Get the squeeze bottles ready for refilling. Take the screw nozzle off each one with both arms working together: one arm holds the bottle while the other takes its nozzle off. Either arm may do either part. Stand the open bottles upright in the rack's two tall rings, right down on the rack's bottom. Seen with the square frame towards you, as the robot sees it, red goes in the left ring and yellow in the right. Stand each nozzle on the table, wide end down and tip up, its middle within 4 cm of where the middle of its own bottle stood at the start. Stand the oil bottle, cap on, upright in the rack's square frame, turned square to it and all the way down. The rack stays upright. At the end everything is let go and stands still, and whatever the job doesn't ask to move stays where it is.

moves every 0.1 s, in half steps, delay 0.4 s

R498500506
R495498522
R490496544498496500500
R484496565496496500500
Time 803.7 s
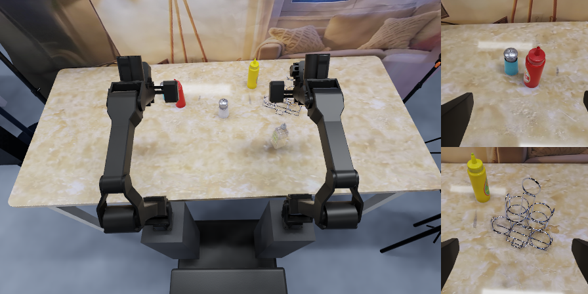C561 R557654390501564577600498500087 L444652389495564577600502504087

R478500583496494500500
R473510597494494500500
R466520608494492500500
R462530614494492500500
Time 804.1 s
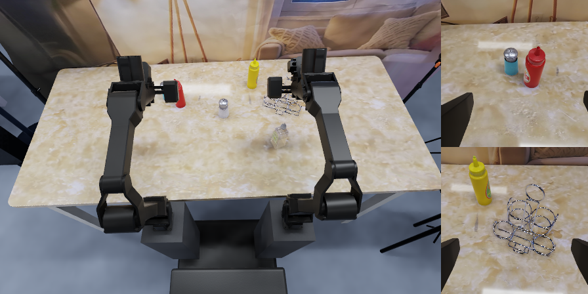C561 R555654398499566575600498502087 L444652389495564577600502504087

R456542616494492500500
R454554612494492500500
R452564604496492500500
R457568592496494500500
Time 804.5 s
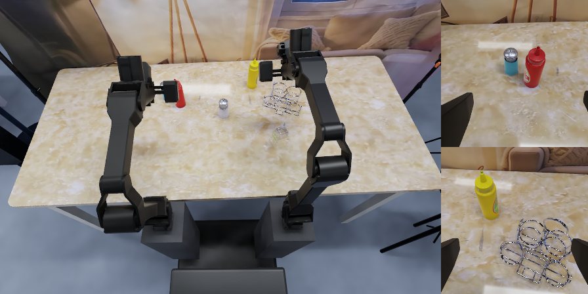C561 R549659419496569572600498507087 L444652389495564577600502504087

R460564576496494500500
R465556560496496500500
R472544545498496500500
R485526527
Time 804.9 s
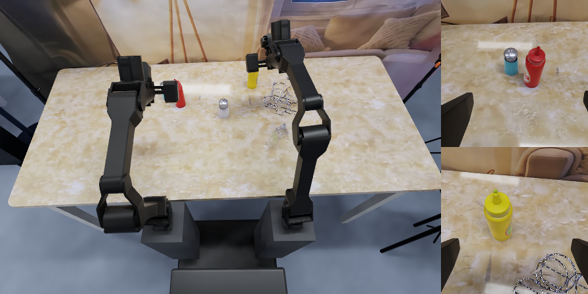C561 R539672440492572569599498513087 L444652389495564577600502504087

R495510512
R500498502
hold
hold
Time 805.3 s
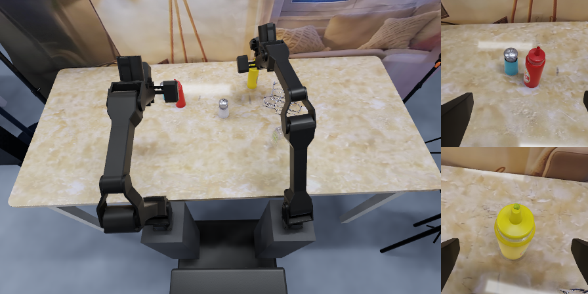C561 R533683449490574566599498516087 L444652389495564577600502504087

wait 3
R498502508500500502474
R495508516498502502474
R495510520500504500487
R497512520500502500509
R497514518
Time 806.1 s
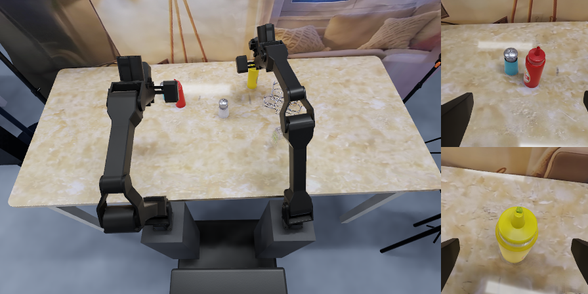C561 R533682449490574567599499516074 L444652389495564577600502504087

R497514518
R497514514
R499514512
R499510510
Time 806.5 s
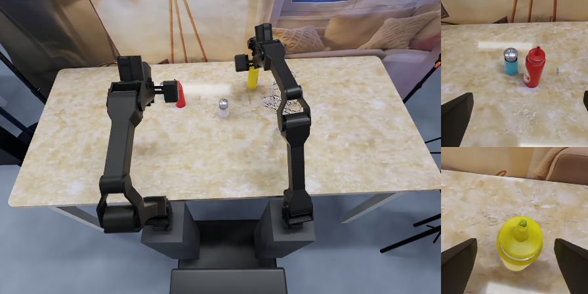C561 R532685453491574567599499515060 L444652389495564577600502504087

R500508508
R500504506
R500502504
R500500502500500500460
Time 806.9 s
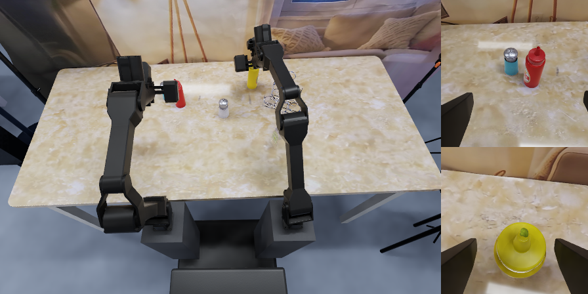C561 R532688455491574567599499515060 L444652389495564577600502504087

R500502500500500500460
R500500500500500500460
R500502500500500500468
R500500500500500500468
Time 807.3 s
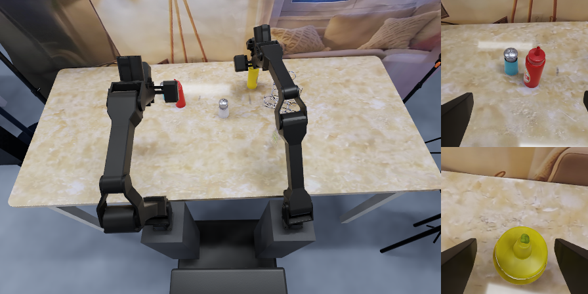C561 R532688456491574567599499515046 L444652389495564577600502504087

R500500500500500500468
R500486496
R499470490500502502490
R476452469499504510490
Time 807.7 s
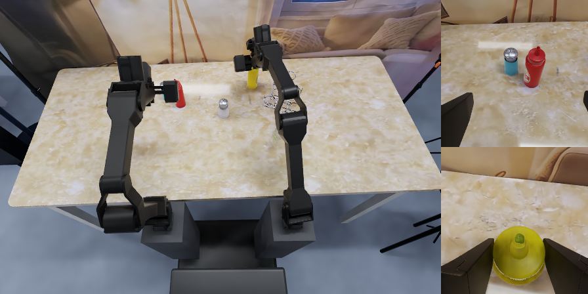C561 R532688456491574567599499515033 L444652389495564577600502505087

R453442449499506516490
R439440439497508520490
R437444439497508520490
R439442439497508520490
R441442439497506520490
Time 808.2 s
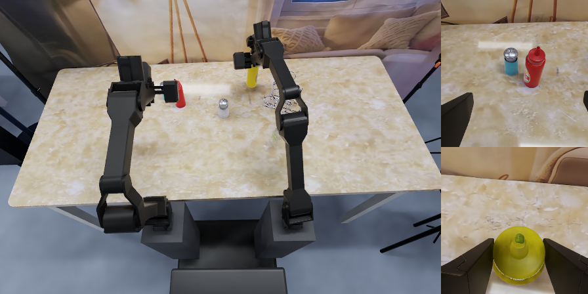C561 R528680451489574567599504512033 L444652389495564577600502505087

R441442439497506522490
R441442439497506522490
R439442439495506520490
R439442439493504520490
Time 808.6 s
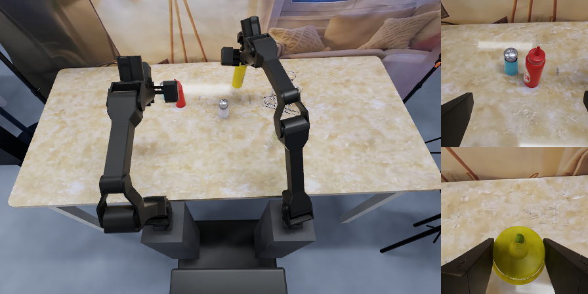C561 R515668439482573566598518507033 L444652389495564577600502505087

R453452451495504516490
R466462464497502512490
R485482483500502506490
R496492494
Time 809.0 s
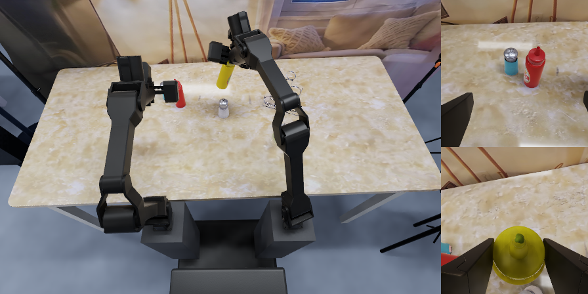C561 R502656427475572564595531502033 L444652389495564577600502505087

hold
hold
hold
hold
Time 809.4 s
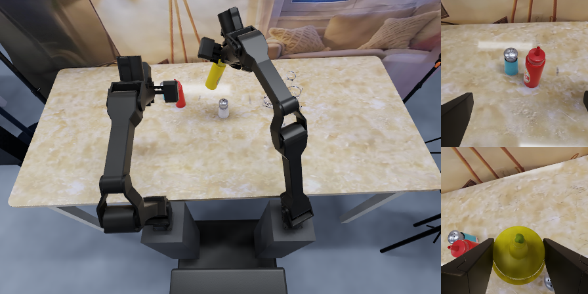C561 R498651422472571564593536501033 L444652389495564577600502505087

L502504504
L509512513500502502500
L519528527502504504500
L530540538504504504500
L540554544504504504500
L550562545506506506500
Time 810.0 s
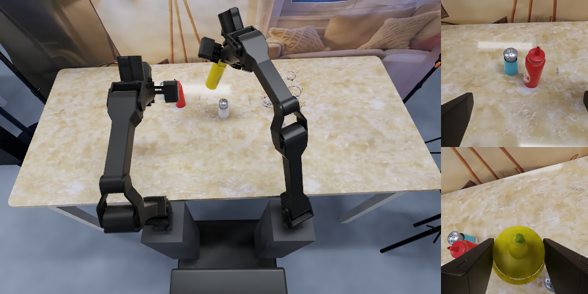C561 R498651422472571564593536501033 L445652390496564577600502504087

L560574543506508506500
L568580538506508506500
L573582528508508506500
L575584516508508506500
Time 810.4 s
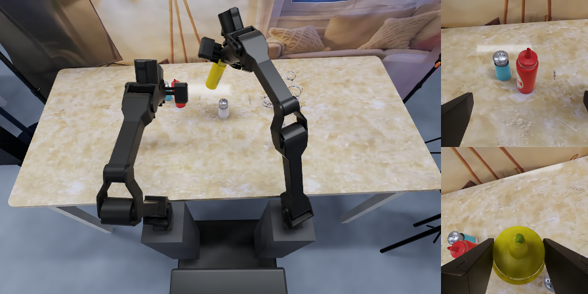C561 R498651422472571564593536501033 L453663398496562579600506501087

L574582504508508504500
L570578494510508505500
L563572485510508505500
L553564481508506502500
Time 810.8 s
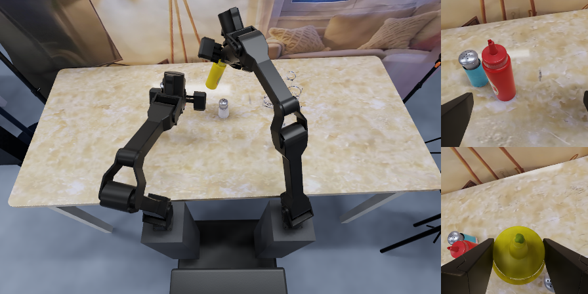C561 R498651422472571564593536501033 L467679404498558582599511495087

L545554476506506502500
L535542478506504502500
L525530481
L515516489502502500500
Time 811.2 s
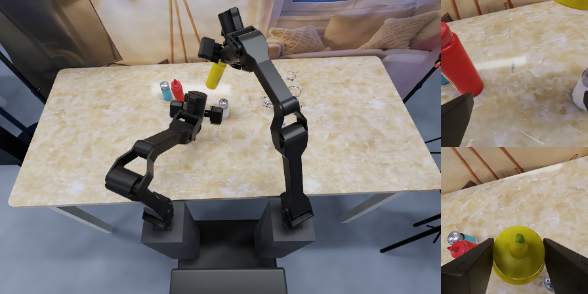C561 R498651422472571564593536501033 L480694402501552585599514490087

L506506496
hold
hold
hold
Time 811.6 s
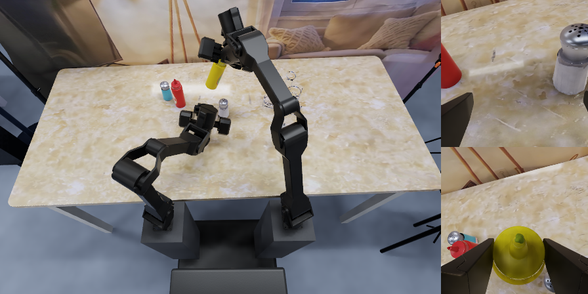C561 R498651422472571564593536501033 L485700398502550587598515489087

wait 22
R482544497488496495490
R453636479463490482490
R434706458444484469490
R446682455451486471490
R477586475477492487490
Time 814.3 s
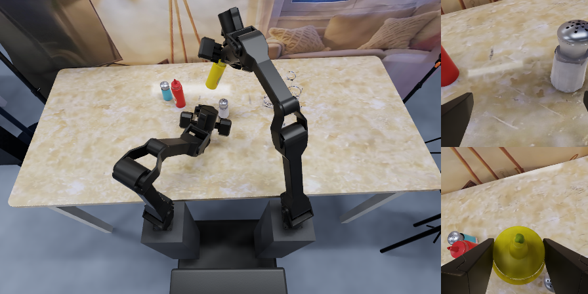C561 R498652422472572563593536500033 L485700398503550587598515488087

R496516496
R502496502
hold
hold
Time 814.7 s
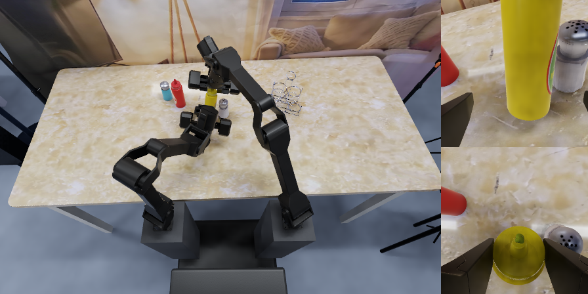C561 R488685414482592536598519500033 L485700398503550587598515488087

hold
L502504508500500500482
L503510516500500500482
L505510522500500500494
L505512520500500500507
L505510520
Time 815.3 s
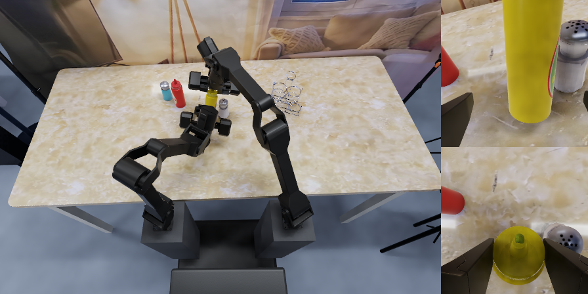C561 R489684414482591536598520500033 L485701398503550587598515488075

L503510520
L503506512
L503506510
L501506514
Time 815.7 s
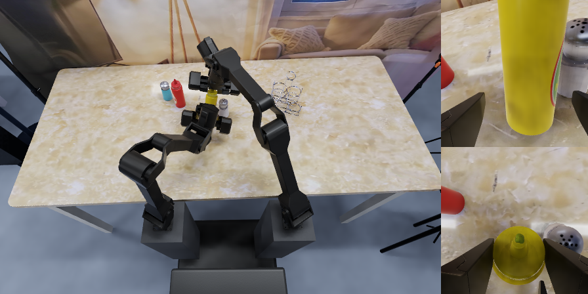C561 R489684414482591536598520500033 L486703402503550586598515488068

L503506512498500498500
L503506510
L502502506
L500502504
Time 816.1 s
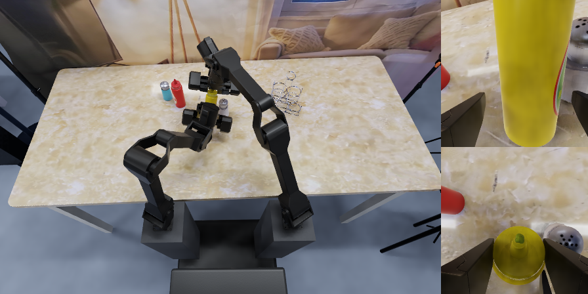C561 R488684414482591536598520500033 L486705405503550586598515488068

L500500502500500500460
L500500500500500500460
L502498500502500500460
L502500500500500500460
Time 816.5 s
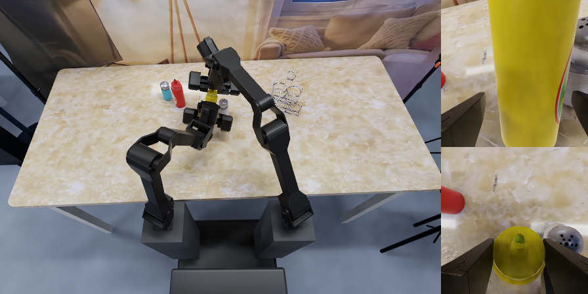C561 R488684414481591536598520500033 L486706406503551586598515488068

L502500500500500500460
L502498500500500500460
R498500500504494500490 L502502502502502498490
R498502500508486502490 L502500504504504494490
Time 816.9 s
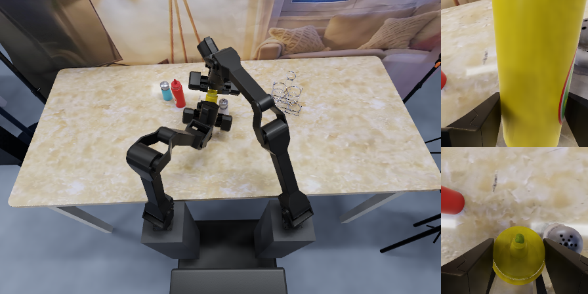C561 R489684414482591536598520500033 L486706406503551586598514488042

R494502498514474503490 L500504504508510492490
R492502498518468503490 L502504506511514489490
R492500498520464503490 L502504508513514489490
R492500498520464503490 L504502506513514489490
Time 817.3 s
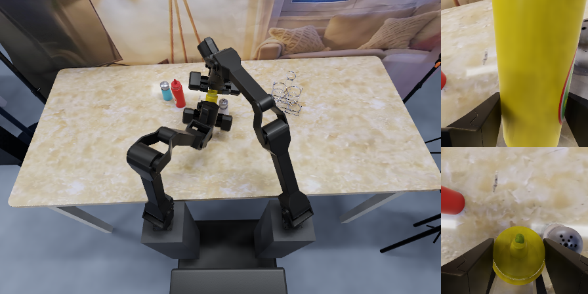C561 R488684414480590538598520504033 L486706407504550587598513488042

R492502498520464503490 L502502506513514489490
R492502498520464501490 L502502508513516489490
R494500498518464499490 L502504508513516489490
R494500498518464499490 L504500506513516491490
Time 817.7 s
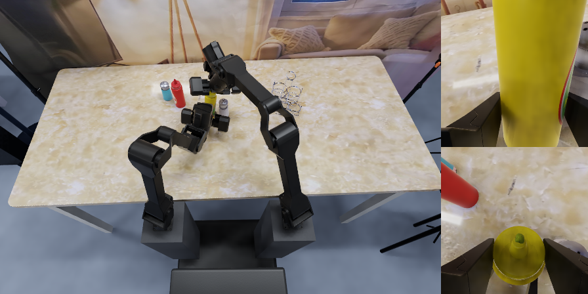C561 R487684414467584542593521530033 L486707408515542590598507480042

R492500498518464499490 L504502506513516491490
R492502498516464497490 L502500508515516491490
R494500498516464497490 L502502506515518491490
R492496498516464497490 L504500506514518493490
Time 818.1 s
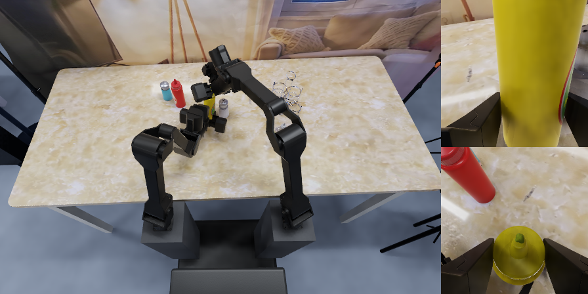C561 R485684413455578542582517555033 L486708410527532590596501471042

R494496498516464495490 L504500506512518493490
R492494498516464493490 L504498506514518493490
R492494498514464493490 L504500506514518493490
R494496498514466493490 L504500506514518493490
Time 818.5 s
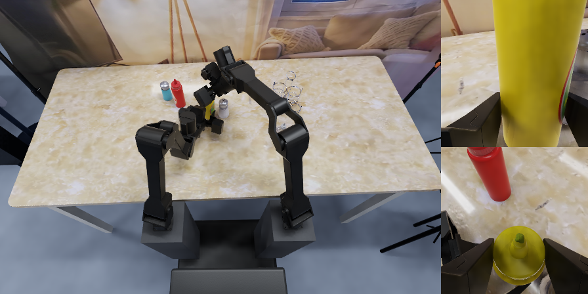C561 R484684411445575538565510575033 L486708412539522589592499460042

R496496500510480495490 L504498502508512496490
R498498500504492498490 L504498500
L504500500
hold
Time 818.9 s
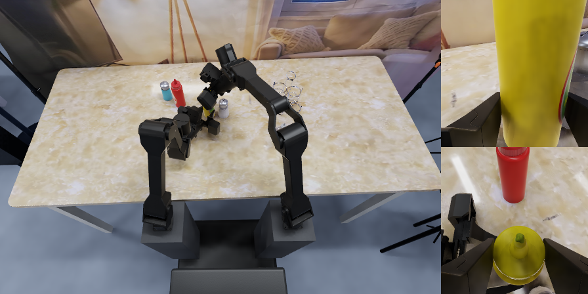C561 R482683411439573531544499590033 L486708413550511586587498450042

hold
L504498498
L504498498
hold
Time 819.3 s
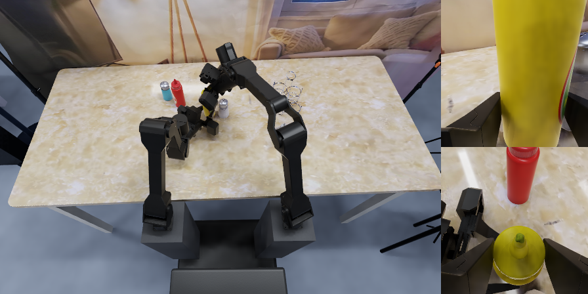C561 R482683411439573530541497591033 L486708414551510585586498449042

hold
R500494500
R498490498
R498480498
R498472498
R491458512502502502490 L504500498
R487456523504504502490
R484456529506506502490
R484462529506506502490
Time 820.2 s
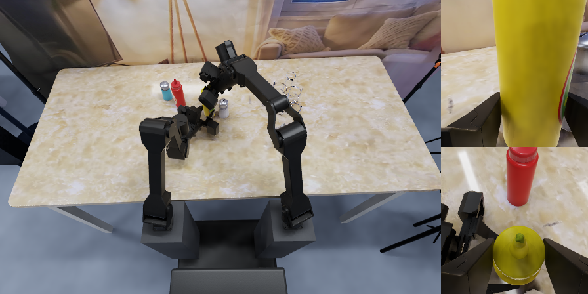C561 R482679411438573530541496591033 L487708413553510584585499447042

R489480517
R498496506
R502504500
R502504500
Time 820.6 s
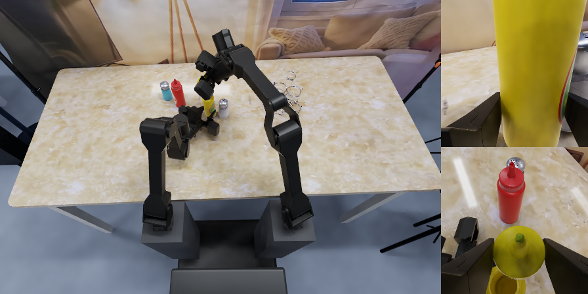C561 R478671416438570535544494590033 L487708413553510584585499447042

hold
hold
hold
hold
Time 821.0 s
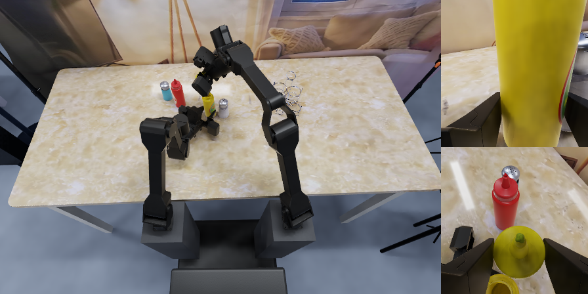C561 R478670417438570535544494590033 L487708413553510584585499447042

R517518523498508500490
R566564586496528500490
R632620651492552502490
R693662681492570504490
R722674662492572506490
R708654617494564504490
R643600566496542504490
R559540523500516502490
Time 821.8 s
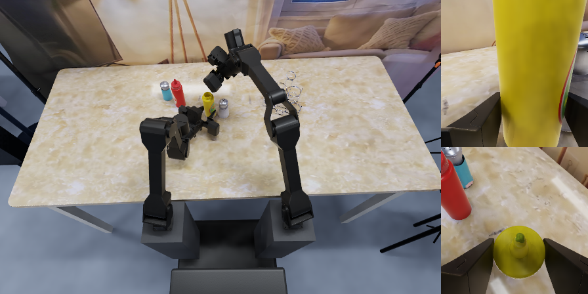C561 R501691442451571550569498572033 L487708413553510584585499447042

R506504504
R494496500
hold
hold
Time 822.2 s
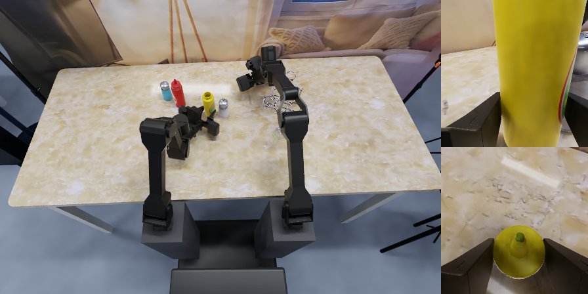C561 R531714458468573561589501546033 L487708413553510584585499447042

hold
hold
R498508500
R498514500
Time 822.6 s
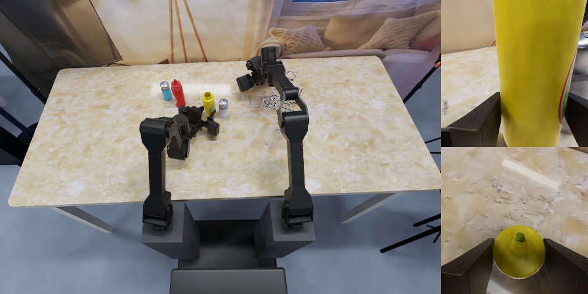C561 R530713458467572561588501547033 L487708413553510584585499447042

R500518498
R500518498
R500514500
R500512500
R500508500
R500504500
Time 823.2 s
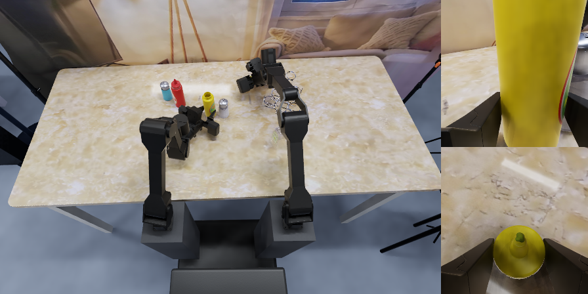C561 R530716457467572561588500547033 L487708413553510584585499447042

R500502500500500500520
R500502500498500500520
R500502500498500500520
hold
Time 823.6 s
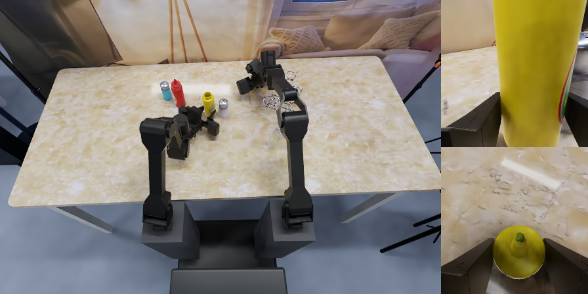C561 R530717457467572561588500547033 L487708413553510584585499447042

hold
hold
hold
hold
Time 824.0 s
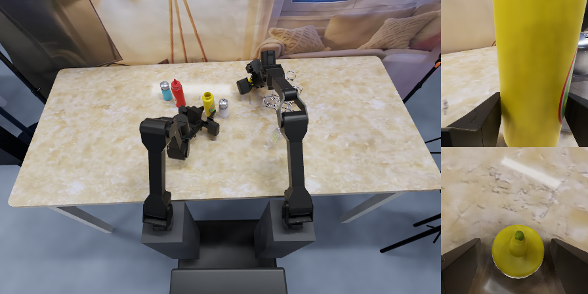C561 R530717457467573560588501547052 L487708413553510584585499447042

R500482500
R500466498
R501436490502502500500
R499412484
R494420454506500504500
R490436427508500508500
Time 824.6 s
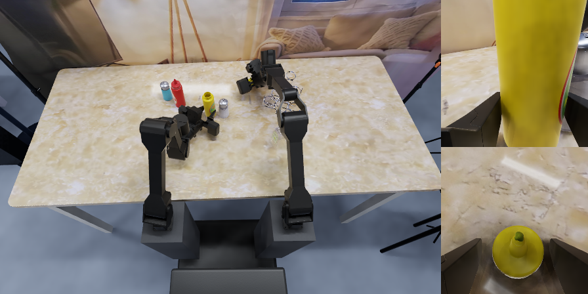C561 R530715457467573560588501547052 L487708413553510584585499447042

R489450413507500510500
R487448415507502510500
R487444415510500509500
R487446413510500509500
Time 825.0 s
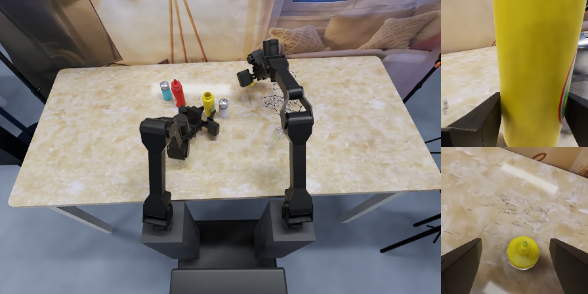C561 R529699450465569563588501547052 L487708413553510584585499447042

R489446413508500508516
R489446415507498510516
R489444415507498510506
R489446415507498510500
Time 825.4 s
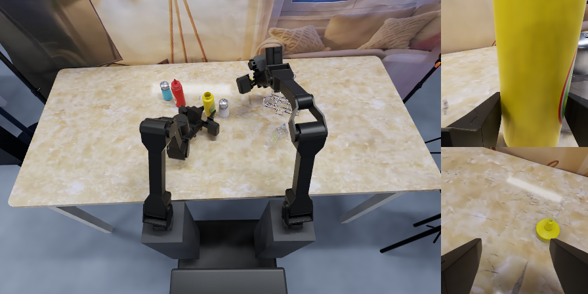C561 R526688433462563567588503547052 L487708413553510584585499447042

R487444415507498510500
R487446413507496510500
R489444413507496510500
R487446413507496510500
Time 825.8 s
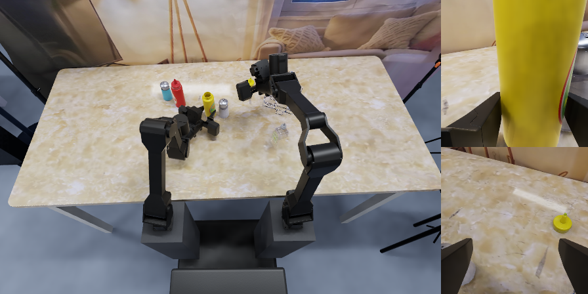C561 R524675416457556571588507548067 L487708413553510584585499447042

R489446415507496510500
R489446415507494510500
R489444415505494510500
R489446415505492510500
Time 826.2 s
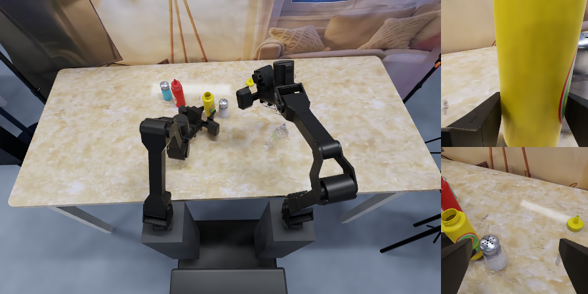C561 R522664399451548573586511551067 L487708413553510584585499447042

R487446413505490510500
R487446415505490510500
R489444415505490510500
R489444415505488510500
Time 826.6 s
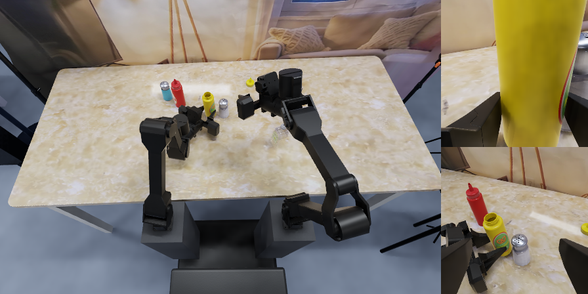C561 R519652382445541573582514555067 L487708413553510584585499447042

R492454431505490510500
R493466448504492508500
R495484474
R499494490
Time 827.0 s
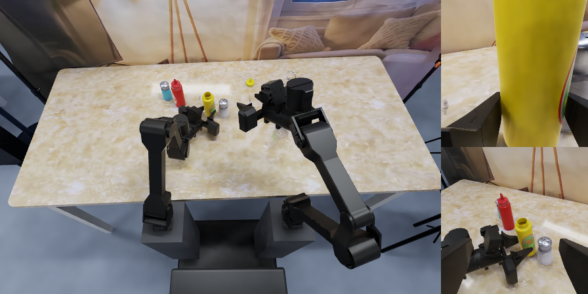C561 R517640365437534570577517561067 L487708413553510584585499447042

hold
hold
hold
hold
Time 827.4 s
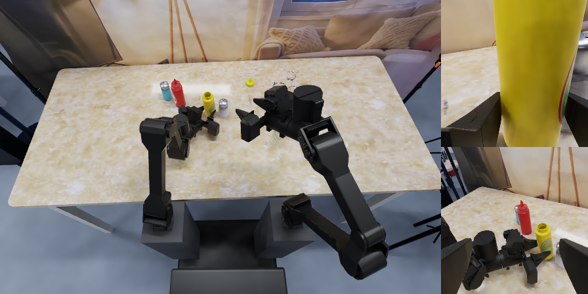C561 R515636358433530568574519565067 L487708413553510584585499447042

L496500508500494500490
L491500516498490502490
L487498523498486502490
L485500525498484502490
L485500527498482502490
L485500527496482502490
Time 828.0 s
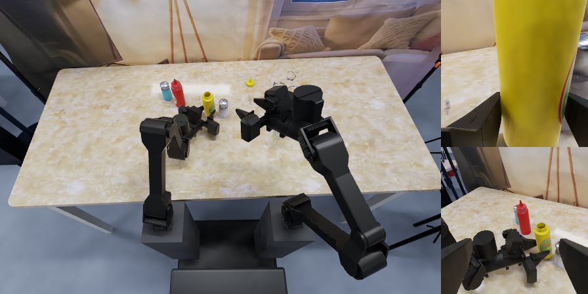C561 R515636358433530568574519565067 L486708414550511586587499450042

L485500527496482502490
L485498527498482502490
L489506521498486502490
L493510516500490502490
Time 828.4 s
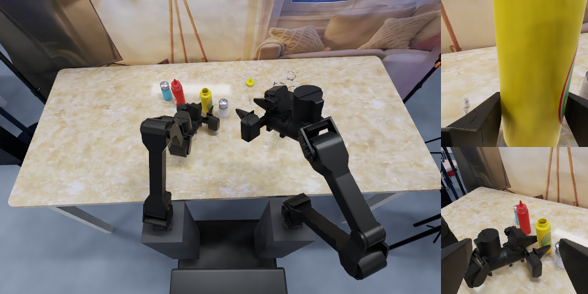C561 R515636358433530568574519565067 L483709419539514591592500460042

L496514508
L498512502
L498508500
hold
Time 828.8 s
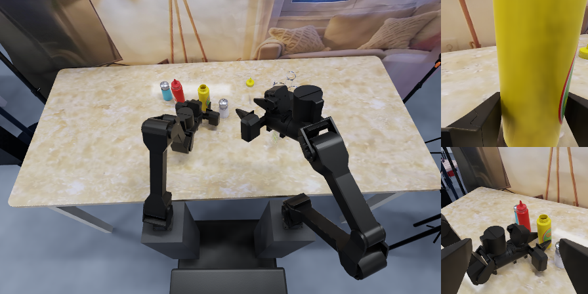C561 R516636358433530568574519565067 L481710424530516594595501470042

L500500502500500500521
L500500500500500500522
L500500500500500500521
hold
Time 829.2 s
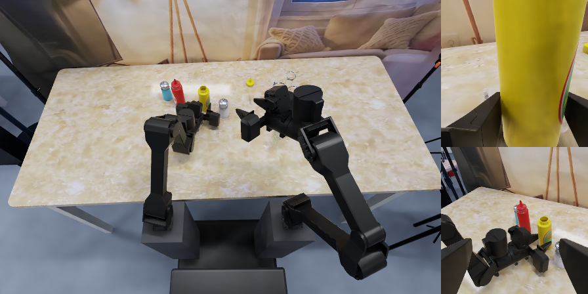C561 R516636358433530568574519565067 L481711424529515594595501470042

hold
hold
hold
hold
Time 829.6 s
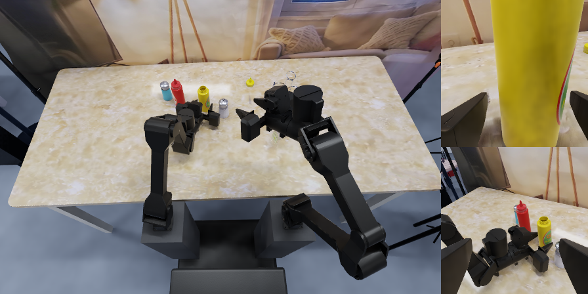C561 R516636358433530568574519565067 L481711424529515594595501470063

L500492500498502500500
L500482500498504500500
L502452500496512502500
L502428500494520504500
L502430500494518504500
L500446500496514502500
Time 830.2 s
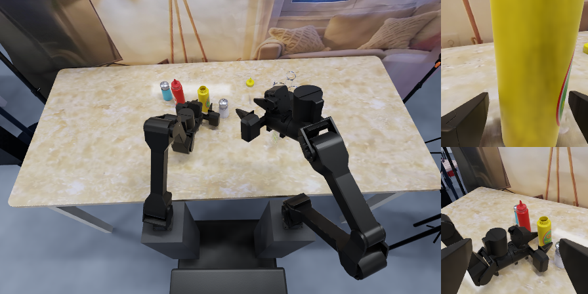C561 R516636358433530568574519565067 L481710424530516594595500469062

L502468500496508502500
L500480500
L500490500500502500460
L500494500502502500460
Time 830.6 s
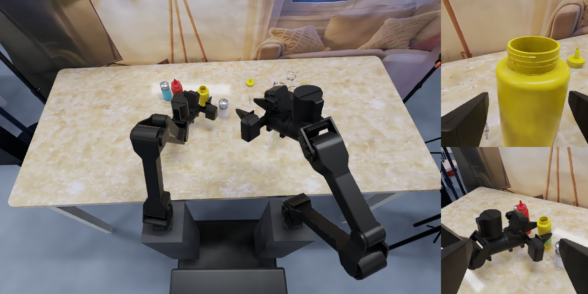C561 R516636358433530568574519565067 L481698424540521589591500459062

L500498500500500500460
L500500500500500500460
L500500500500500500460
L498498500500500500460
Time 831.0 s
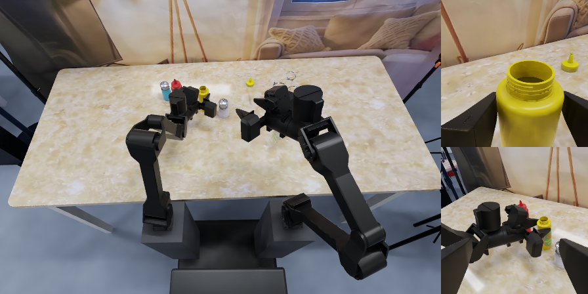C561 R516636358433530568574519565067 L481695424542521588590500456042

L500482500
L498466500
L490432493502498498490
L483408487500496498490
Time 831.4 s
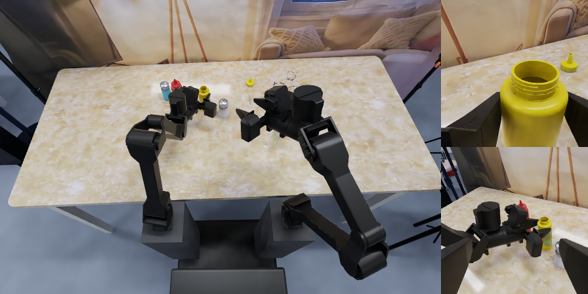C561 R516636358433530568574519565067 L482695424543522588590500456042

L485416487
L486438491500496500490
L494470494
L496488498
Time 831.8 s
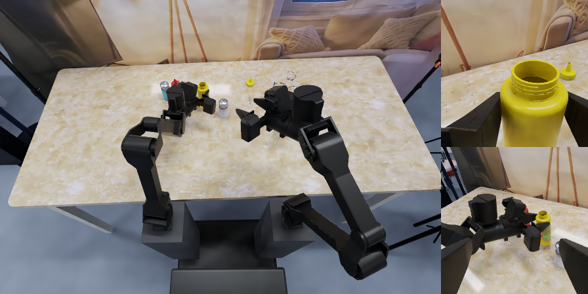C561 R516636358433530568574519565067 L480684423542521588590500457042

hold
hold
hold
hold
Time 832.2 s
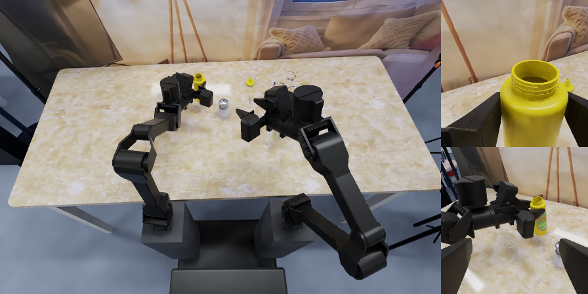C561 R516636358433530568574519565067 L478676421540522589591500459042

L506498504
L515494513502504498490
L529486524502506498490
L546482535502508498490
L564478541502510498490
L578476548502512498490
L591472551504514498490
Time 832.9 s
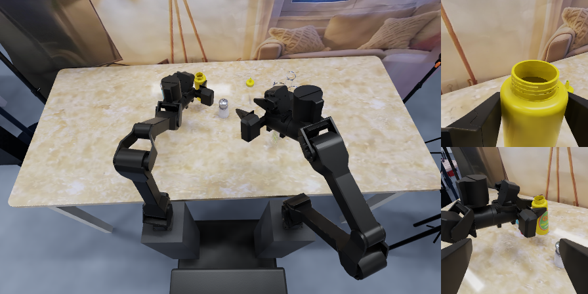C561 R516636358433530568574519565067 L481675424542521588590500457042

L605474550504518496490
L618474546504518496490
L626478541502518496490
L635480531502518496490
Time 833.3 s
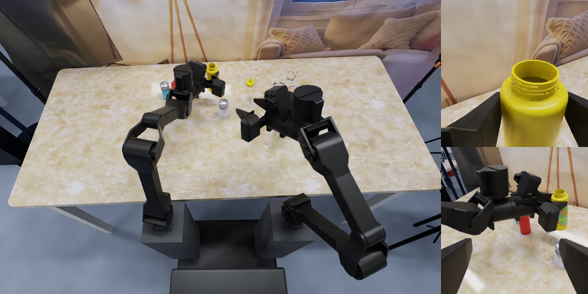C561 R516636358433530568574519565067 L496671433550519585586500449042

L637484521502520496490
L635488513504520496490
L634492501504518494490
L633494491502518494490
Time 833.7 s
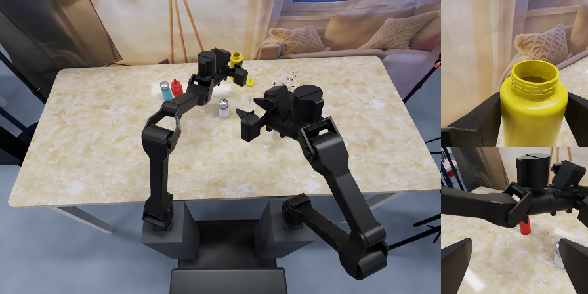C561 R516636358433530568574519565067 L521667441561516578579499438042

L625496483502518496490
L611498478502516496490
L597502475502512496490
L583504474500512496490
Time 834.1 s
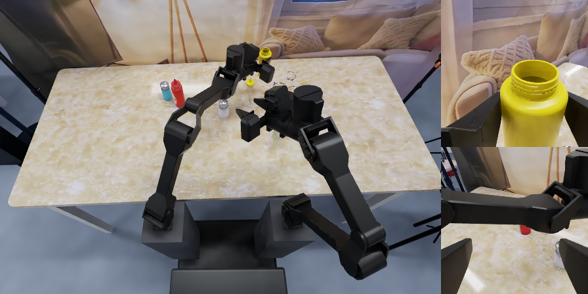C561 R516636358433530568574519565067 L549666442571512569570498429042

L565502475500510498490
L545502480500506498490
L527500489
L510500497
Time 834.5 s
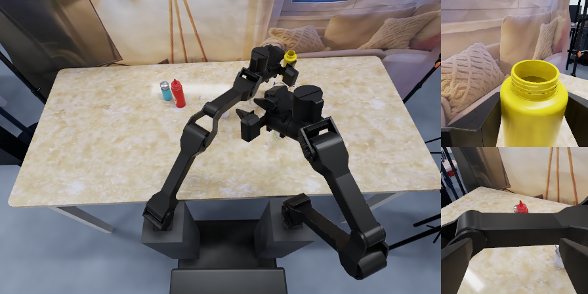C561 R516636358433530568574519565067 L570667437578509562563497422042

hold
hold
hold
hold
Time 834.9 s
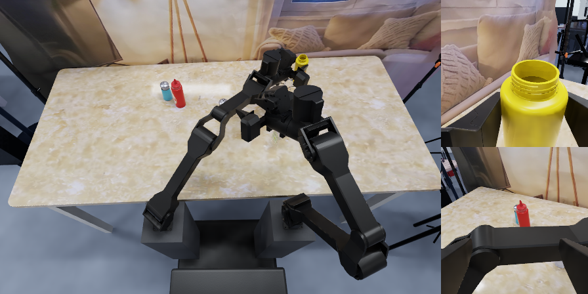C561 R516636358433530568574519565067 L576667434580509560560496420042

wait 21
L498508496496500504490
L494518498489500509490
L498524494487502511490
L498528494489504511490
L500526494496506506490
L502530494498508504490
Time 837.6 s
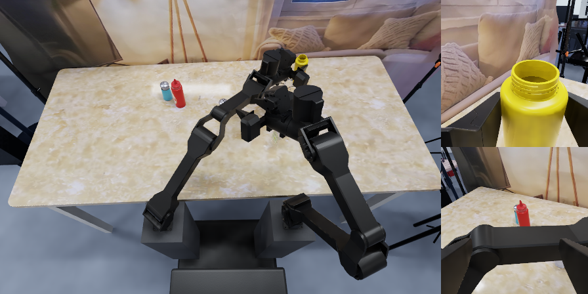C561 R516636358433530568574519565067 L575669434579513560560495420042

L504530496500508502490
L504530496500506504490
L502530498
L504530496502504504490
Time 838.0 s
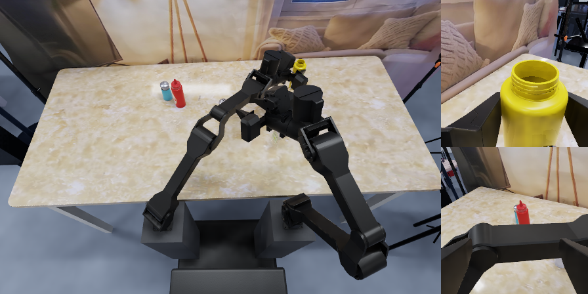C561 R516636358433530568574519565067 L575674433580519556558494419042

L504530498
L502532498
L502530498500502502490
L502530498
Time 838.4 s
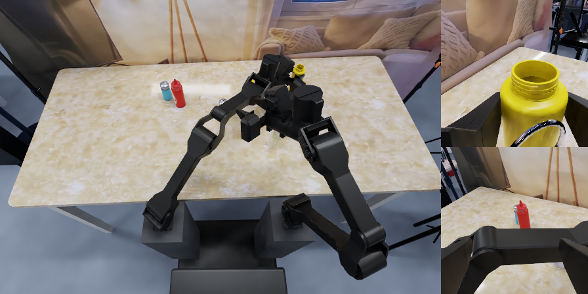C561 R516636358433530568574519565067 L576679432582521554556496417042

L502530498502502504490
L502530498504500504490
L504530496504498502490
L502530498504496502490
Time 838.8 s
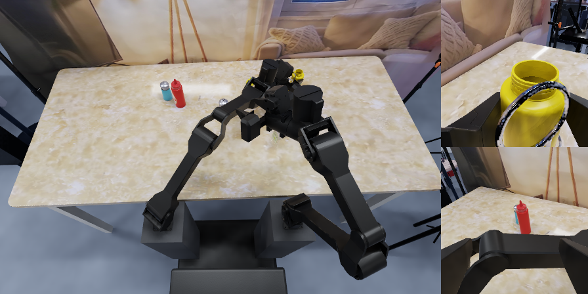C561 R516636358433530568574519565067 L576685432582522553554497416041

L502530498504498502490
L500524500504498502490
L500518500
L500514500502498502490
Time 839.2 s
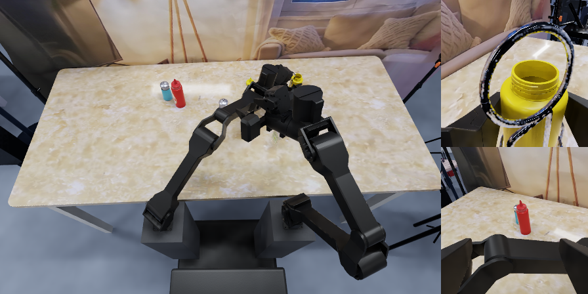C561 R516636358433530568574519565067 L576691432581522554555500417041

L500512500
L502506498
L502506498500500502514
L500504500500500502514
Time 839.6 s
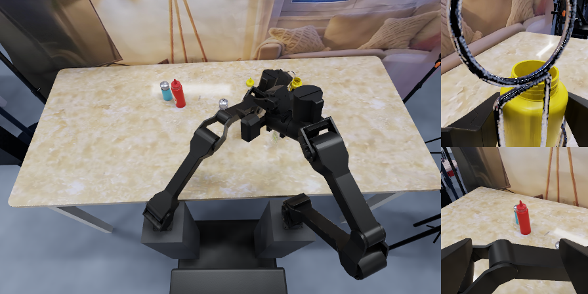C561 R516636358433530568574519565067 L576694431581522555556502417041

L500502500500500500513
hold
hold
hold
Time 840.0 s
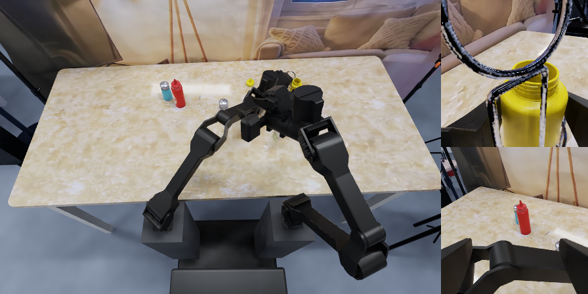C561 R516636358433530568574519565067 L576695431580522555556503417053

hold
hold
L488494491
L477482485
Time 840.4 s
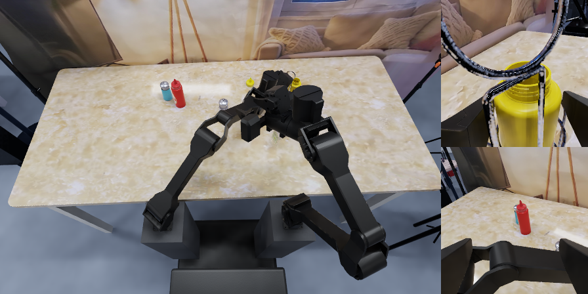C561 R516636358433530568574519565067 L576695431580522555556503417053

L454466467
L436448457
L426444458498498502515
L424442466496496502515
L419440482494490504506
L416442494492486506500
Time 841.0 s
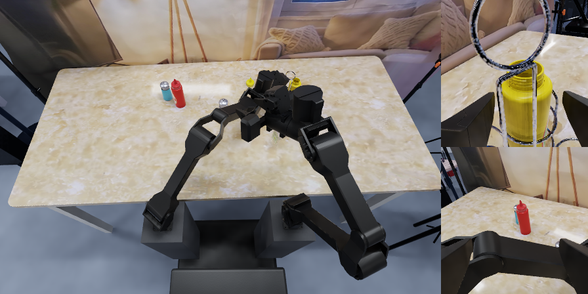C561 R516636358433530568574519565067 L568689426580522556557503418053

L416440498492486508500
L416440500490484507500
L416440500490484505500
L416440500490484505500
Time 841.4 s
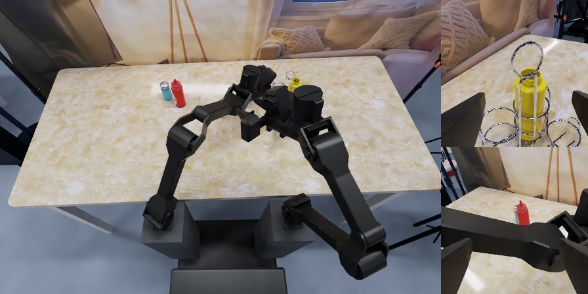C561 R516636358433530568574519565067 L552676421576526559561502421068

L416440500490484505500
L414438499490482505500
L416438500490482505500
L416436500492482506500
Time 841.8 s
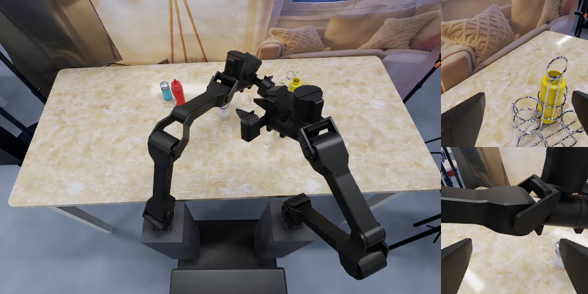C561 R516636358433530568574519565067 L535664421568534565569500428068

L416438500490480505500
L416438500490480505500
L432450498492484504500
L450462497494490502500
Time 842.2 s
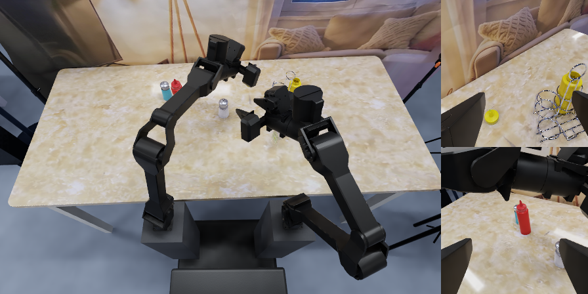C561 R516636358433530568574519565067 L519651421558541570578498437068

L478482499
L492492500
hold
hold
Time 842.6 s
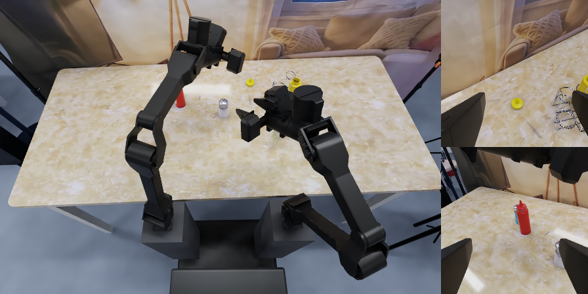C561 R516636358433530568574519565067 L504641422548546574585497447068

hold
L473526511492490504500
L398594535471468512500
L311664544449444521500
L260700523435430525500
L274678488439434523500
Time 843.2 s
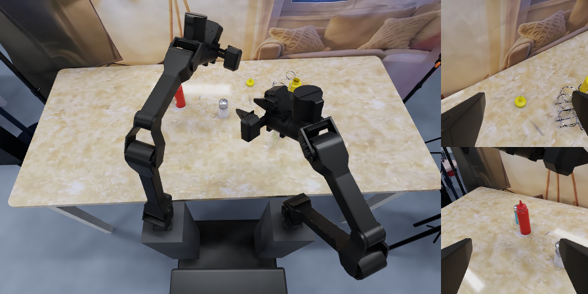C561 R516636358433530568574519565067 L502641422547548574585496448068

L345614474457456514500
L435548484482482505500
L490508497
hold
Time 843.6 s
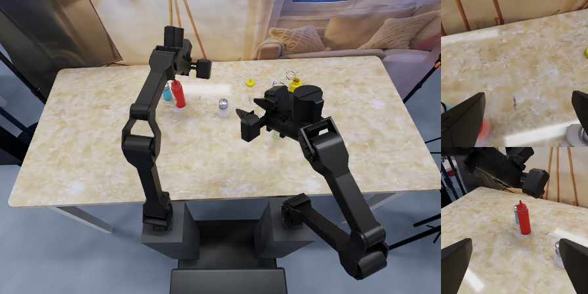C561 R516636358433530568574519565067 L460676425507580560600499490068

hold
hold
hold
L500506506500500500492
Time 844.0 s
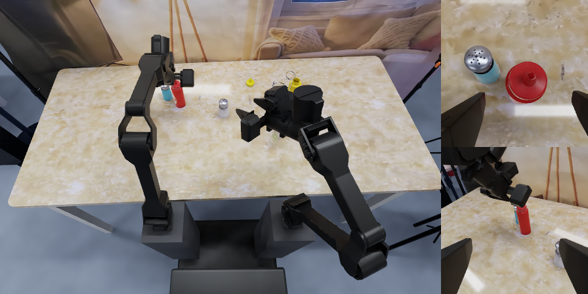C561 R516636358433530568574519565067 L452682423501584554600500498068

L501516512500500500492
L501520516
L501524514
L501522512
L503522514
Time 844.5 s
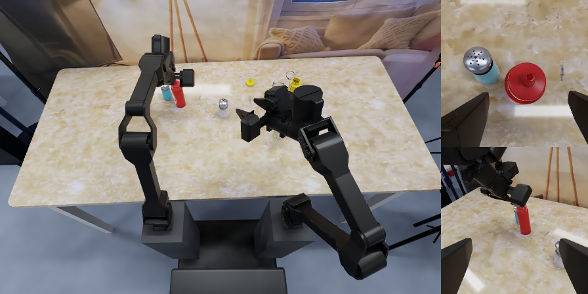C561 R516636358433530568574519565067 L452682424501584554600500498057

L501518512
L499516510
L500512508
L502510506
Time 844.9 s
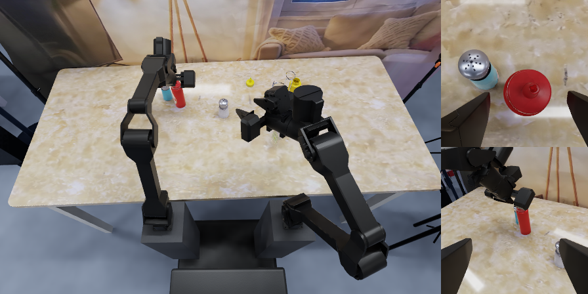C561 R516636358433530568574519565067 L453687427501584554600500498060

L502508504
L500506502
L500502502500500502460
L500502500500500502460
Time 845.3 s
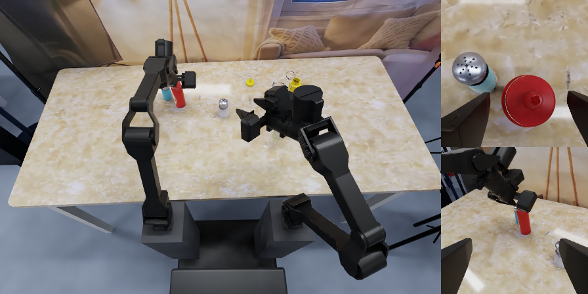C561 R516636358433530568574519565067 L453689429501584554600500498060

L500502500500500500460
L500504500498500500467
L500502500498500500467
L500500500500500500467
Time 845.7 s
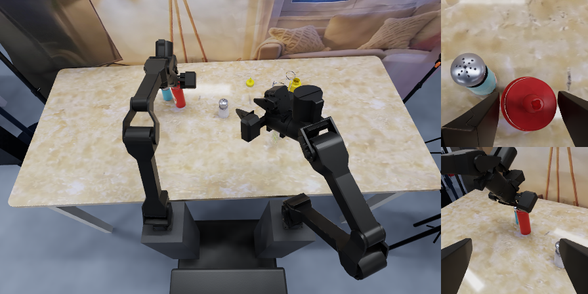C561 R516636358433530568574519565067 L453690429500584554600501498034

L498488498
L500476498
L497452488492500492490
L493434476485498485490
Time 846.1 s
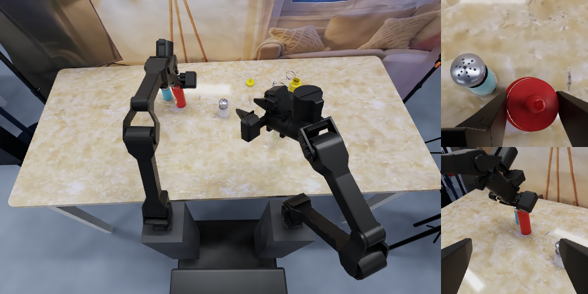C561 R516636358433530568574519565067 L453690429500584554600501498034

L493440478485496483490
L495458482487496487490
L498484492492498494490
L500496496
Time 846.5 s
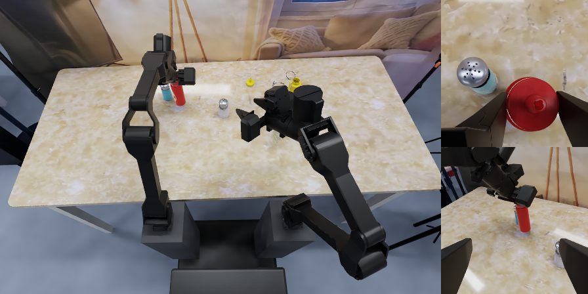C561 R516636358433530568574519565067 L452681427504587550600496499034

hold
hold
hold
hold
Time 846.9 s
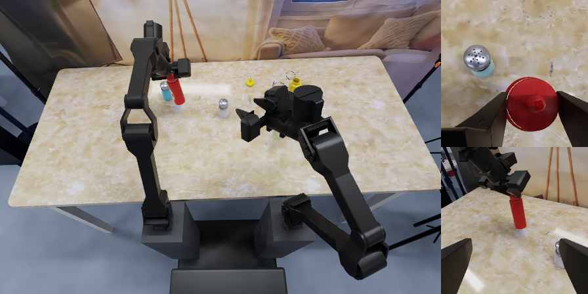C561 R516636358433530568574519565067 L451676425508589545600490501034

L529502482494506494490
L592502433481518481490
L657498370464530466490
L682490323454534459490
L654484320454530465490
L595486371465520478490
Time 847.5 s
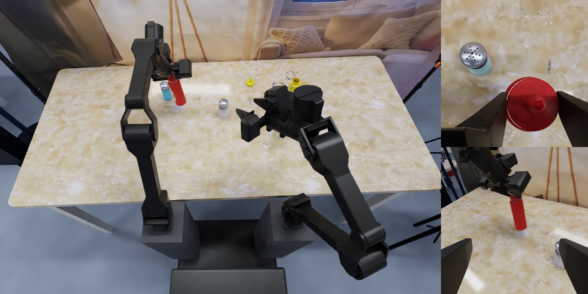C561 R516636358433530568574519565067 L458676420514591540599486497034

L537492444485508489490
L507500488
hold
hold
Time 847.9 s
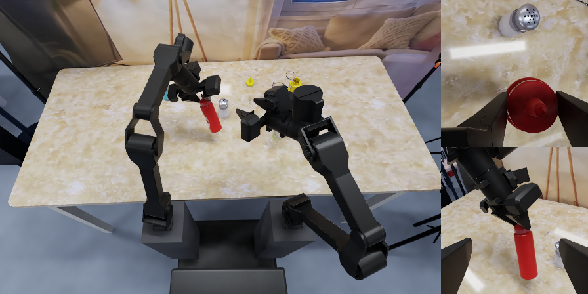C561 R516636358433530568574519565067 L489673387541591507591460486033

hold
hold
R498504504
R493510512
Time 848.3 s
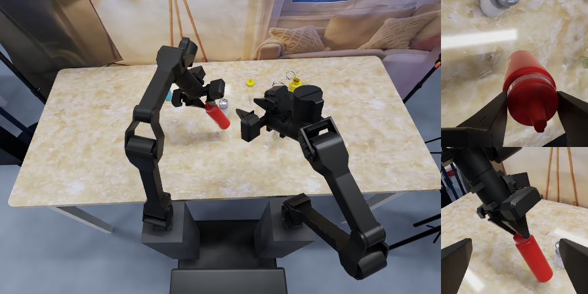C561 R516636358433530568574519565067 L489673386542591506590459486033

R487524523500498500500
R480536535
R474548541500496500500
R470560542500494502500
R470570540
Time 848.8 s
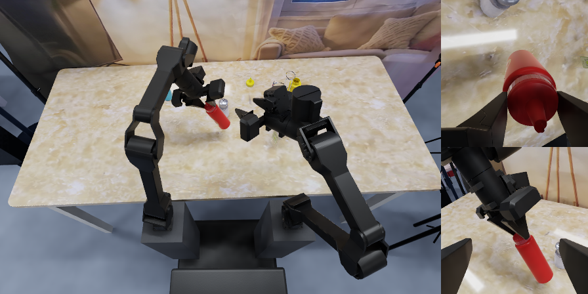C561 R514638360433530568574519565067 L489673386542591506590459486033

R468578536502496502500
R470584530502494502500
R473590523502494502500
R477588513
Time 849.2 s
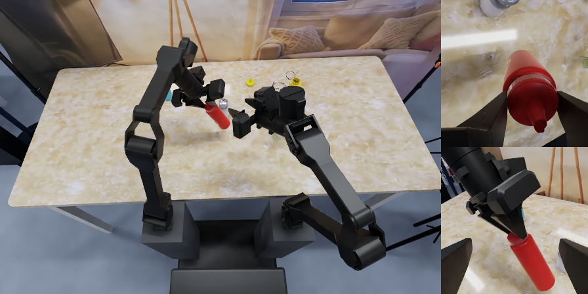C561 R509649369431529566572520567067 L489673386542591506590459486033

R480588503500494502500
R486584497
R491576489500496502500
R493566484502496502500
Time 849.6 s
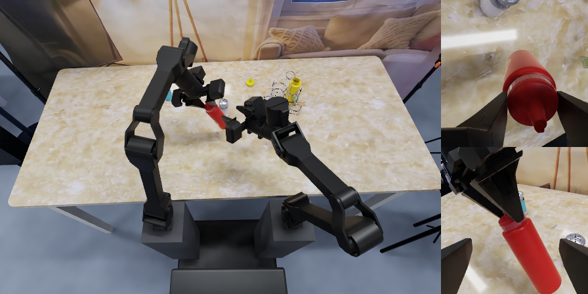C561 R503667373428528564569520569067 L489673386542591506590459486033

R497556482
R499544484500496500500
R499532486
R500518492
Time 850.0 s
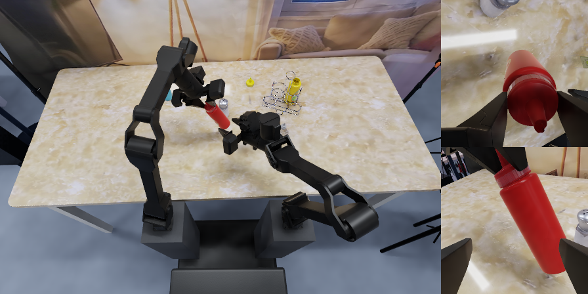C561 R502682371426527562567521571067 L489673386542591506590459486033

R500508494
hold
hold
hold
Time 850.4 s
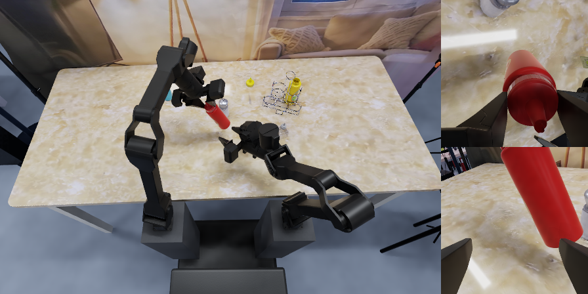C561 R502689368425526561566521572067 L489673386542591506590459486033

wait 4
R500502506508500498500
R501504510514500497500
R505508518522500493500
R505512524526500491500
R505510526531500490500
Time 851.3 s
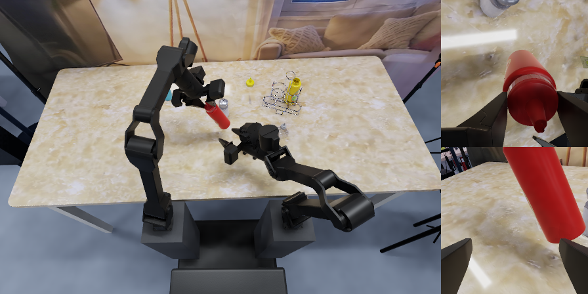C561 R502689368425526561566520573067 L489673386542591506590459486033

R505508526533502490500
R507512524533502490500
R505512524533502490500
R505510526531502490500
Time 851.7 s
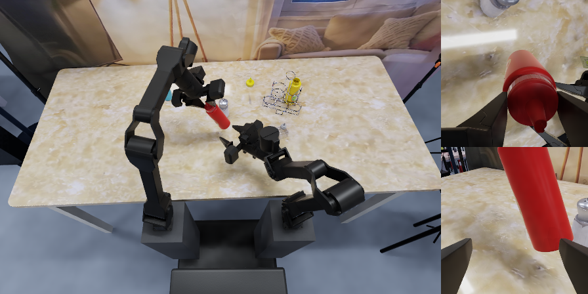C561 R502691373426518565566503575067 L489673386542591506590459486033

R503510526529502490500
R497506526520502493500
R489504525514502495500
R483502523508500498500
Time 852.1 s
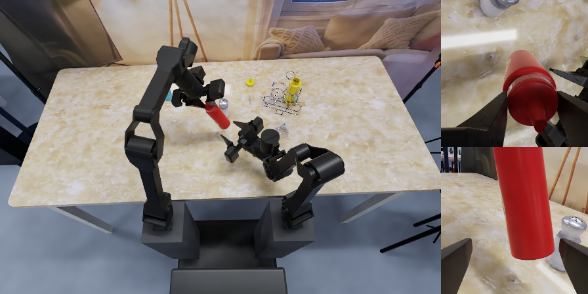C561 R503693378427509568566482573067 L489673386542591506590459486033

R481502521
R481500517
R481500517
R487502513
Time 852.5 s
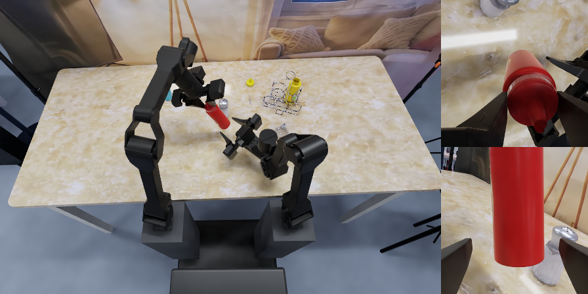C561 R502694383428504570566471570067 L489673386542591506590459486033

R491502510
R494500506
R496500504
R498502502500500500460
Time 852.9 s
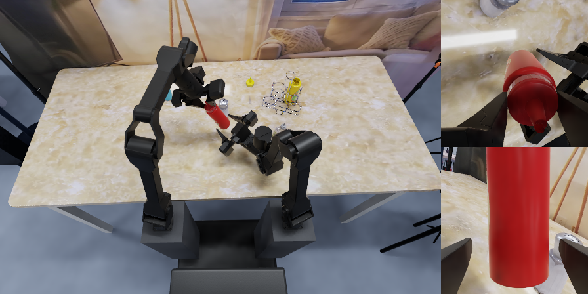C561 R498695386428503569565471570067 L489673386542591506590459486033

R498500502500500500460
R500500502500502500460
R500500500500500500460
R500500500498500500460
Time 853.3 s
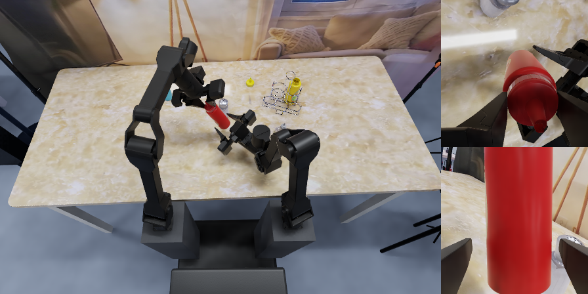C561 R497695387428504569565471570053 L489673386542591506590459486033

R500500500500500500460
L500500500500502500522
L500500502500500500522
L500500500500500500521
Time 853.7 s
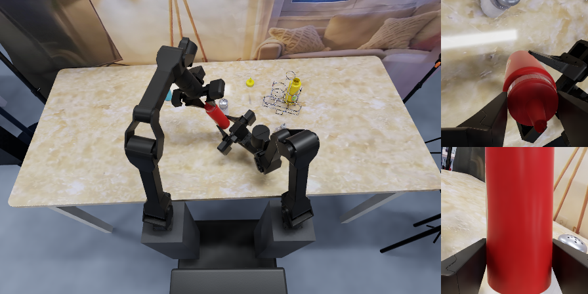C561 R497695387428504569566471570042 L489673386542591506590459487033

hold
hold
hold
hold
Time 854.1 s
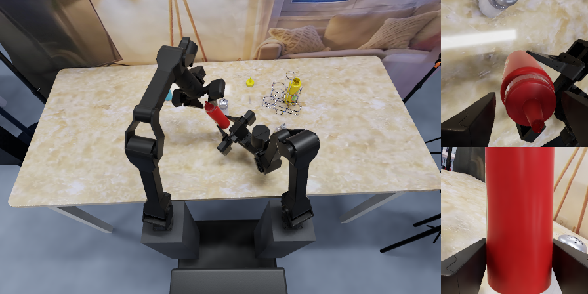C561 R497695387428504569566471570042 L490672386542590506590459486056

hold
R498500494492500502490
R497502490486498503490
R495502484478498507490
R491500479476498509490
R493500484480498505490
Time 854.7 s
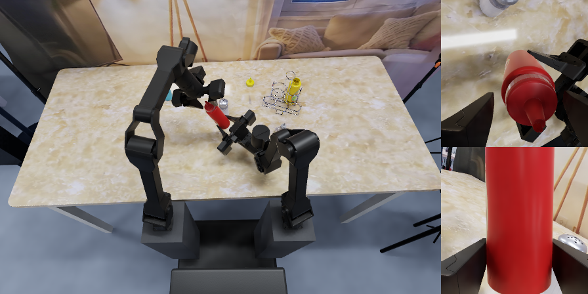C561 R497695386428504569566472570042 L489673386542591506590459486054

R495502488482498505490
R497500488482498505490
R495498486480498505490
R497498490488498503490
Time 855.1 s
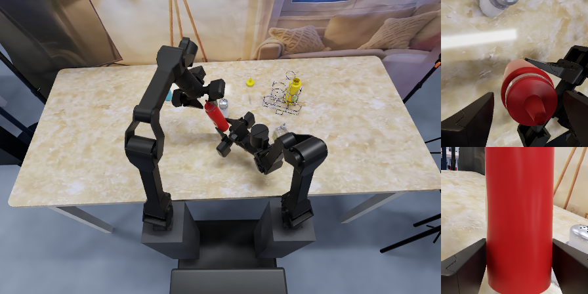C561 R496695383427512567566486574042 L489673386542591506590459486054

R497496490490498503490
R497496490488498503490
R497498490486500505490
R496498492488500505490
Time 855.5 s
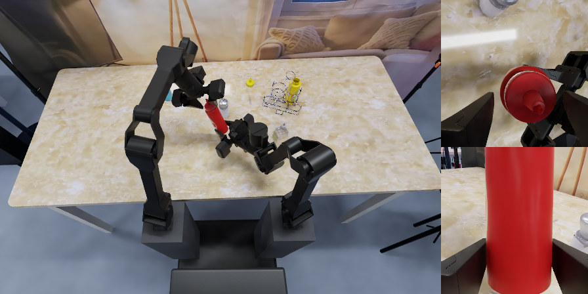C561 R495695381426518565566496575042 L489673386542591506590459486054

R496496492490498503490
R496496492490498501490
R496496492490498503490
R496496492490498503490
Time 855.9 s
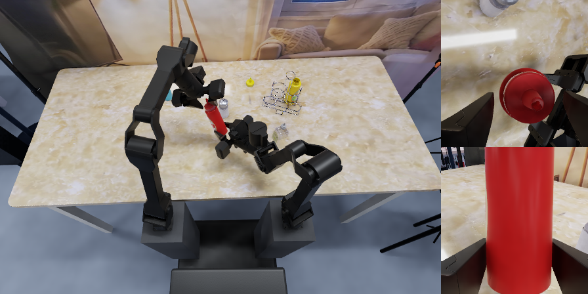C561 R495694379425521563565504575042 L489673386542591506590459486054

R496496492488498503490
R496496492488500503490
R496496492490500503490
R498494494492500504490
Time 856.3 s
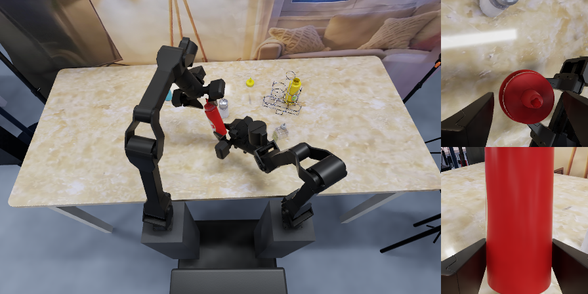C561 R494694377425524561565511575042 L489673386542591506590459486054

R498494494490498503490
R498494494490498503490
R498496496494498502490
hold
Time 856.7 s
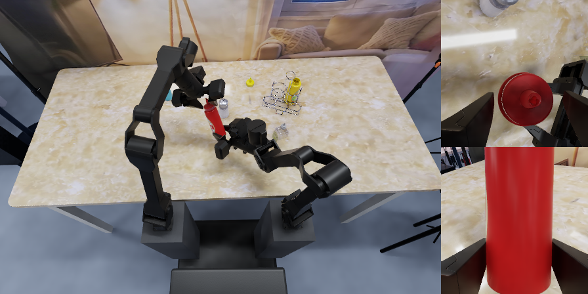C561 R494693375424527559564518574042 L489673386542591506590459486054

hold
hold
L500500504500500502500
L500502508502500504500
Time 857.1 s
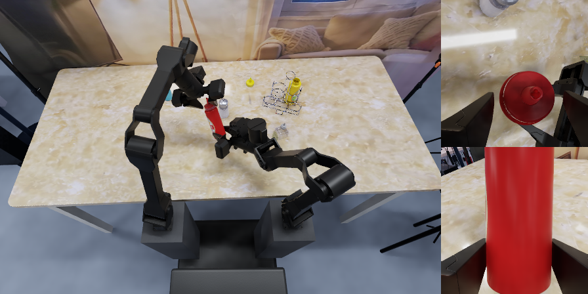C561 R494693375423529557564522574042 L489673386542591506590459486054

L500500508
L498502504
L500500502500500502460
L500500500500500502460
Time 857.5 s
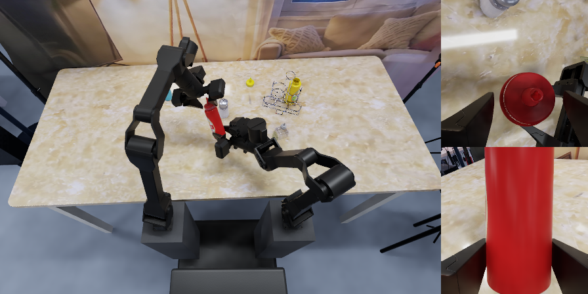C561 R494693375423529557563522574042 L489673387541591507591460486054

L500498502500500500461
L500500500500500498467
L500500500500500500467
L500502500500500500467
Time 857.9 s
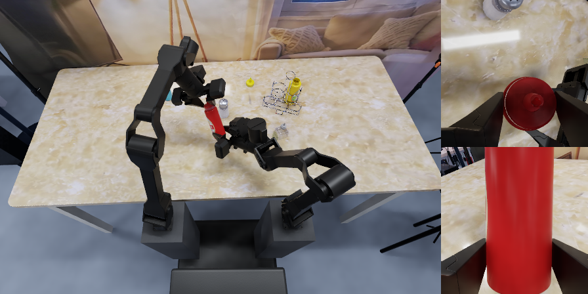C561 R494693375423529557563523574042 L489673387539592507591462486034

R500504502502504496490 L500502502498494500490
R502508504503506490490 L498508504496486502490
R506512508507510484490 L496512506494474504490
R509516513509512480490 L496518508492466504490
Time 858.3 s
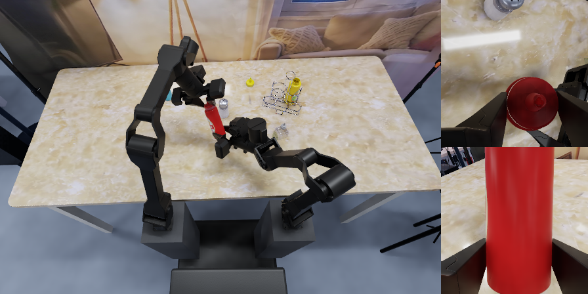C561 R494693375423529557563523574042 L489673387540592507591462486034

R507516514511514479490 L495520510490464503490
R507516516511516477490 L493520510490464503490
R505516514513514479490 L493518510488464503490
R507514514513514481490 L494518508488466503490
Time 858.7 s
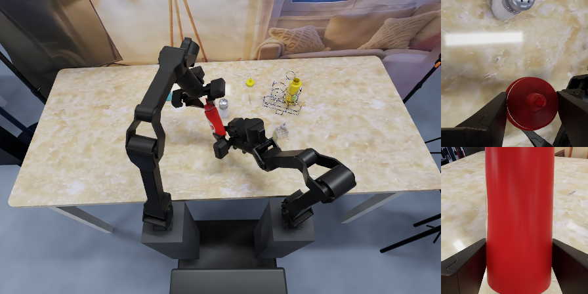C561 R495695376429533562569514571042 L489675388537593509593463501034

R506508508507508486490 L496512506492478504490
R504508506507508488490 L496512506494482504490
R504508508509508486490 L498510506492480502490
R504508508509508486490 L496512506492478502490
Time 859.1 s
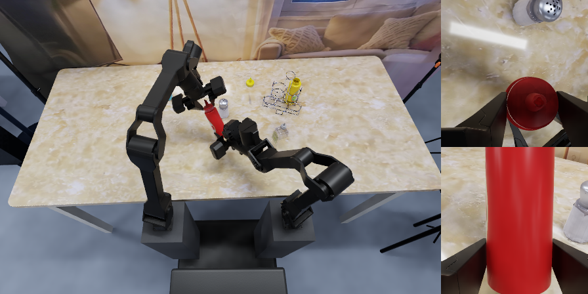C561 R496698379441537571576497565042 L487679390532594510590466526034

R505508510509508486490 L496510508492478502490
R504508508509508488490 L494510506492480502490
R504508508509508488490 L496510506492482502490
R502508506507506490490 L496506506494484502490
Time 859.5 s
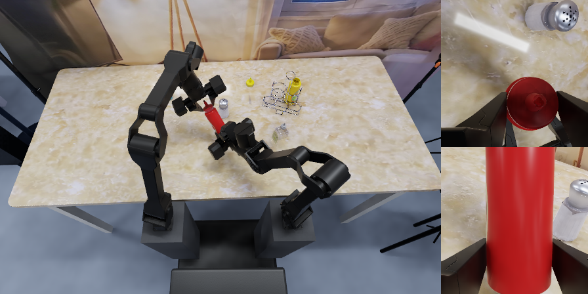C561 R497700380449539576579486560042 L487681391529595510586470541034

R502506506507506490490 L496506506492486502490
R502506506507506490490 L494508506492484500490
R504506506507506490490 L494508506492484500490
R504506506507506490490 L496508506492484500490
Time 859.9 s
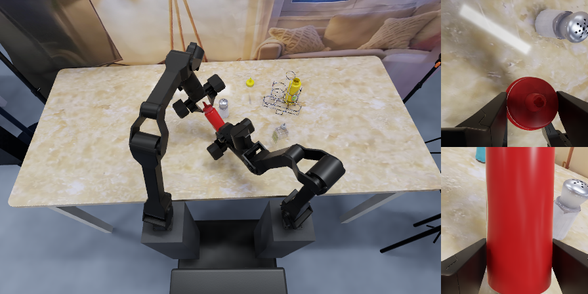C561 R497702382455538581580477556042 L486683392527596508581473552034

R502504506506504494490 L498504506496488502490
R502502506506504494490 L496504506496488502490
R502504506506504492490 L496504506494488500490
R502506504507506490490 L494506506492486500490
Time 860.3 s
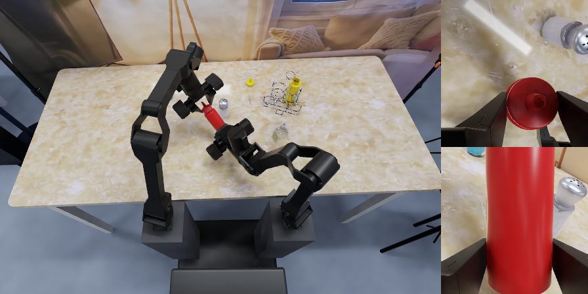C561 R498703383461538584580469551042 L485684393526596506575476562034

R502506506509506490490 L494506506492484500490
R502504506506504492490 L496506504494488502490
L498504504496494500490
hold
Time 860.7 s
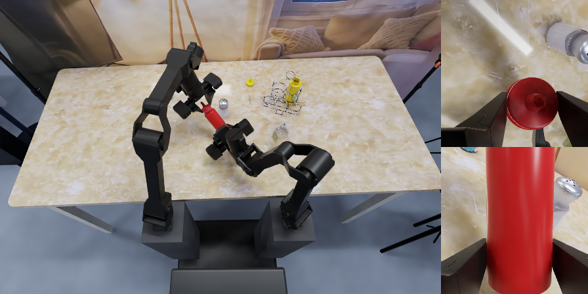C561 R498704384465536587580462548042 L484685394525597504570479569034

hold
hold
hold
L496496502
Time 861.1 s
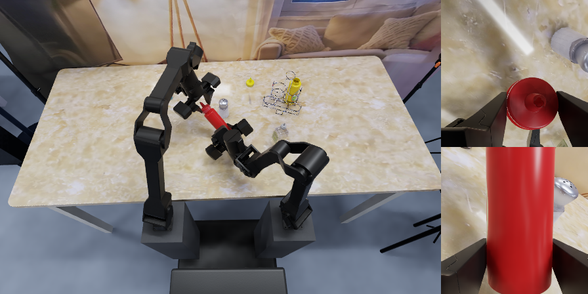C561 R499705385468534588579458545042 L484686394525597502566482573034

L492494504
L488488507
L483484509
L480470505504498498490
L474458497510496499490
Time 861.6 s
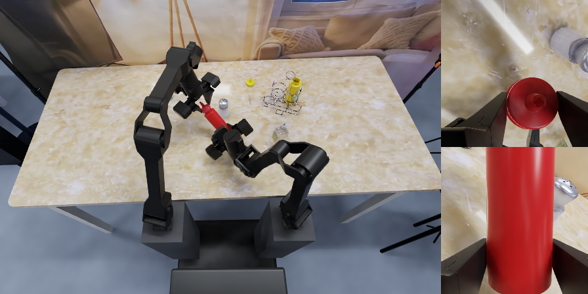C561 R499705385468534588579458545042 L483685394525597502566481573034

L476454491514496497490
L479458487516496497490
L488478491508498498490
L496494498
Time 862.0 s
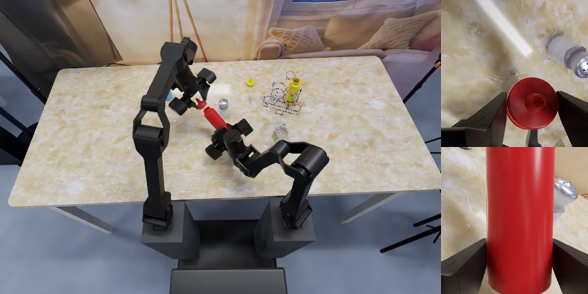C561 R498705385468534588579458545042 L479680396525597506565479573034

hold
hold
hold
hold
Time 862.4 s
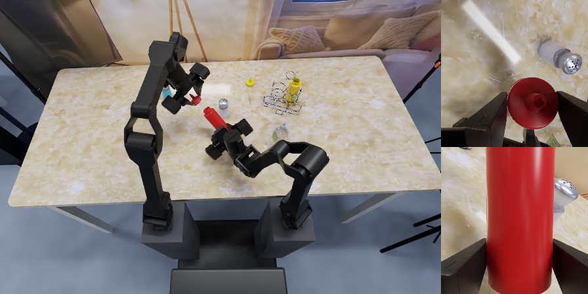C561 R498705385468534588579458545042 L476674394526596513563473573034

L498502504502502500490
L495514518508506502490
L490530536514516507490
L481546553521524511490
L475558565527528515490
L468566570529532520490
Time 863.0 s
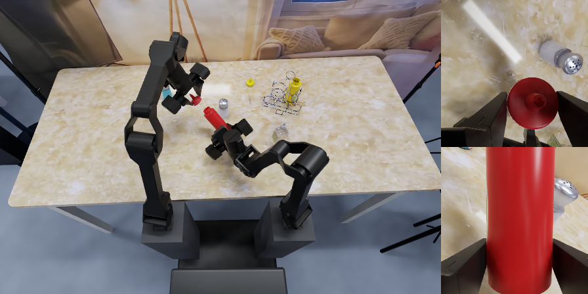C561 R498705385468534588579458545042 L476675396526596514564472571034

L464570574531536524490
L458574572533538528490
L456574568532538530490
L453570562530538532490
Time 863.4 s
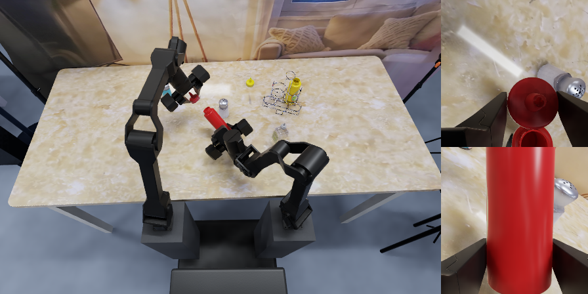C561 R498705385468534588579458545042 L472686408521594525579468552034

L451566553528534534490
L456560542524530531490
L458552532520526529490
L465540524517520525490
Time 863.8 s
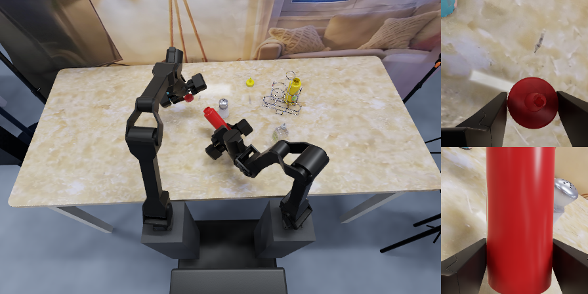C561 R498705385468534588579458545042 L463701421512590541595477523034

L475530517513516521490
L483518509507508512490
L494508504502504504490
hold
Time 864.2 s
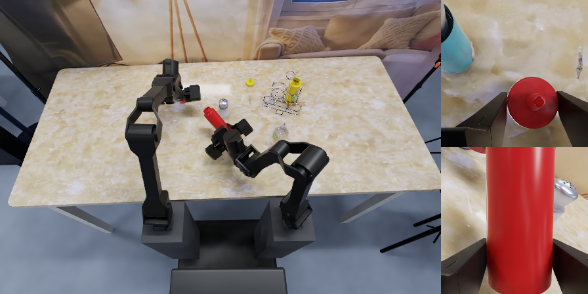C561 R498705385468534588579458545042 L454711428504585553600495501034

hold
hold
hold
L500508500
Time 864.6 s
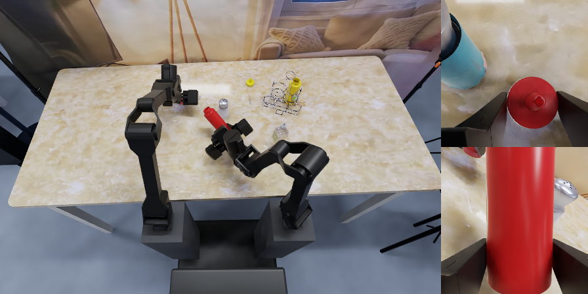C561 R498705385468534588579458545042 L452714429501584555600500497034

L498518502
L500522500
L500520498
L500514498
L500510498
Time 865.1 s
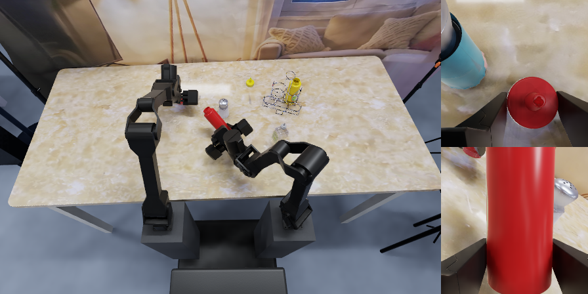C561 R498705385468534588579458545042 L452715429501583555600500497034

L500506500
L500504500
L500502500500500500519
L500502498500500500519
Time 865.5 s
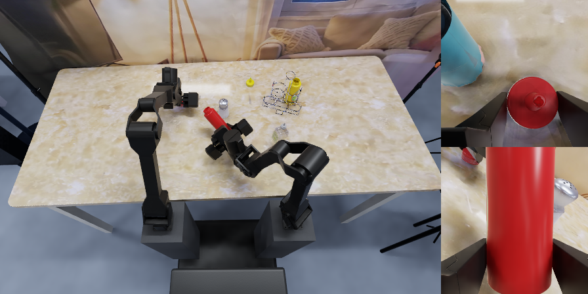C561 R498705385468534588579458545042 L452718429501584555600500497034

L500502498500500500518
L500504498
hold
hold
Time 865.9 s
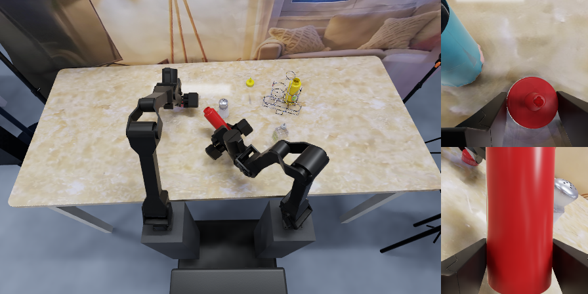C561 R498705385468534588579458545042 L452718429502583555600500497051

hold
hold
L501486490
L499472482
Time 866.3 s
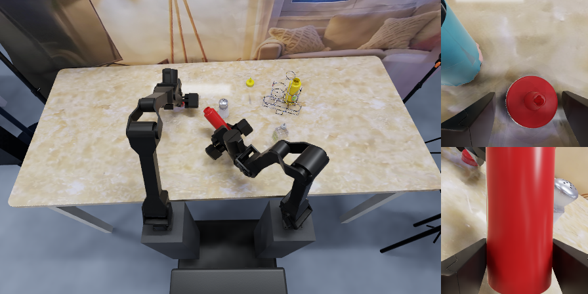C561 R498705385468534588579458545042 L452719429502583555600500497052

L504442464502496500500
L507422450504492498500
L519422451508480492517
L528428457513470487516
L534432462517468485507
L534432462519470483500
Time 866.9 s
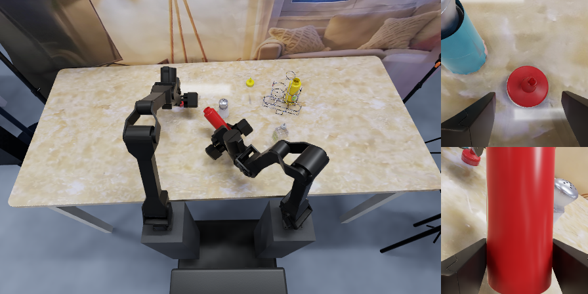C561 R498705385468534588579458545042 L453709423501583556600500499052

L534434462519470481500
L532434464519472479500
L526446471515478481500
L519462477511484487500
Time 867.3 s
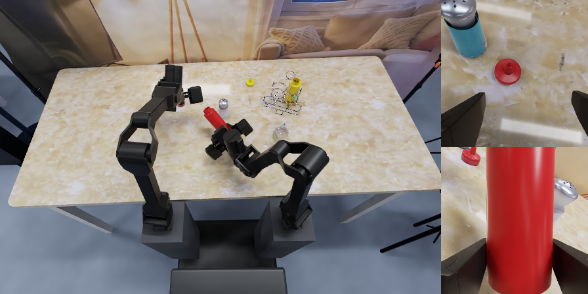C561 R498705385468534588579458545042 L459694415496576565598490519067

L509482488506492494500
L502494496
hold
hold
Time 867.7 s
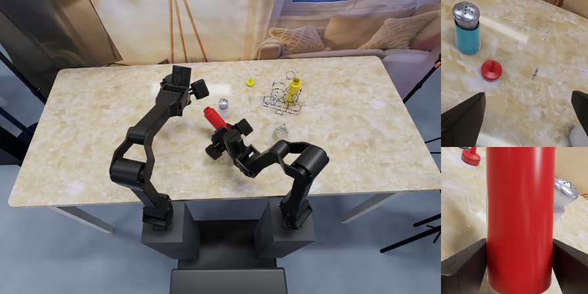C561 R498705385468534588579458545042 L465683409493569572591475532067

hold
hold
L511500491502500498500
L538498470509500490500
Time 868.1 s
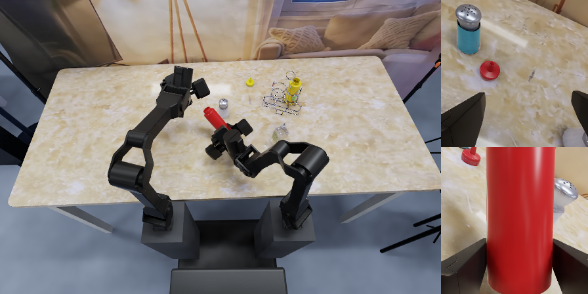C561 R498705385468534588579458545042 L465682409493568573591474533067

L567498442517500483500
L580500420521498473500
L579504414522498469500
L558504423518500471500
L535504448511500481500
L513502479504500492500
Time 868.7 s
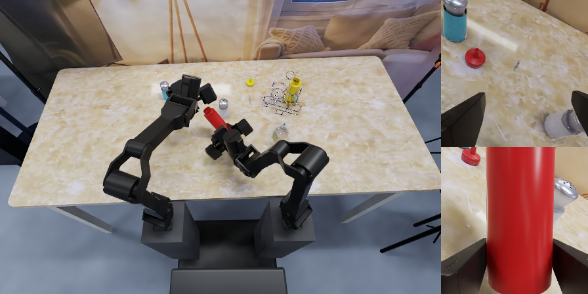C561 R498705385468534588579458545042 L476682399499561579587462530067

L500500494
hold
hold
hold
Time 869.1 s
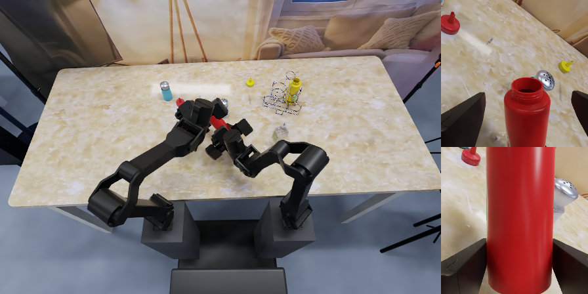C561 R498705385468534588579458545042 L485682388507553584581447526067

hold
L502502506500500500484
L501506512500500500484
L501506514500500500495
L501502510500500500506
L502504506
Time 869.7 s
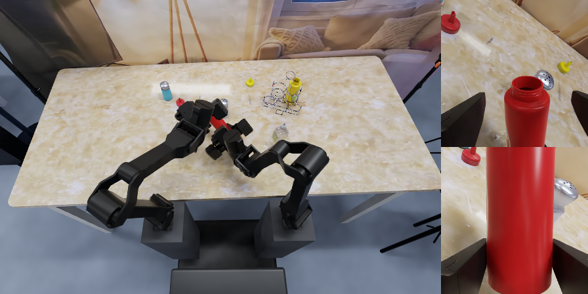C561 R498705385468534588579458545042 L484682388507553585580447527057

L502504508
L502506508
L502504508
L502504508
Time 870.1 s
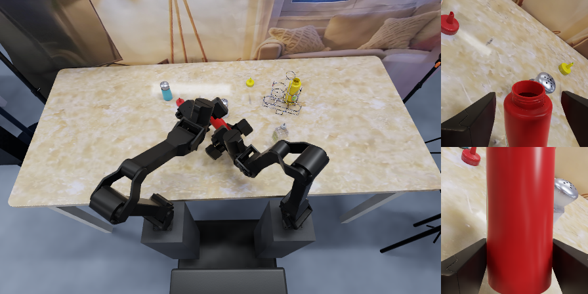C561 R498705385468534588579458545042 L485683390507553584580447527051

L502502506
L502502504
L502502506
L502504508
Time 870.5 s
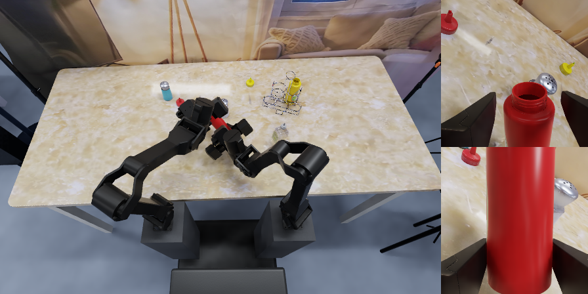C561 R498705385468534588579458545042 L485684392507553584581447527051

L502504508
L502502506
L502502506
L502504506
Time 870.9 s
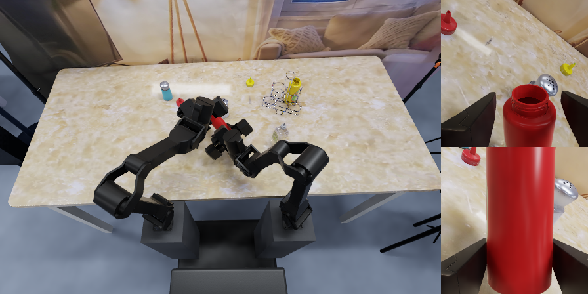C561 R498705385468534588579458545042 L485685393507553584581447527051

L502502506
hold
L502502502
L502500502500500500460
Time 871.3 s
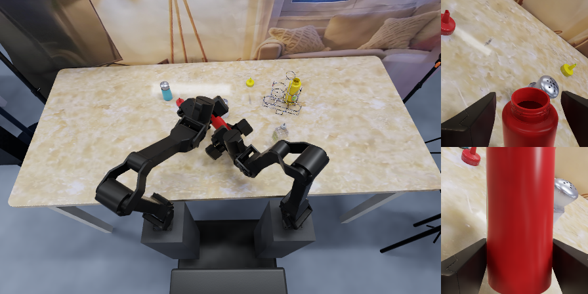C561 R498705385468534588579458545042 L485686394507553584580447527051

L500500500500500500460
L500500500500500500463
L500500500500500500472
L500500500500500500472
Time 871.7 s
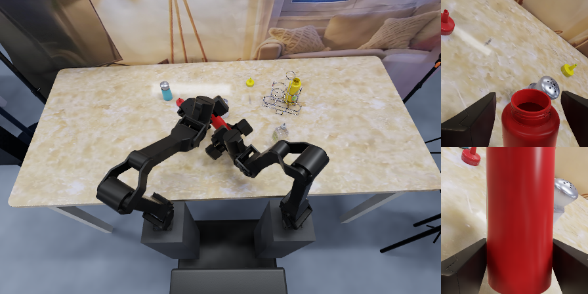C561 R498705385468534588579458545042 L485686395507553584580447527037

L500500500500500500472
R500498500500500500540
R500500500500500502540
R500502498500500500540
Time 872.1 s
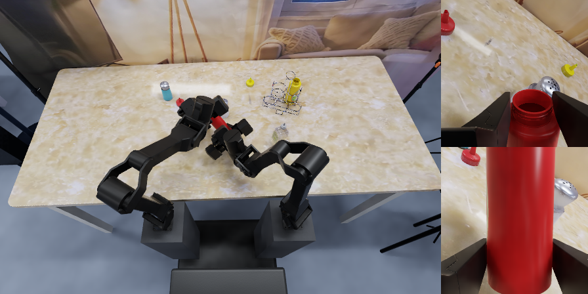C561 R498705385468534588579458545042 L485686395507553584581447527029

R500500498500500500523
hold
hold
hold
hold
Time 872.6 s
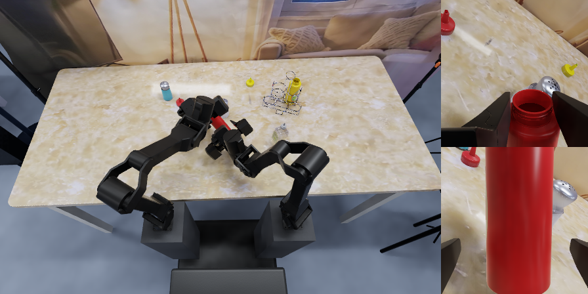C561 R498704385467534588579458545086 L485686395507553584581447527029

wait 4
L487482509
L450434527506500504490
L404370539513500511490
L368326527519502517490
L358316496523502519490
L375340471521500519490
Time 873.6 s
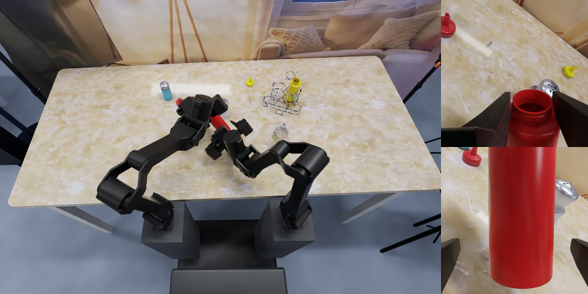C561 R498704385467534588579458545086 L481681397506553585581448527029

L422396470513500515490
L469456484506500508490
L496492496
hold
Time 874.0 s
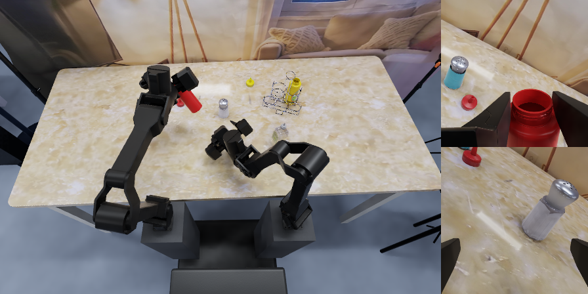C561 R498704385467534588579458545086 L455647398501541591587455519029

hold
hold
L504498504
L515492519502506500490
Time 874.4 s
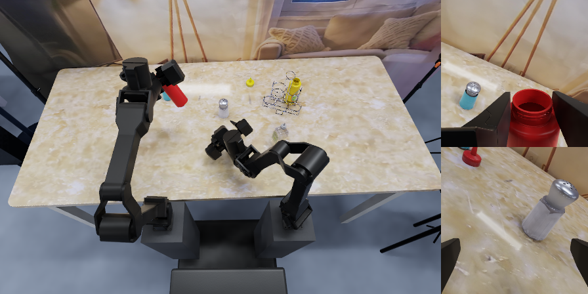C561 R498704385467534588579458545086 L451642396500539592589457518029

L532486536504514502490
L551476553506520506490
L570474568508526508490
L588474581510532509490
L603478590509536511490
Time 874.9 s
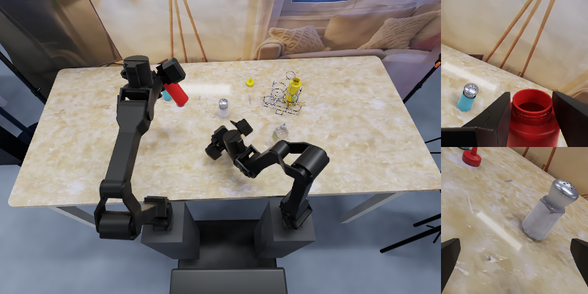C561 R498704385467534588579458545086 L453640400503538593589457514029

L619482592513538511490
L633492591515540511490
L648502586517542511490
L658514579517544511490
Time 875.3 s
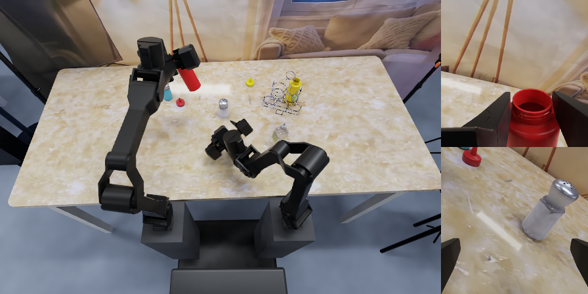C561 R498704385467534588579458545086 L470636415520533592593463493029

L665524567519544511490
L665534553519542511490
L662542539520540509490
L657548524520538507490
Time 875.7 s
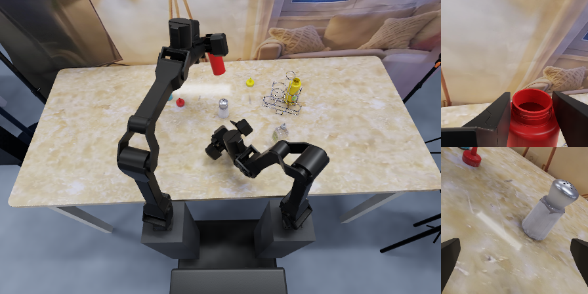C561 R498704385467534588579458545086 L499637433544526586589472463029

L646550512520536505490
L628552501520532505490
L611550492516528505490
L587540491514520503490
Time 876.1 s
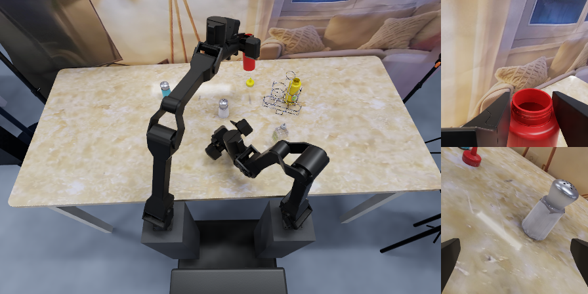C561 R498704385467534588579458545086 L531646442566520573575484436029

L565532489510516503490
L536520494506510500490
L514506497
hold
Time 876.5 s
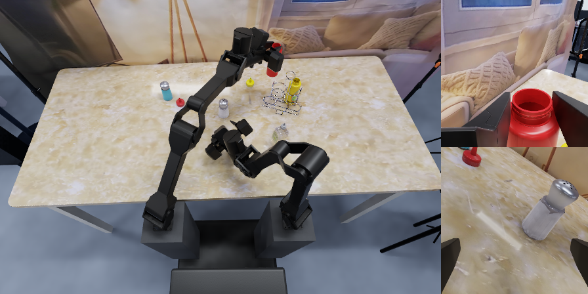C561 R498704385467534588579458545086 L555656441579515560561494421029

hold
hold
hold
hold
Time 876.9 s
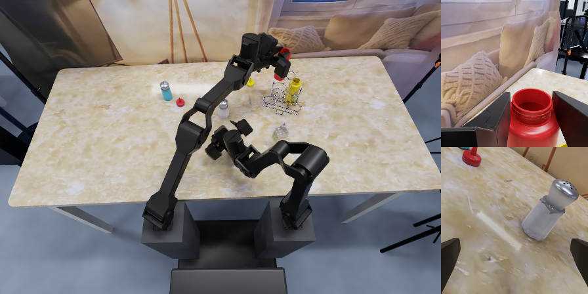C561 R498704385467534588579458545086 L559659440581513557558497418029

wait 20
L502508498
L506512492
L507518490500502500490
L509522488
L507522488502504498490
L504526492
L502526496
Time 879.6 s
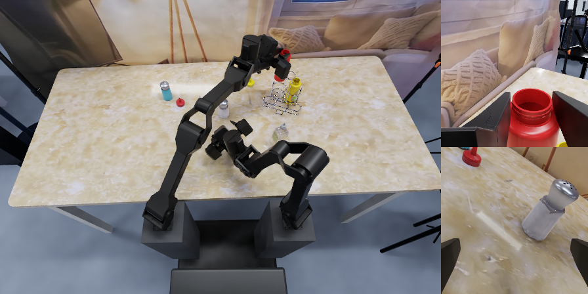C561 R498704385467534588579458545086 L560661439581513557557497418028

L500526500
L500526500498500498490
L500530500
L498530500498502498490
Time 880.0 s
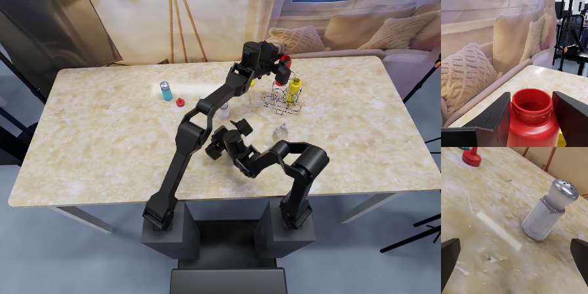C561 R498704385467534588579458545086 L561666438582512555556497417028

L498530500
L498530502498500498490
L500530500
L500530500
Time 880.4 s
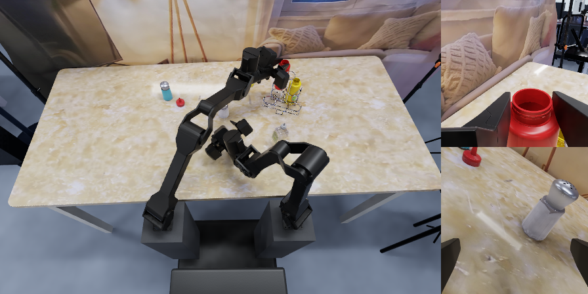C561 R498704385467534588579458545086 L561671437583512555556495417028

L502528500500502498490
L502528500
L502530500
L502528498502500502490
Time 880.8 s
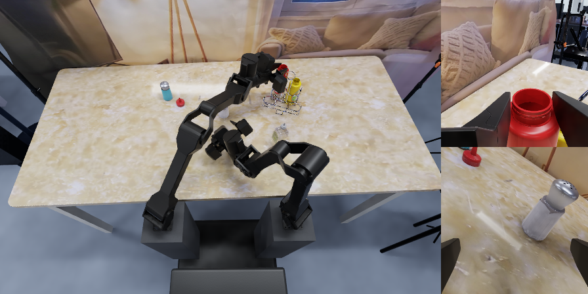C561 R498704385467534588579458545086 L560677437583511555556494417028

L502530500
L504526498502500502490
L502524498
L502518498502502502490
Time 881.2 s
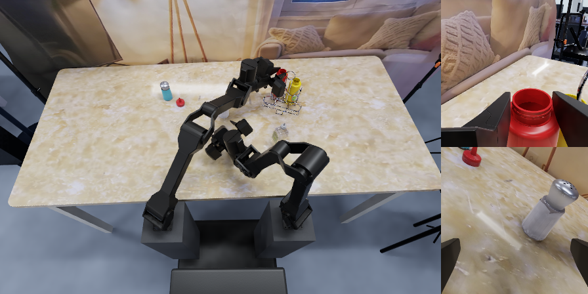C561 R498704385467534588579458545086 L561682437583511555555494417028

L500514500
L500508502
L500504500
L500500500500500500514
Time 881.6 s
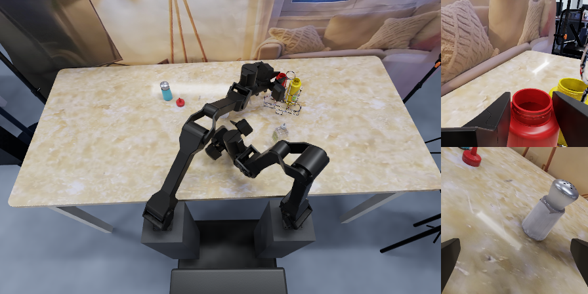C561 R498704385467534588579458545086 L561687437583511554555495417028

L500504500500500502512
L500502500500500500511
hold
hold
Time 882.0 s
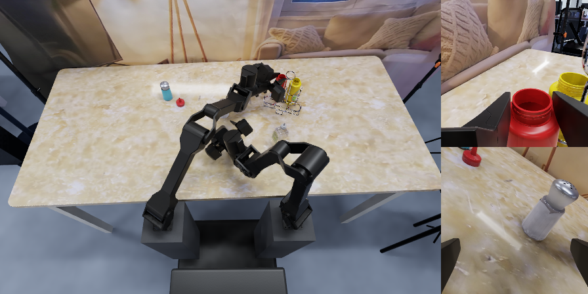C561 R498704385467534588579458545086 L561688437583511554555496416029

hold
hold
hold
L488490493
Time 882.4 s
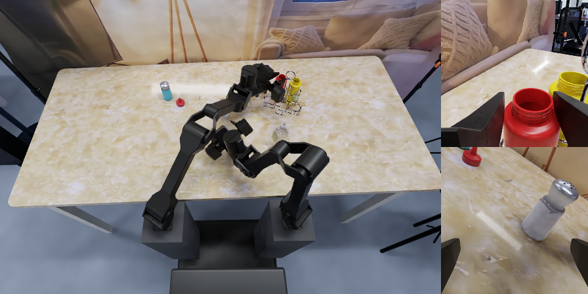C561 R498704385467534588579458545086 L561688437583511554555496416038

L479482485500498502500
L453466471500496502500
L436452463502494500500
L428448456502494500500
L426444458502492500500
L430442462500492502530
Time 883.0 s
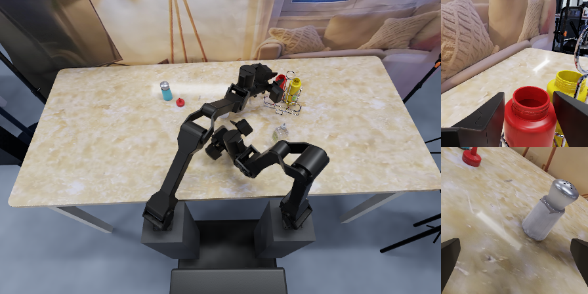C561 R498704385467534588579458545086 L557685434583513555556496417038

L431438472500490502530
L433430480500490500517
L431430484500490500500
L445444489500492500500
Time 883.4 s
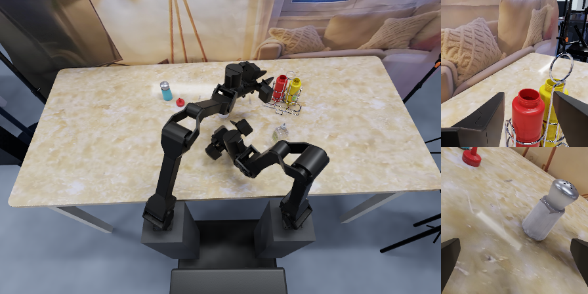C561 R498704385467534588579458545086 L543673425580512559560497420051

L458458492500494500500
L480480495
L492492498
hold
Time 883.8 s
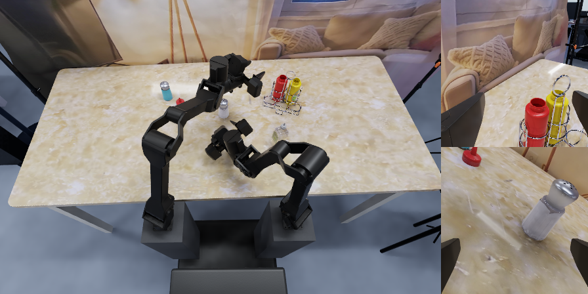C561 R498704385467534588579458545086 L530659423575512565565497424068

hold
hold
R508494504500502500500
R527476513500508500500
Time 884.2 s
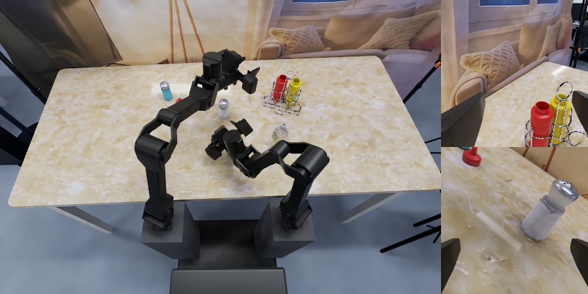C561 R498704385467534588579458545086 L527657422575512566566497425068

R557454525500516500500
R581432528500522500500
R601422521500528500500
R614420510500528500500
R614424498500528500500
R603434487500524500500
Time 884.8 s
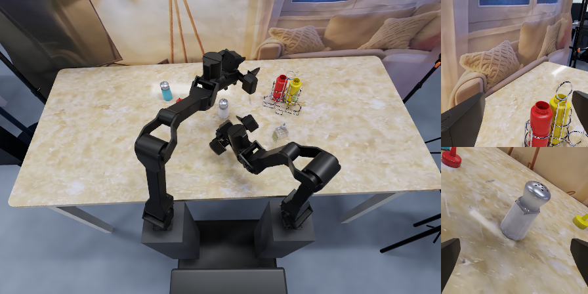C561 R508696389476534591583458537086 L527657422575512566566497425068

R581450482500520500500
R551472485500512500500
R520488493
R504496498
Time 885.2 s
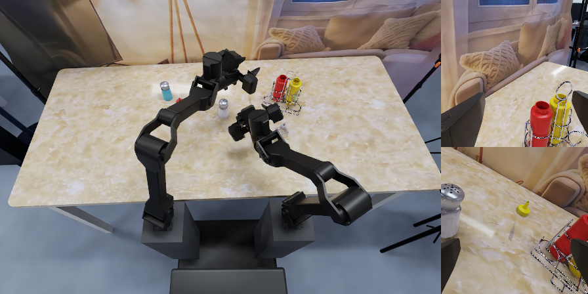C561 R530681390494534594589458520086 L527657422575512566566497425068

hold
hold
hold
R502504500498500500500
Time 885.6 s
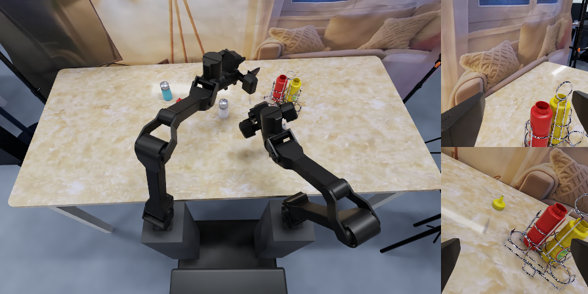C561 R536677388500534594590458515086 L527657422575512566566497425068

R514514499492498500500
R528524497484496499500
R542534492476494501500
R551542483470494502500
R556546471466494508500
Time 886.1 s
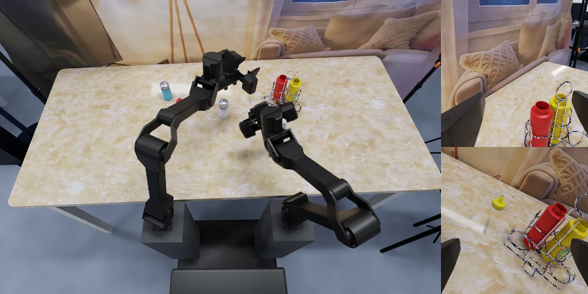C561 R538678388499535594590459516086 L527657422575512566566497425068

R552544461465494514500
R545538452467496520500
R537530448471496524500
R527520449477498527500
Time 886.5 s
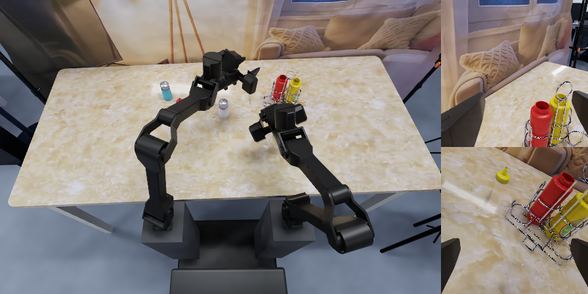C561 R547686385495553584590466527086 L527657422575512566566497425068

R518512455483500525500
R510506464487500521500
R505500480493500514500
R500498492498500506500
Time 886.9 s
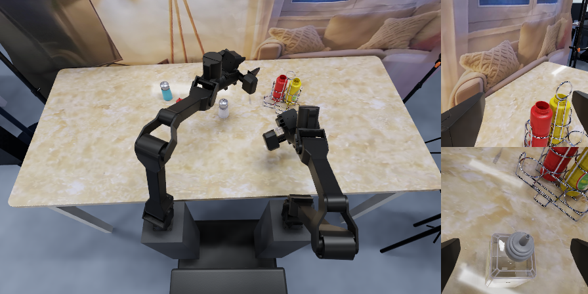C561 R555692374483568572593488533086 L527657422575512566566497425068

hold
hold
hold
hold
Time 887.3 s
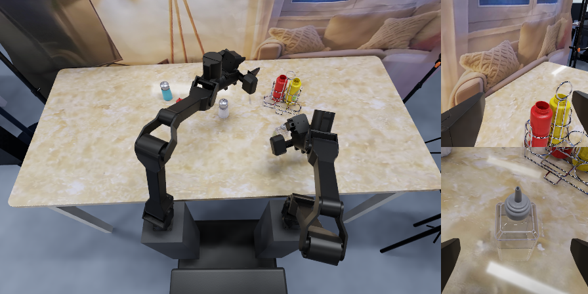C561 R556692370476570568594499533086 L527657422575512566566497425068

R498506508500500500478
R493512514500500500478
R493518516500498500490
R493520514498500500510
R493520516
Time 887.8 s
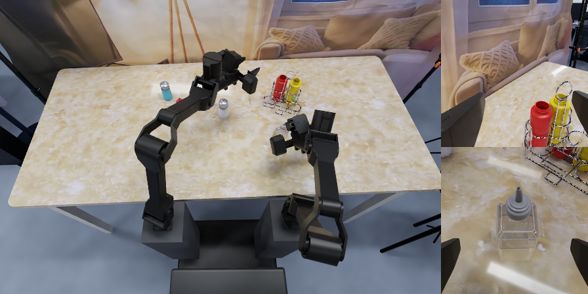C561 R556692370476570568594499534074 L527657422575512566566497425068

R493516518
R495518516
R495518516500498502500
R493516514
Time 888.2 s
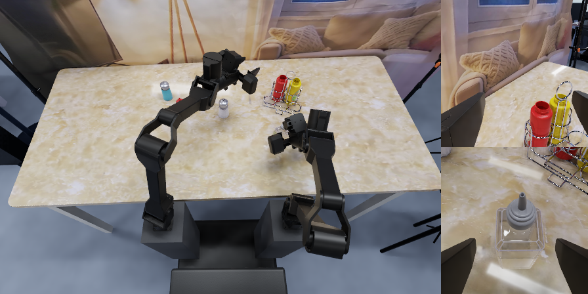C561 R554695373476570567594499534063 L527657422575512565566497425068

R493514514
R495512510
R498510506
R500506504
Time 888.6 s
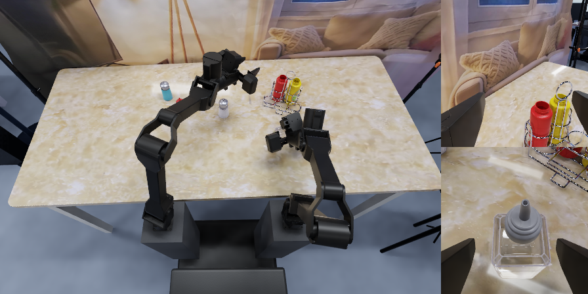C561 R554699376475570567594500534063 L527657422575512565566497425068

R500504502
R498502502500500500460
R500502500500500500460
R500502500500500500460
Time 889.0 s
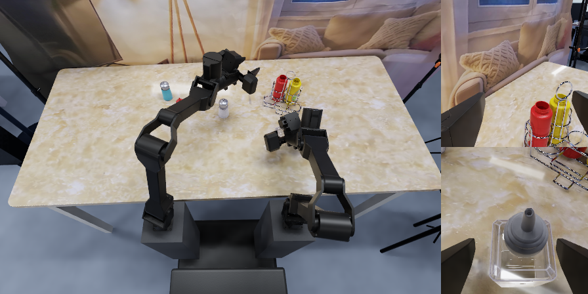C561 R553700378475570567594500535063 L527657422575512565566497425068

R500502498500500500464
R500504498498502500464
R498504498498500500464
R500492500
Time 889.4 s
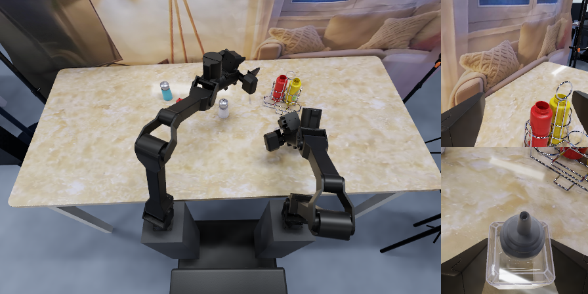C561 R553700378475569568594500535038 L527657422575512565566497425068

R502482498
R504460498
R504444496500502500490
R504450496
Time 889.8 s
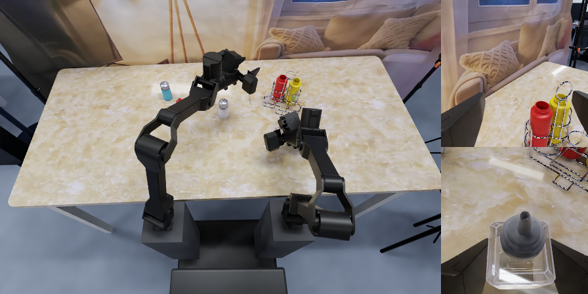C561 R553700378475570567594500534037 L527657422575512565566497425068

R504464496500502500490
R504482498
R500492500
hold
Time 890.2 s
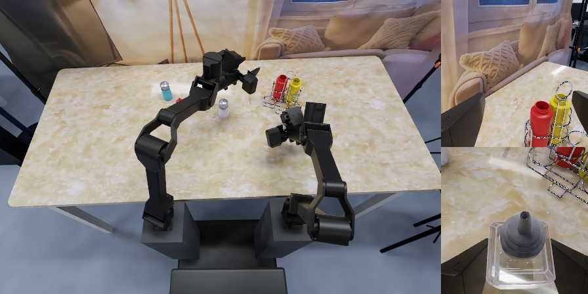C561 R553691378476570567594500534037 L527657422575512565566497425068

hold
hold
hold
hold
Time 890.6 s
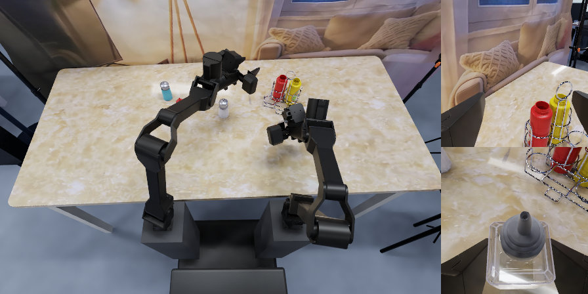C561 R554689377476570567594500533037 L527657422575512565566497425068

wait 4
R503498510500506500490
R514494533496518500490
R525488565494532500490
R531484596492546500490
R530486614496556500490
R525492624500560500490
R518498621506558500490
R510500607510552501490
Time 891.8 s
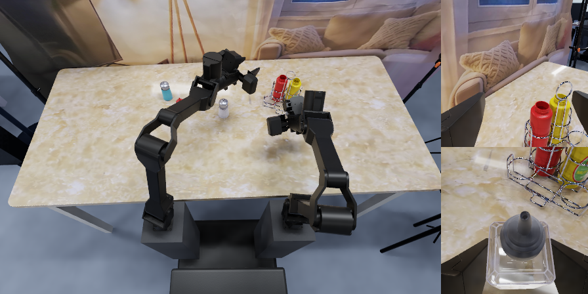C561 R558687389490573568599501515037 L527657422575512565566497425068

R504506582510542501490
R499506550506526500490
R499502520502510500490
R500500504
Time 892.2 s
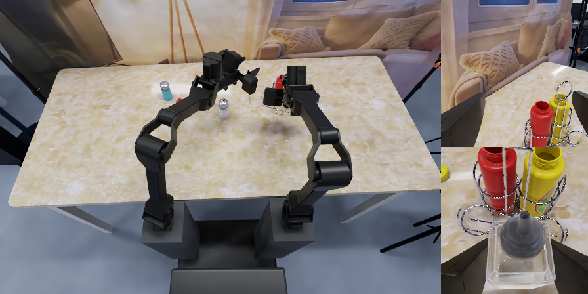C561 R562687413518572568597500475037 L527657422575512565566497425068

hold
hold
hold
hold
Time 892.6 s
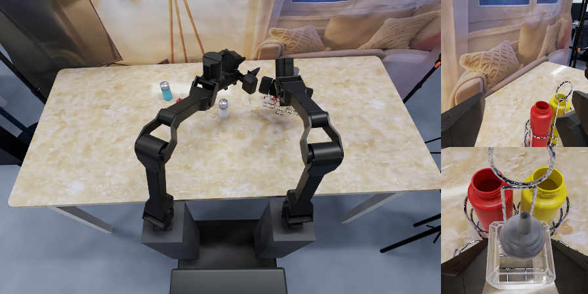C561 R561688419525570567593500464037 L527657422575512565566497425068

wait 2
R502506502
R504510506
R506518506
R504520506500502500490
R504518504
R504516502
R502514502
R500516502
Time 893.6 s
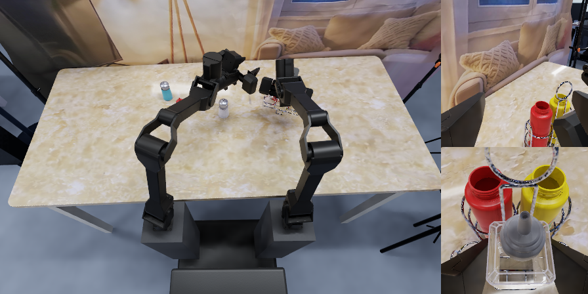C561 R562691421525570567593500464037 L527657422575512565566497425068

R500516500
R500512500
R500512500
R500510500
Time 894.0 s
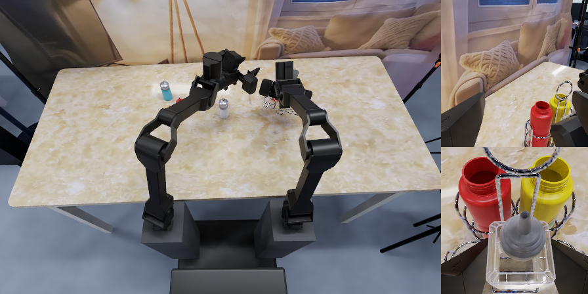C561 R562694421526570567593500464037 L527657422575512565566497425068

R500510500
R500510500
R500510500
R500510500
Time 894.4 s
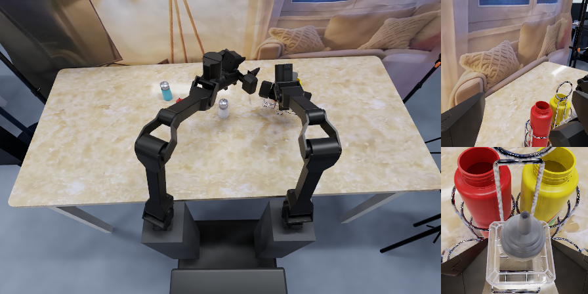C561 R562696421526570567593500464037 L527657422575512565566497425068

R500510500
R500510500
R500512500
R500510500
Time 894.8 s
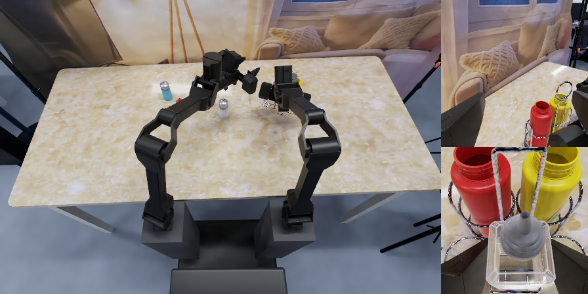C561 R562697421526570567593500464037 L527657422575512565566497425068

R500512500
R500508500
hold
hold
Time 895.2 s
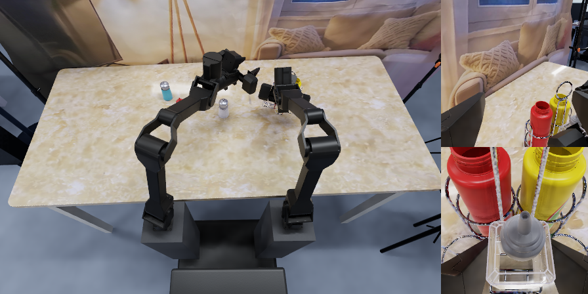C561 R562699421526570567593500464037 L527657422575512565566497425068

R500504498
R500504498
hold
hold
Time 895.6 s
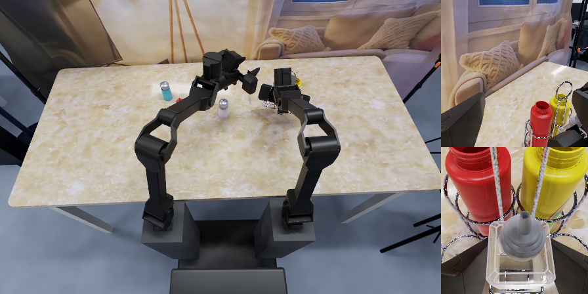C561 R562700421526569567593500464037 L527657422575512565566497425068

R500502500500500500514
R500502500500500500513
R500502500500500500513
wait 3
R498484502
R498472502
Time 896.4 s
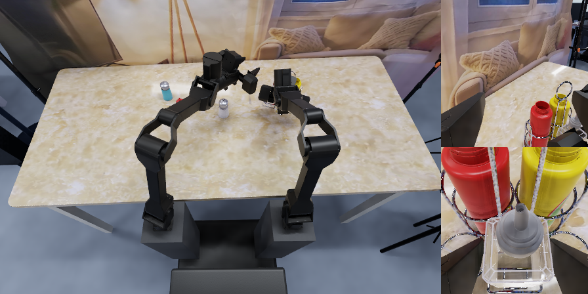C561 R563700421526570567593500464049 L527657422575512565566497425068

R500444498
R500420496
R505416474500500500519
R509428450500502500519
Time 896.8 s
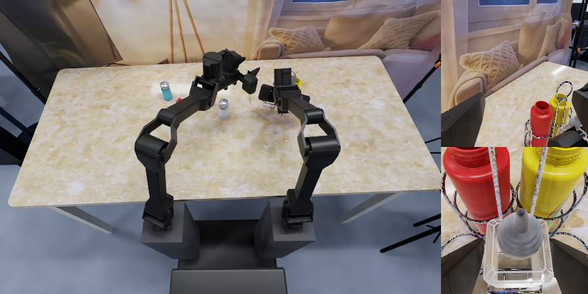C561 R562698421526570567593500464049 L527657422575512565566497425068

R513440437500502500508
R516442433
R513454445
R508464458500502500500
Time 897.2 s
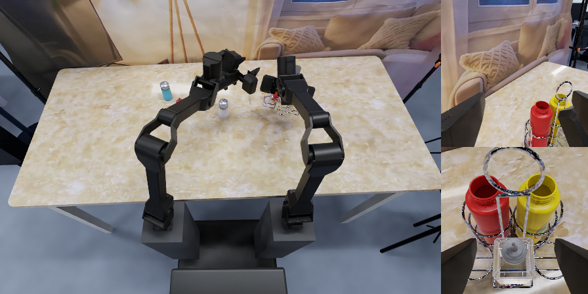C561 R563683416526570567593500464071 L527657422575512565566497425068

R503484480
R500494494
hold
hold
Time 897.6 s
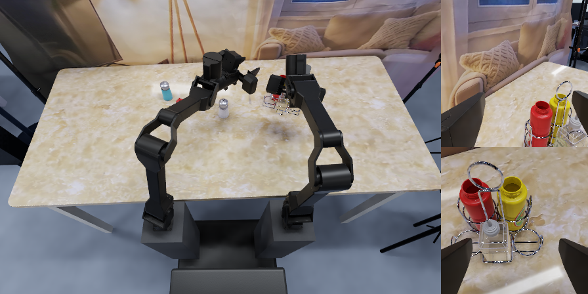C561 R566673406527570567593500463067 L527657422575512565566497425068

hold
hold
hold
hold
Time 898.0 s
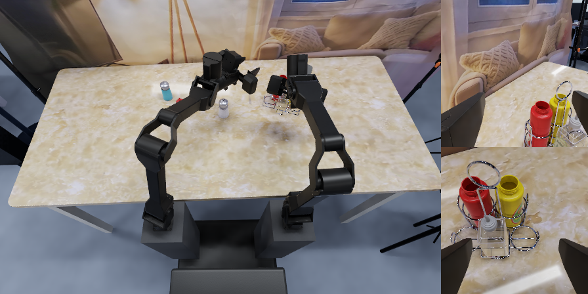C561 R565672405527570567593500463067 L527657422575512565566497425068

hold
hold
hold
hold
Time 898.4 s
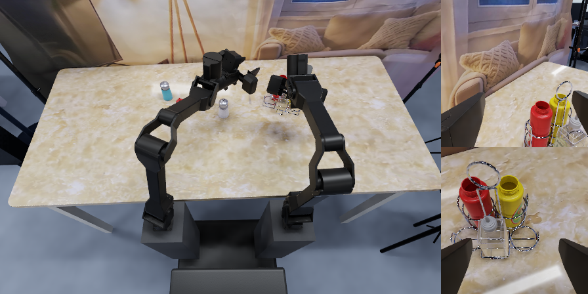C561 R566672405527570567593500463067 L527657422575512565566497425068

hold
hold
hold
hold
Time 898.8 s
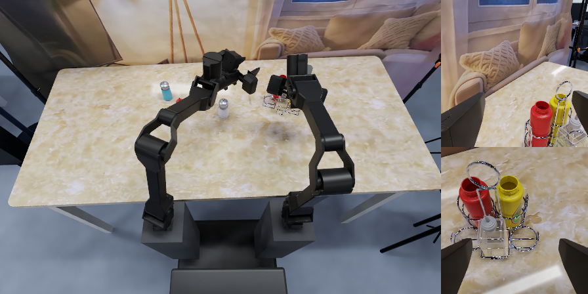C561 R566672405527570567593500463067 L527657422575512565566497425068

done
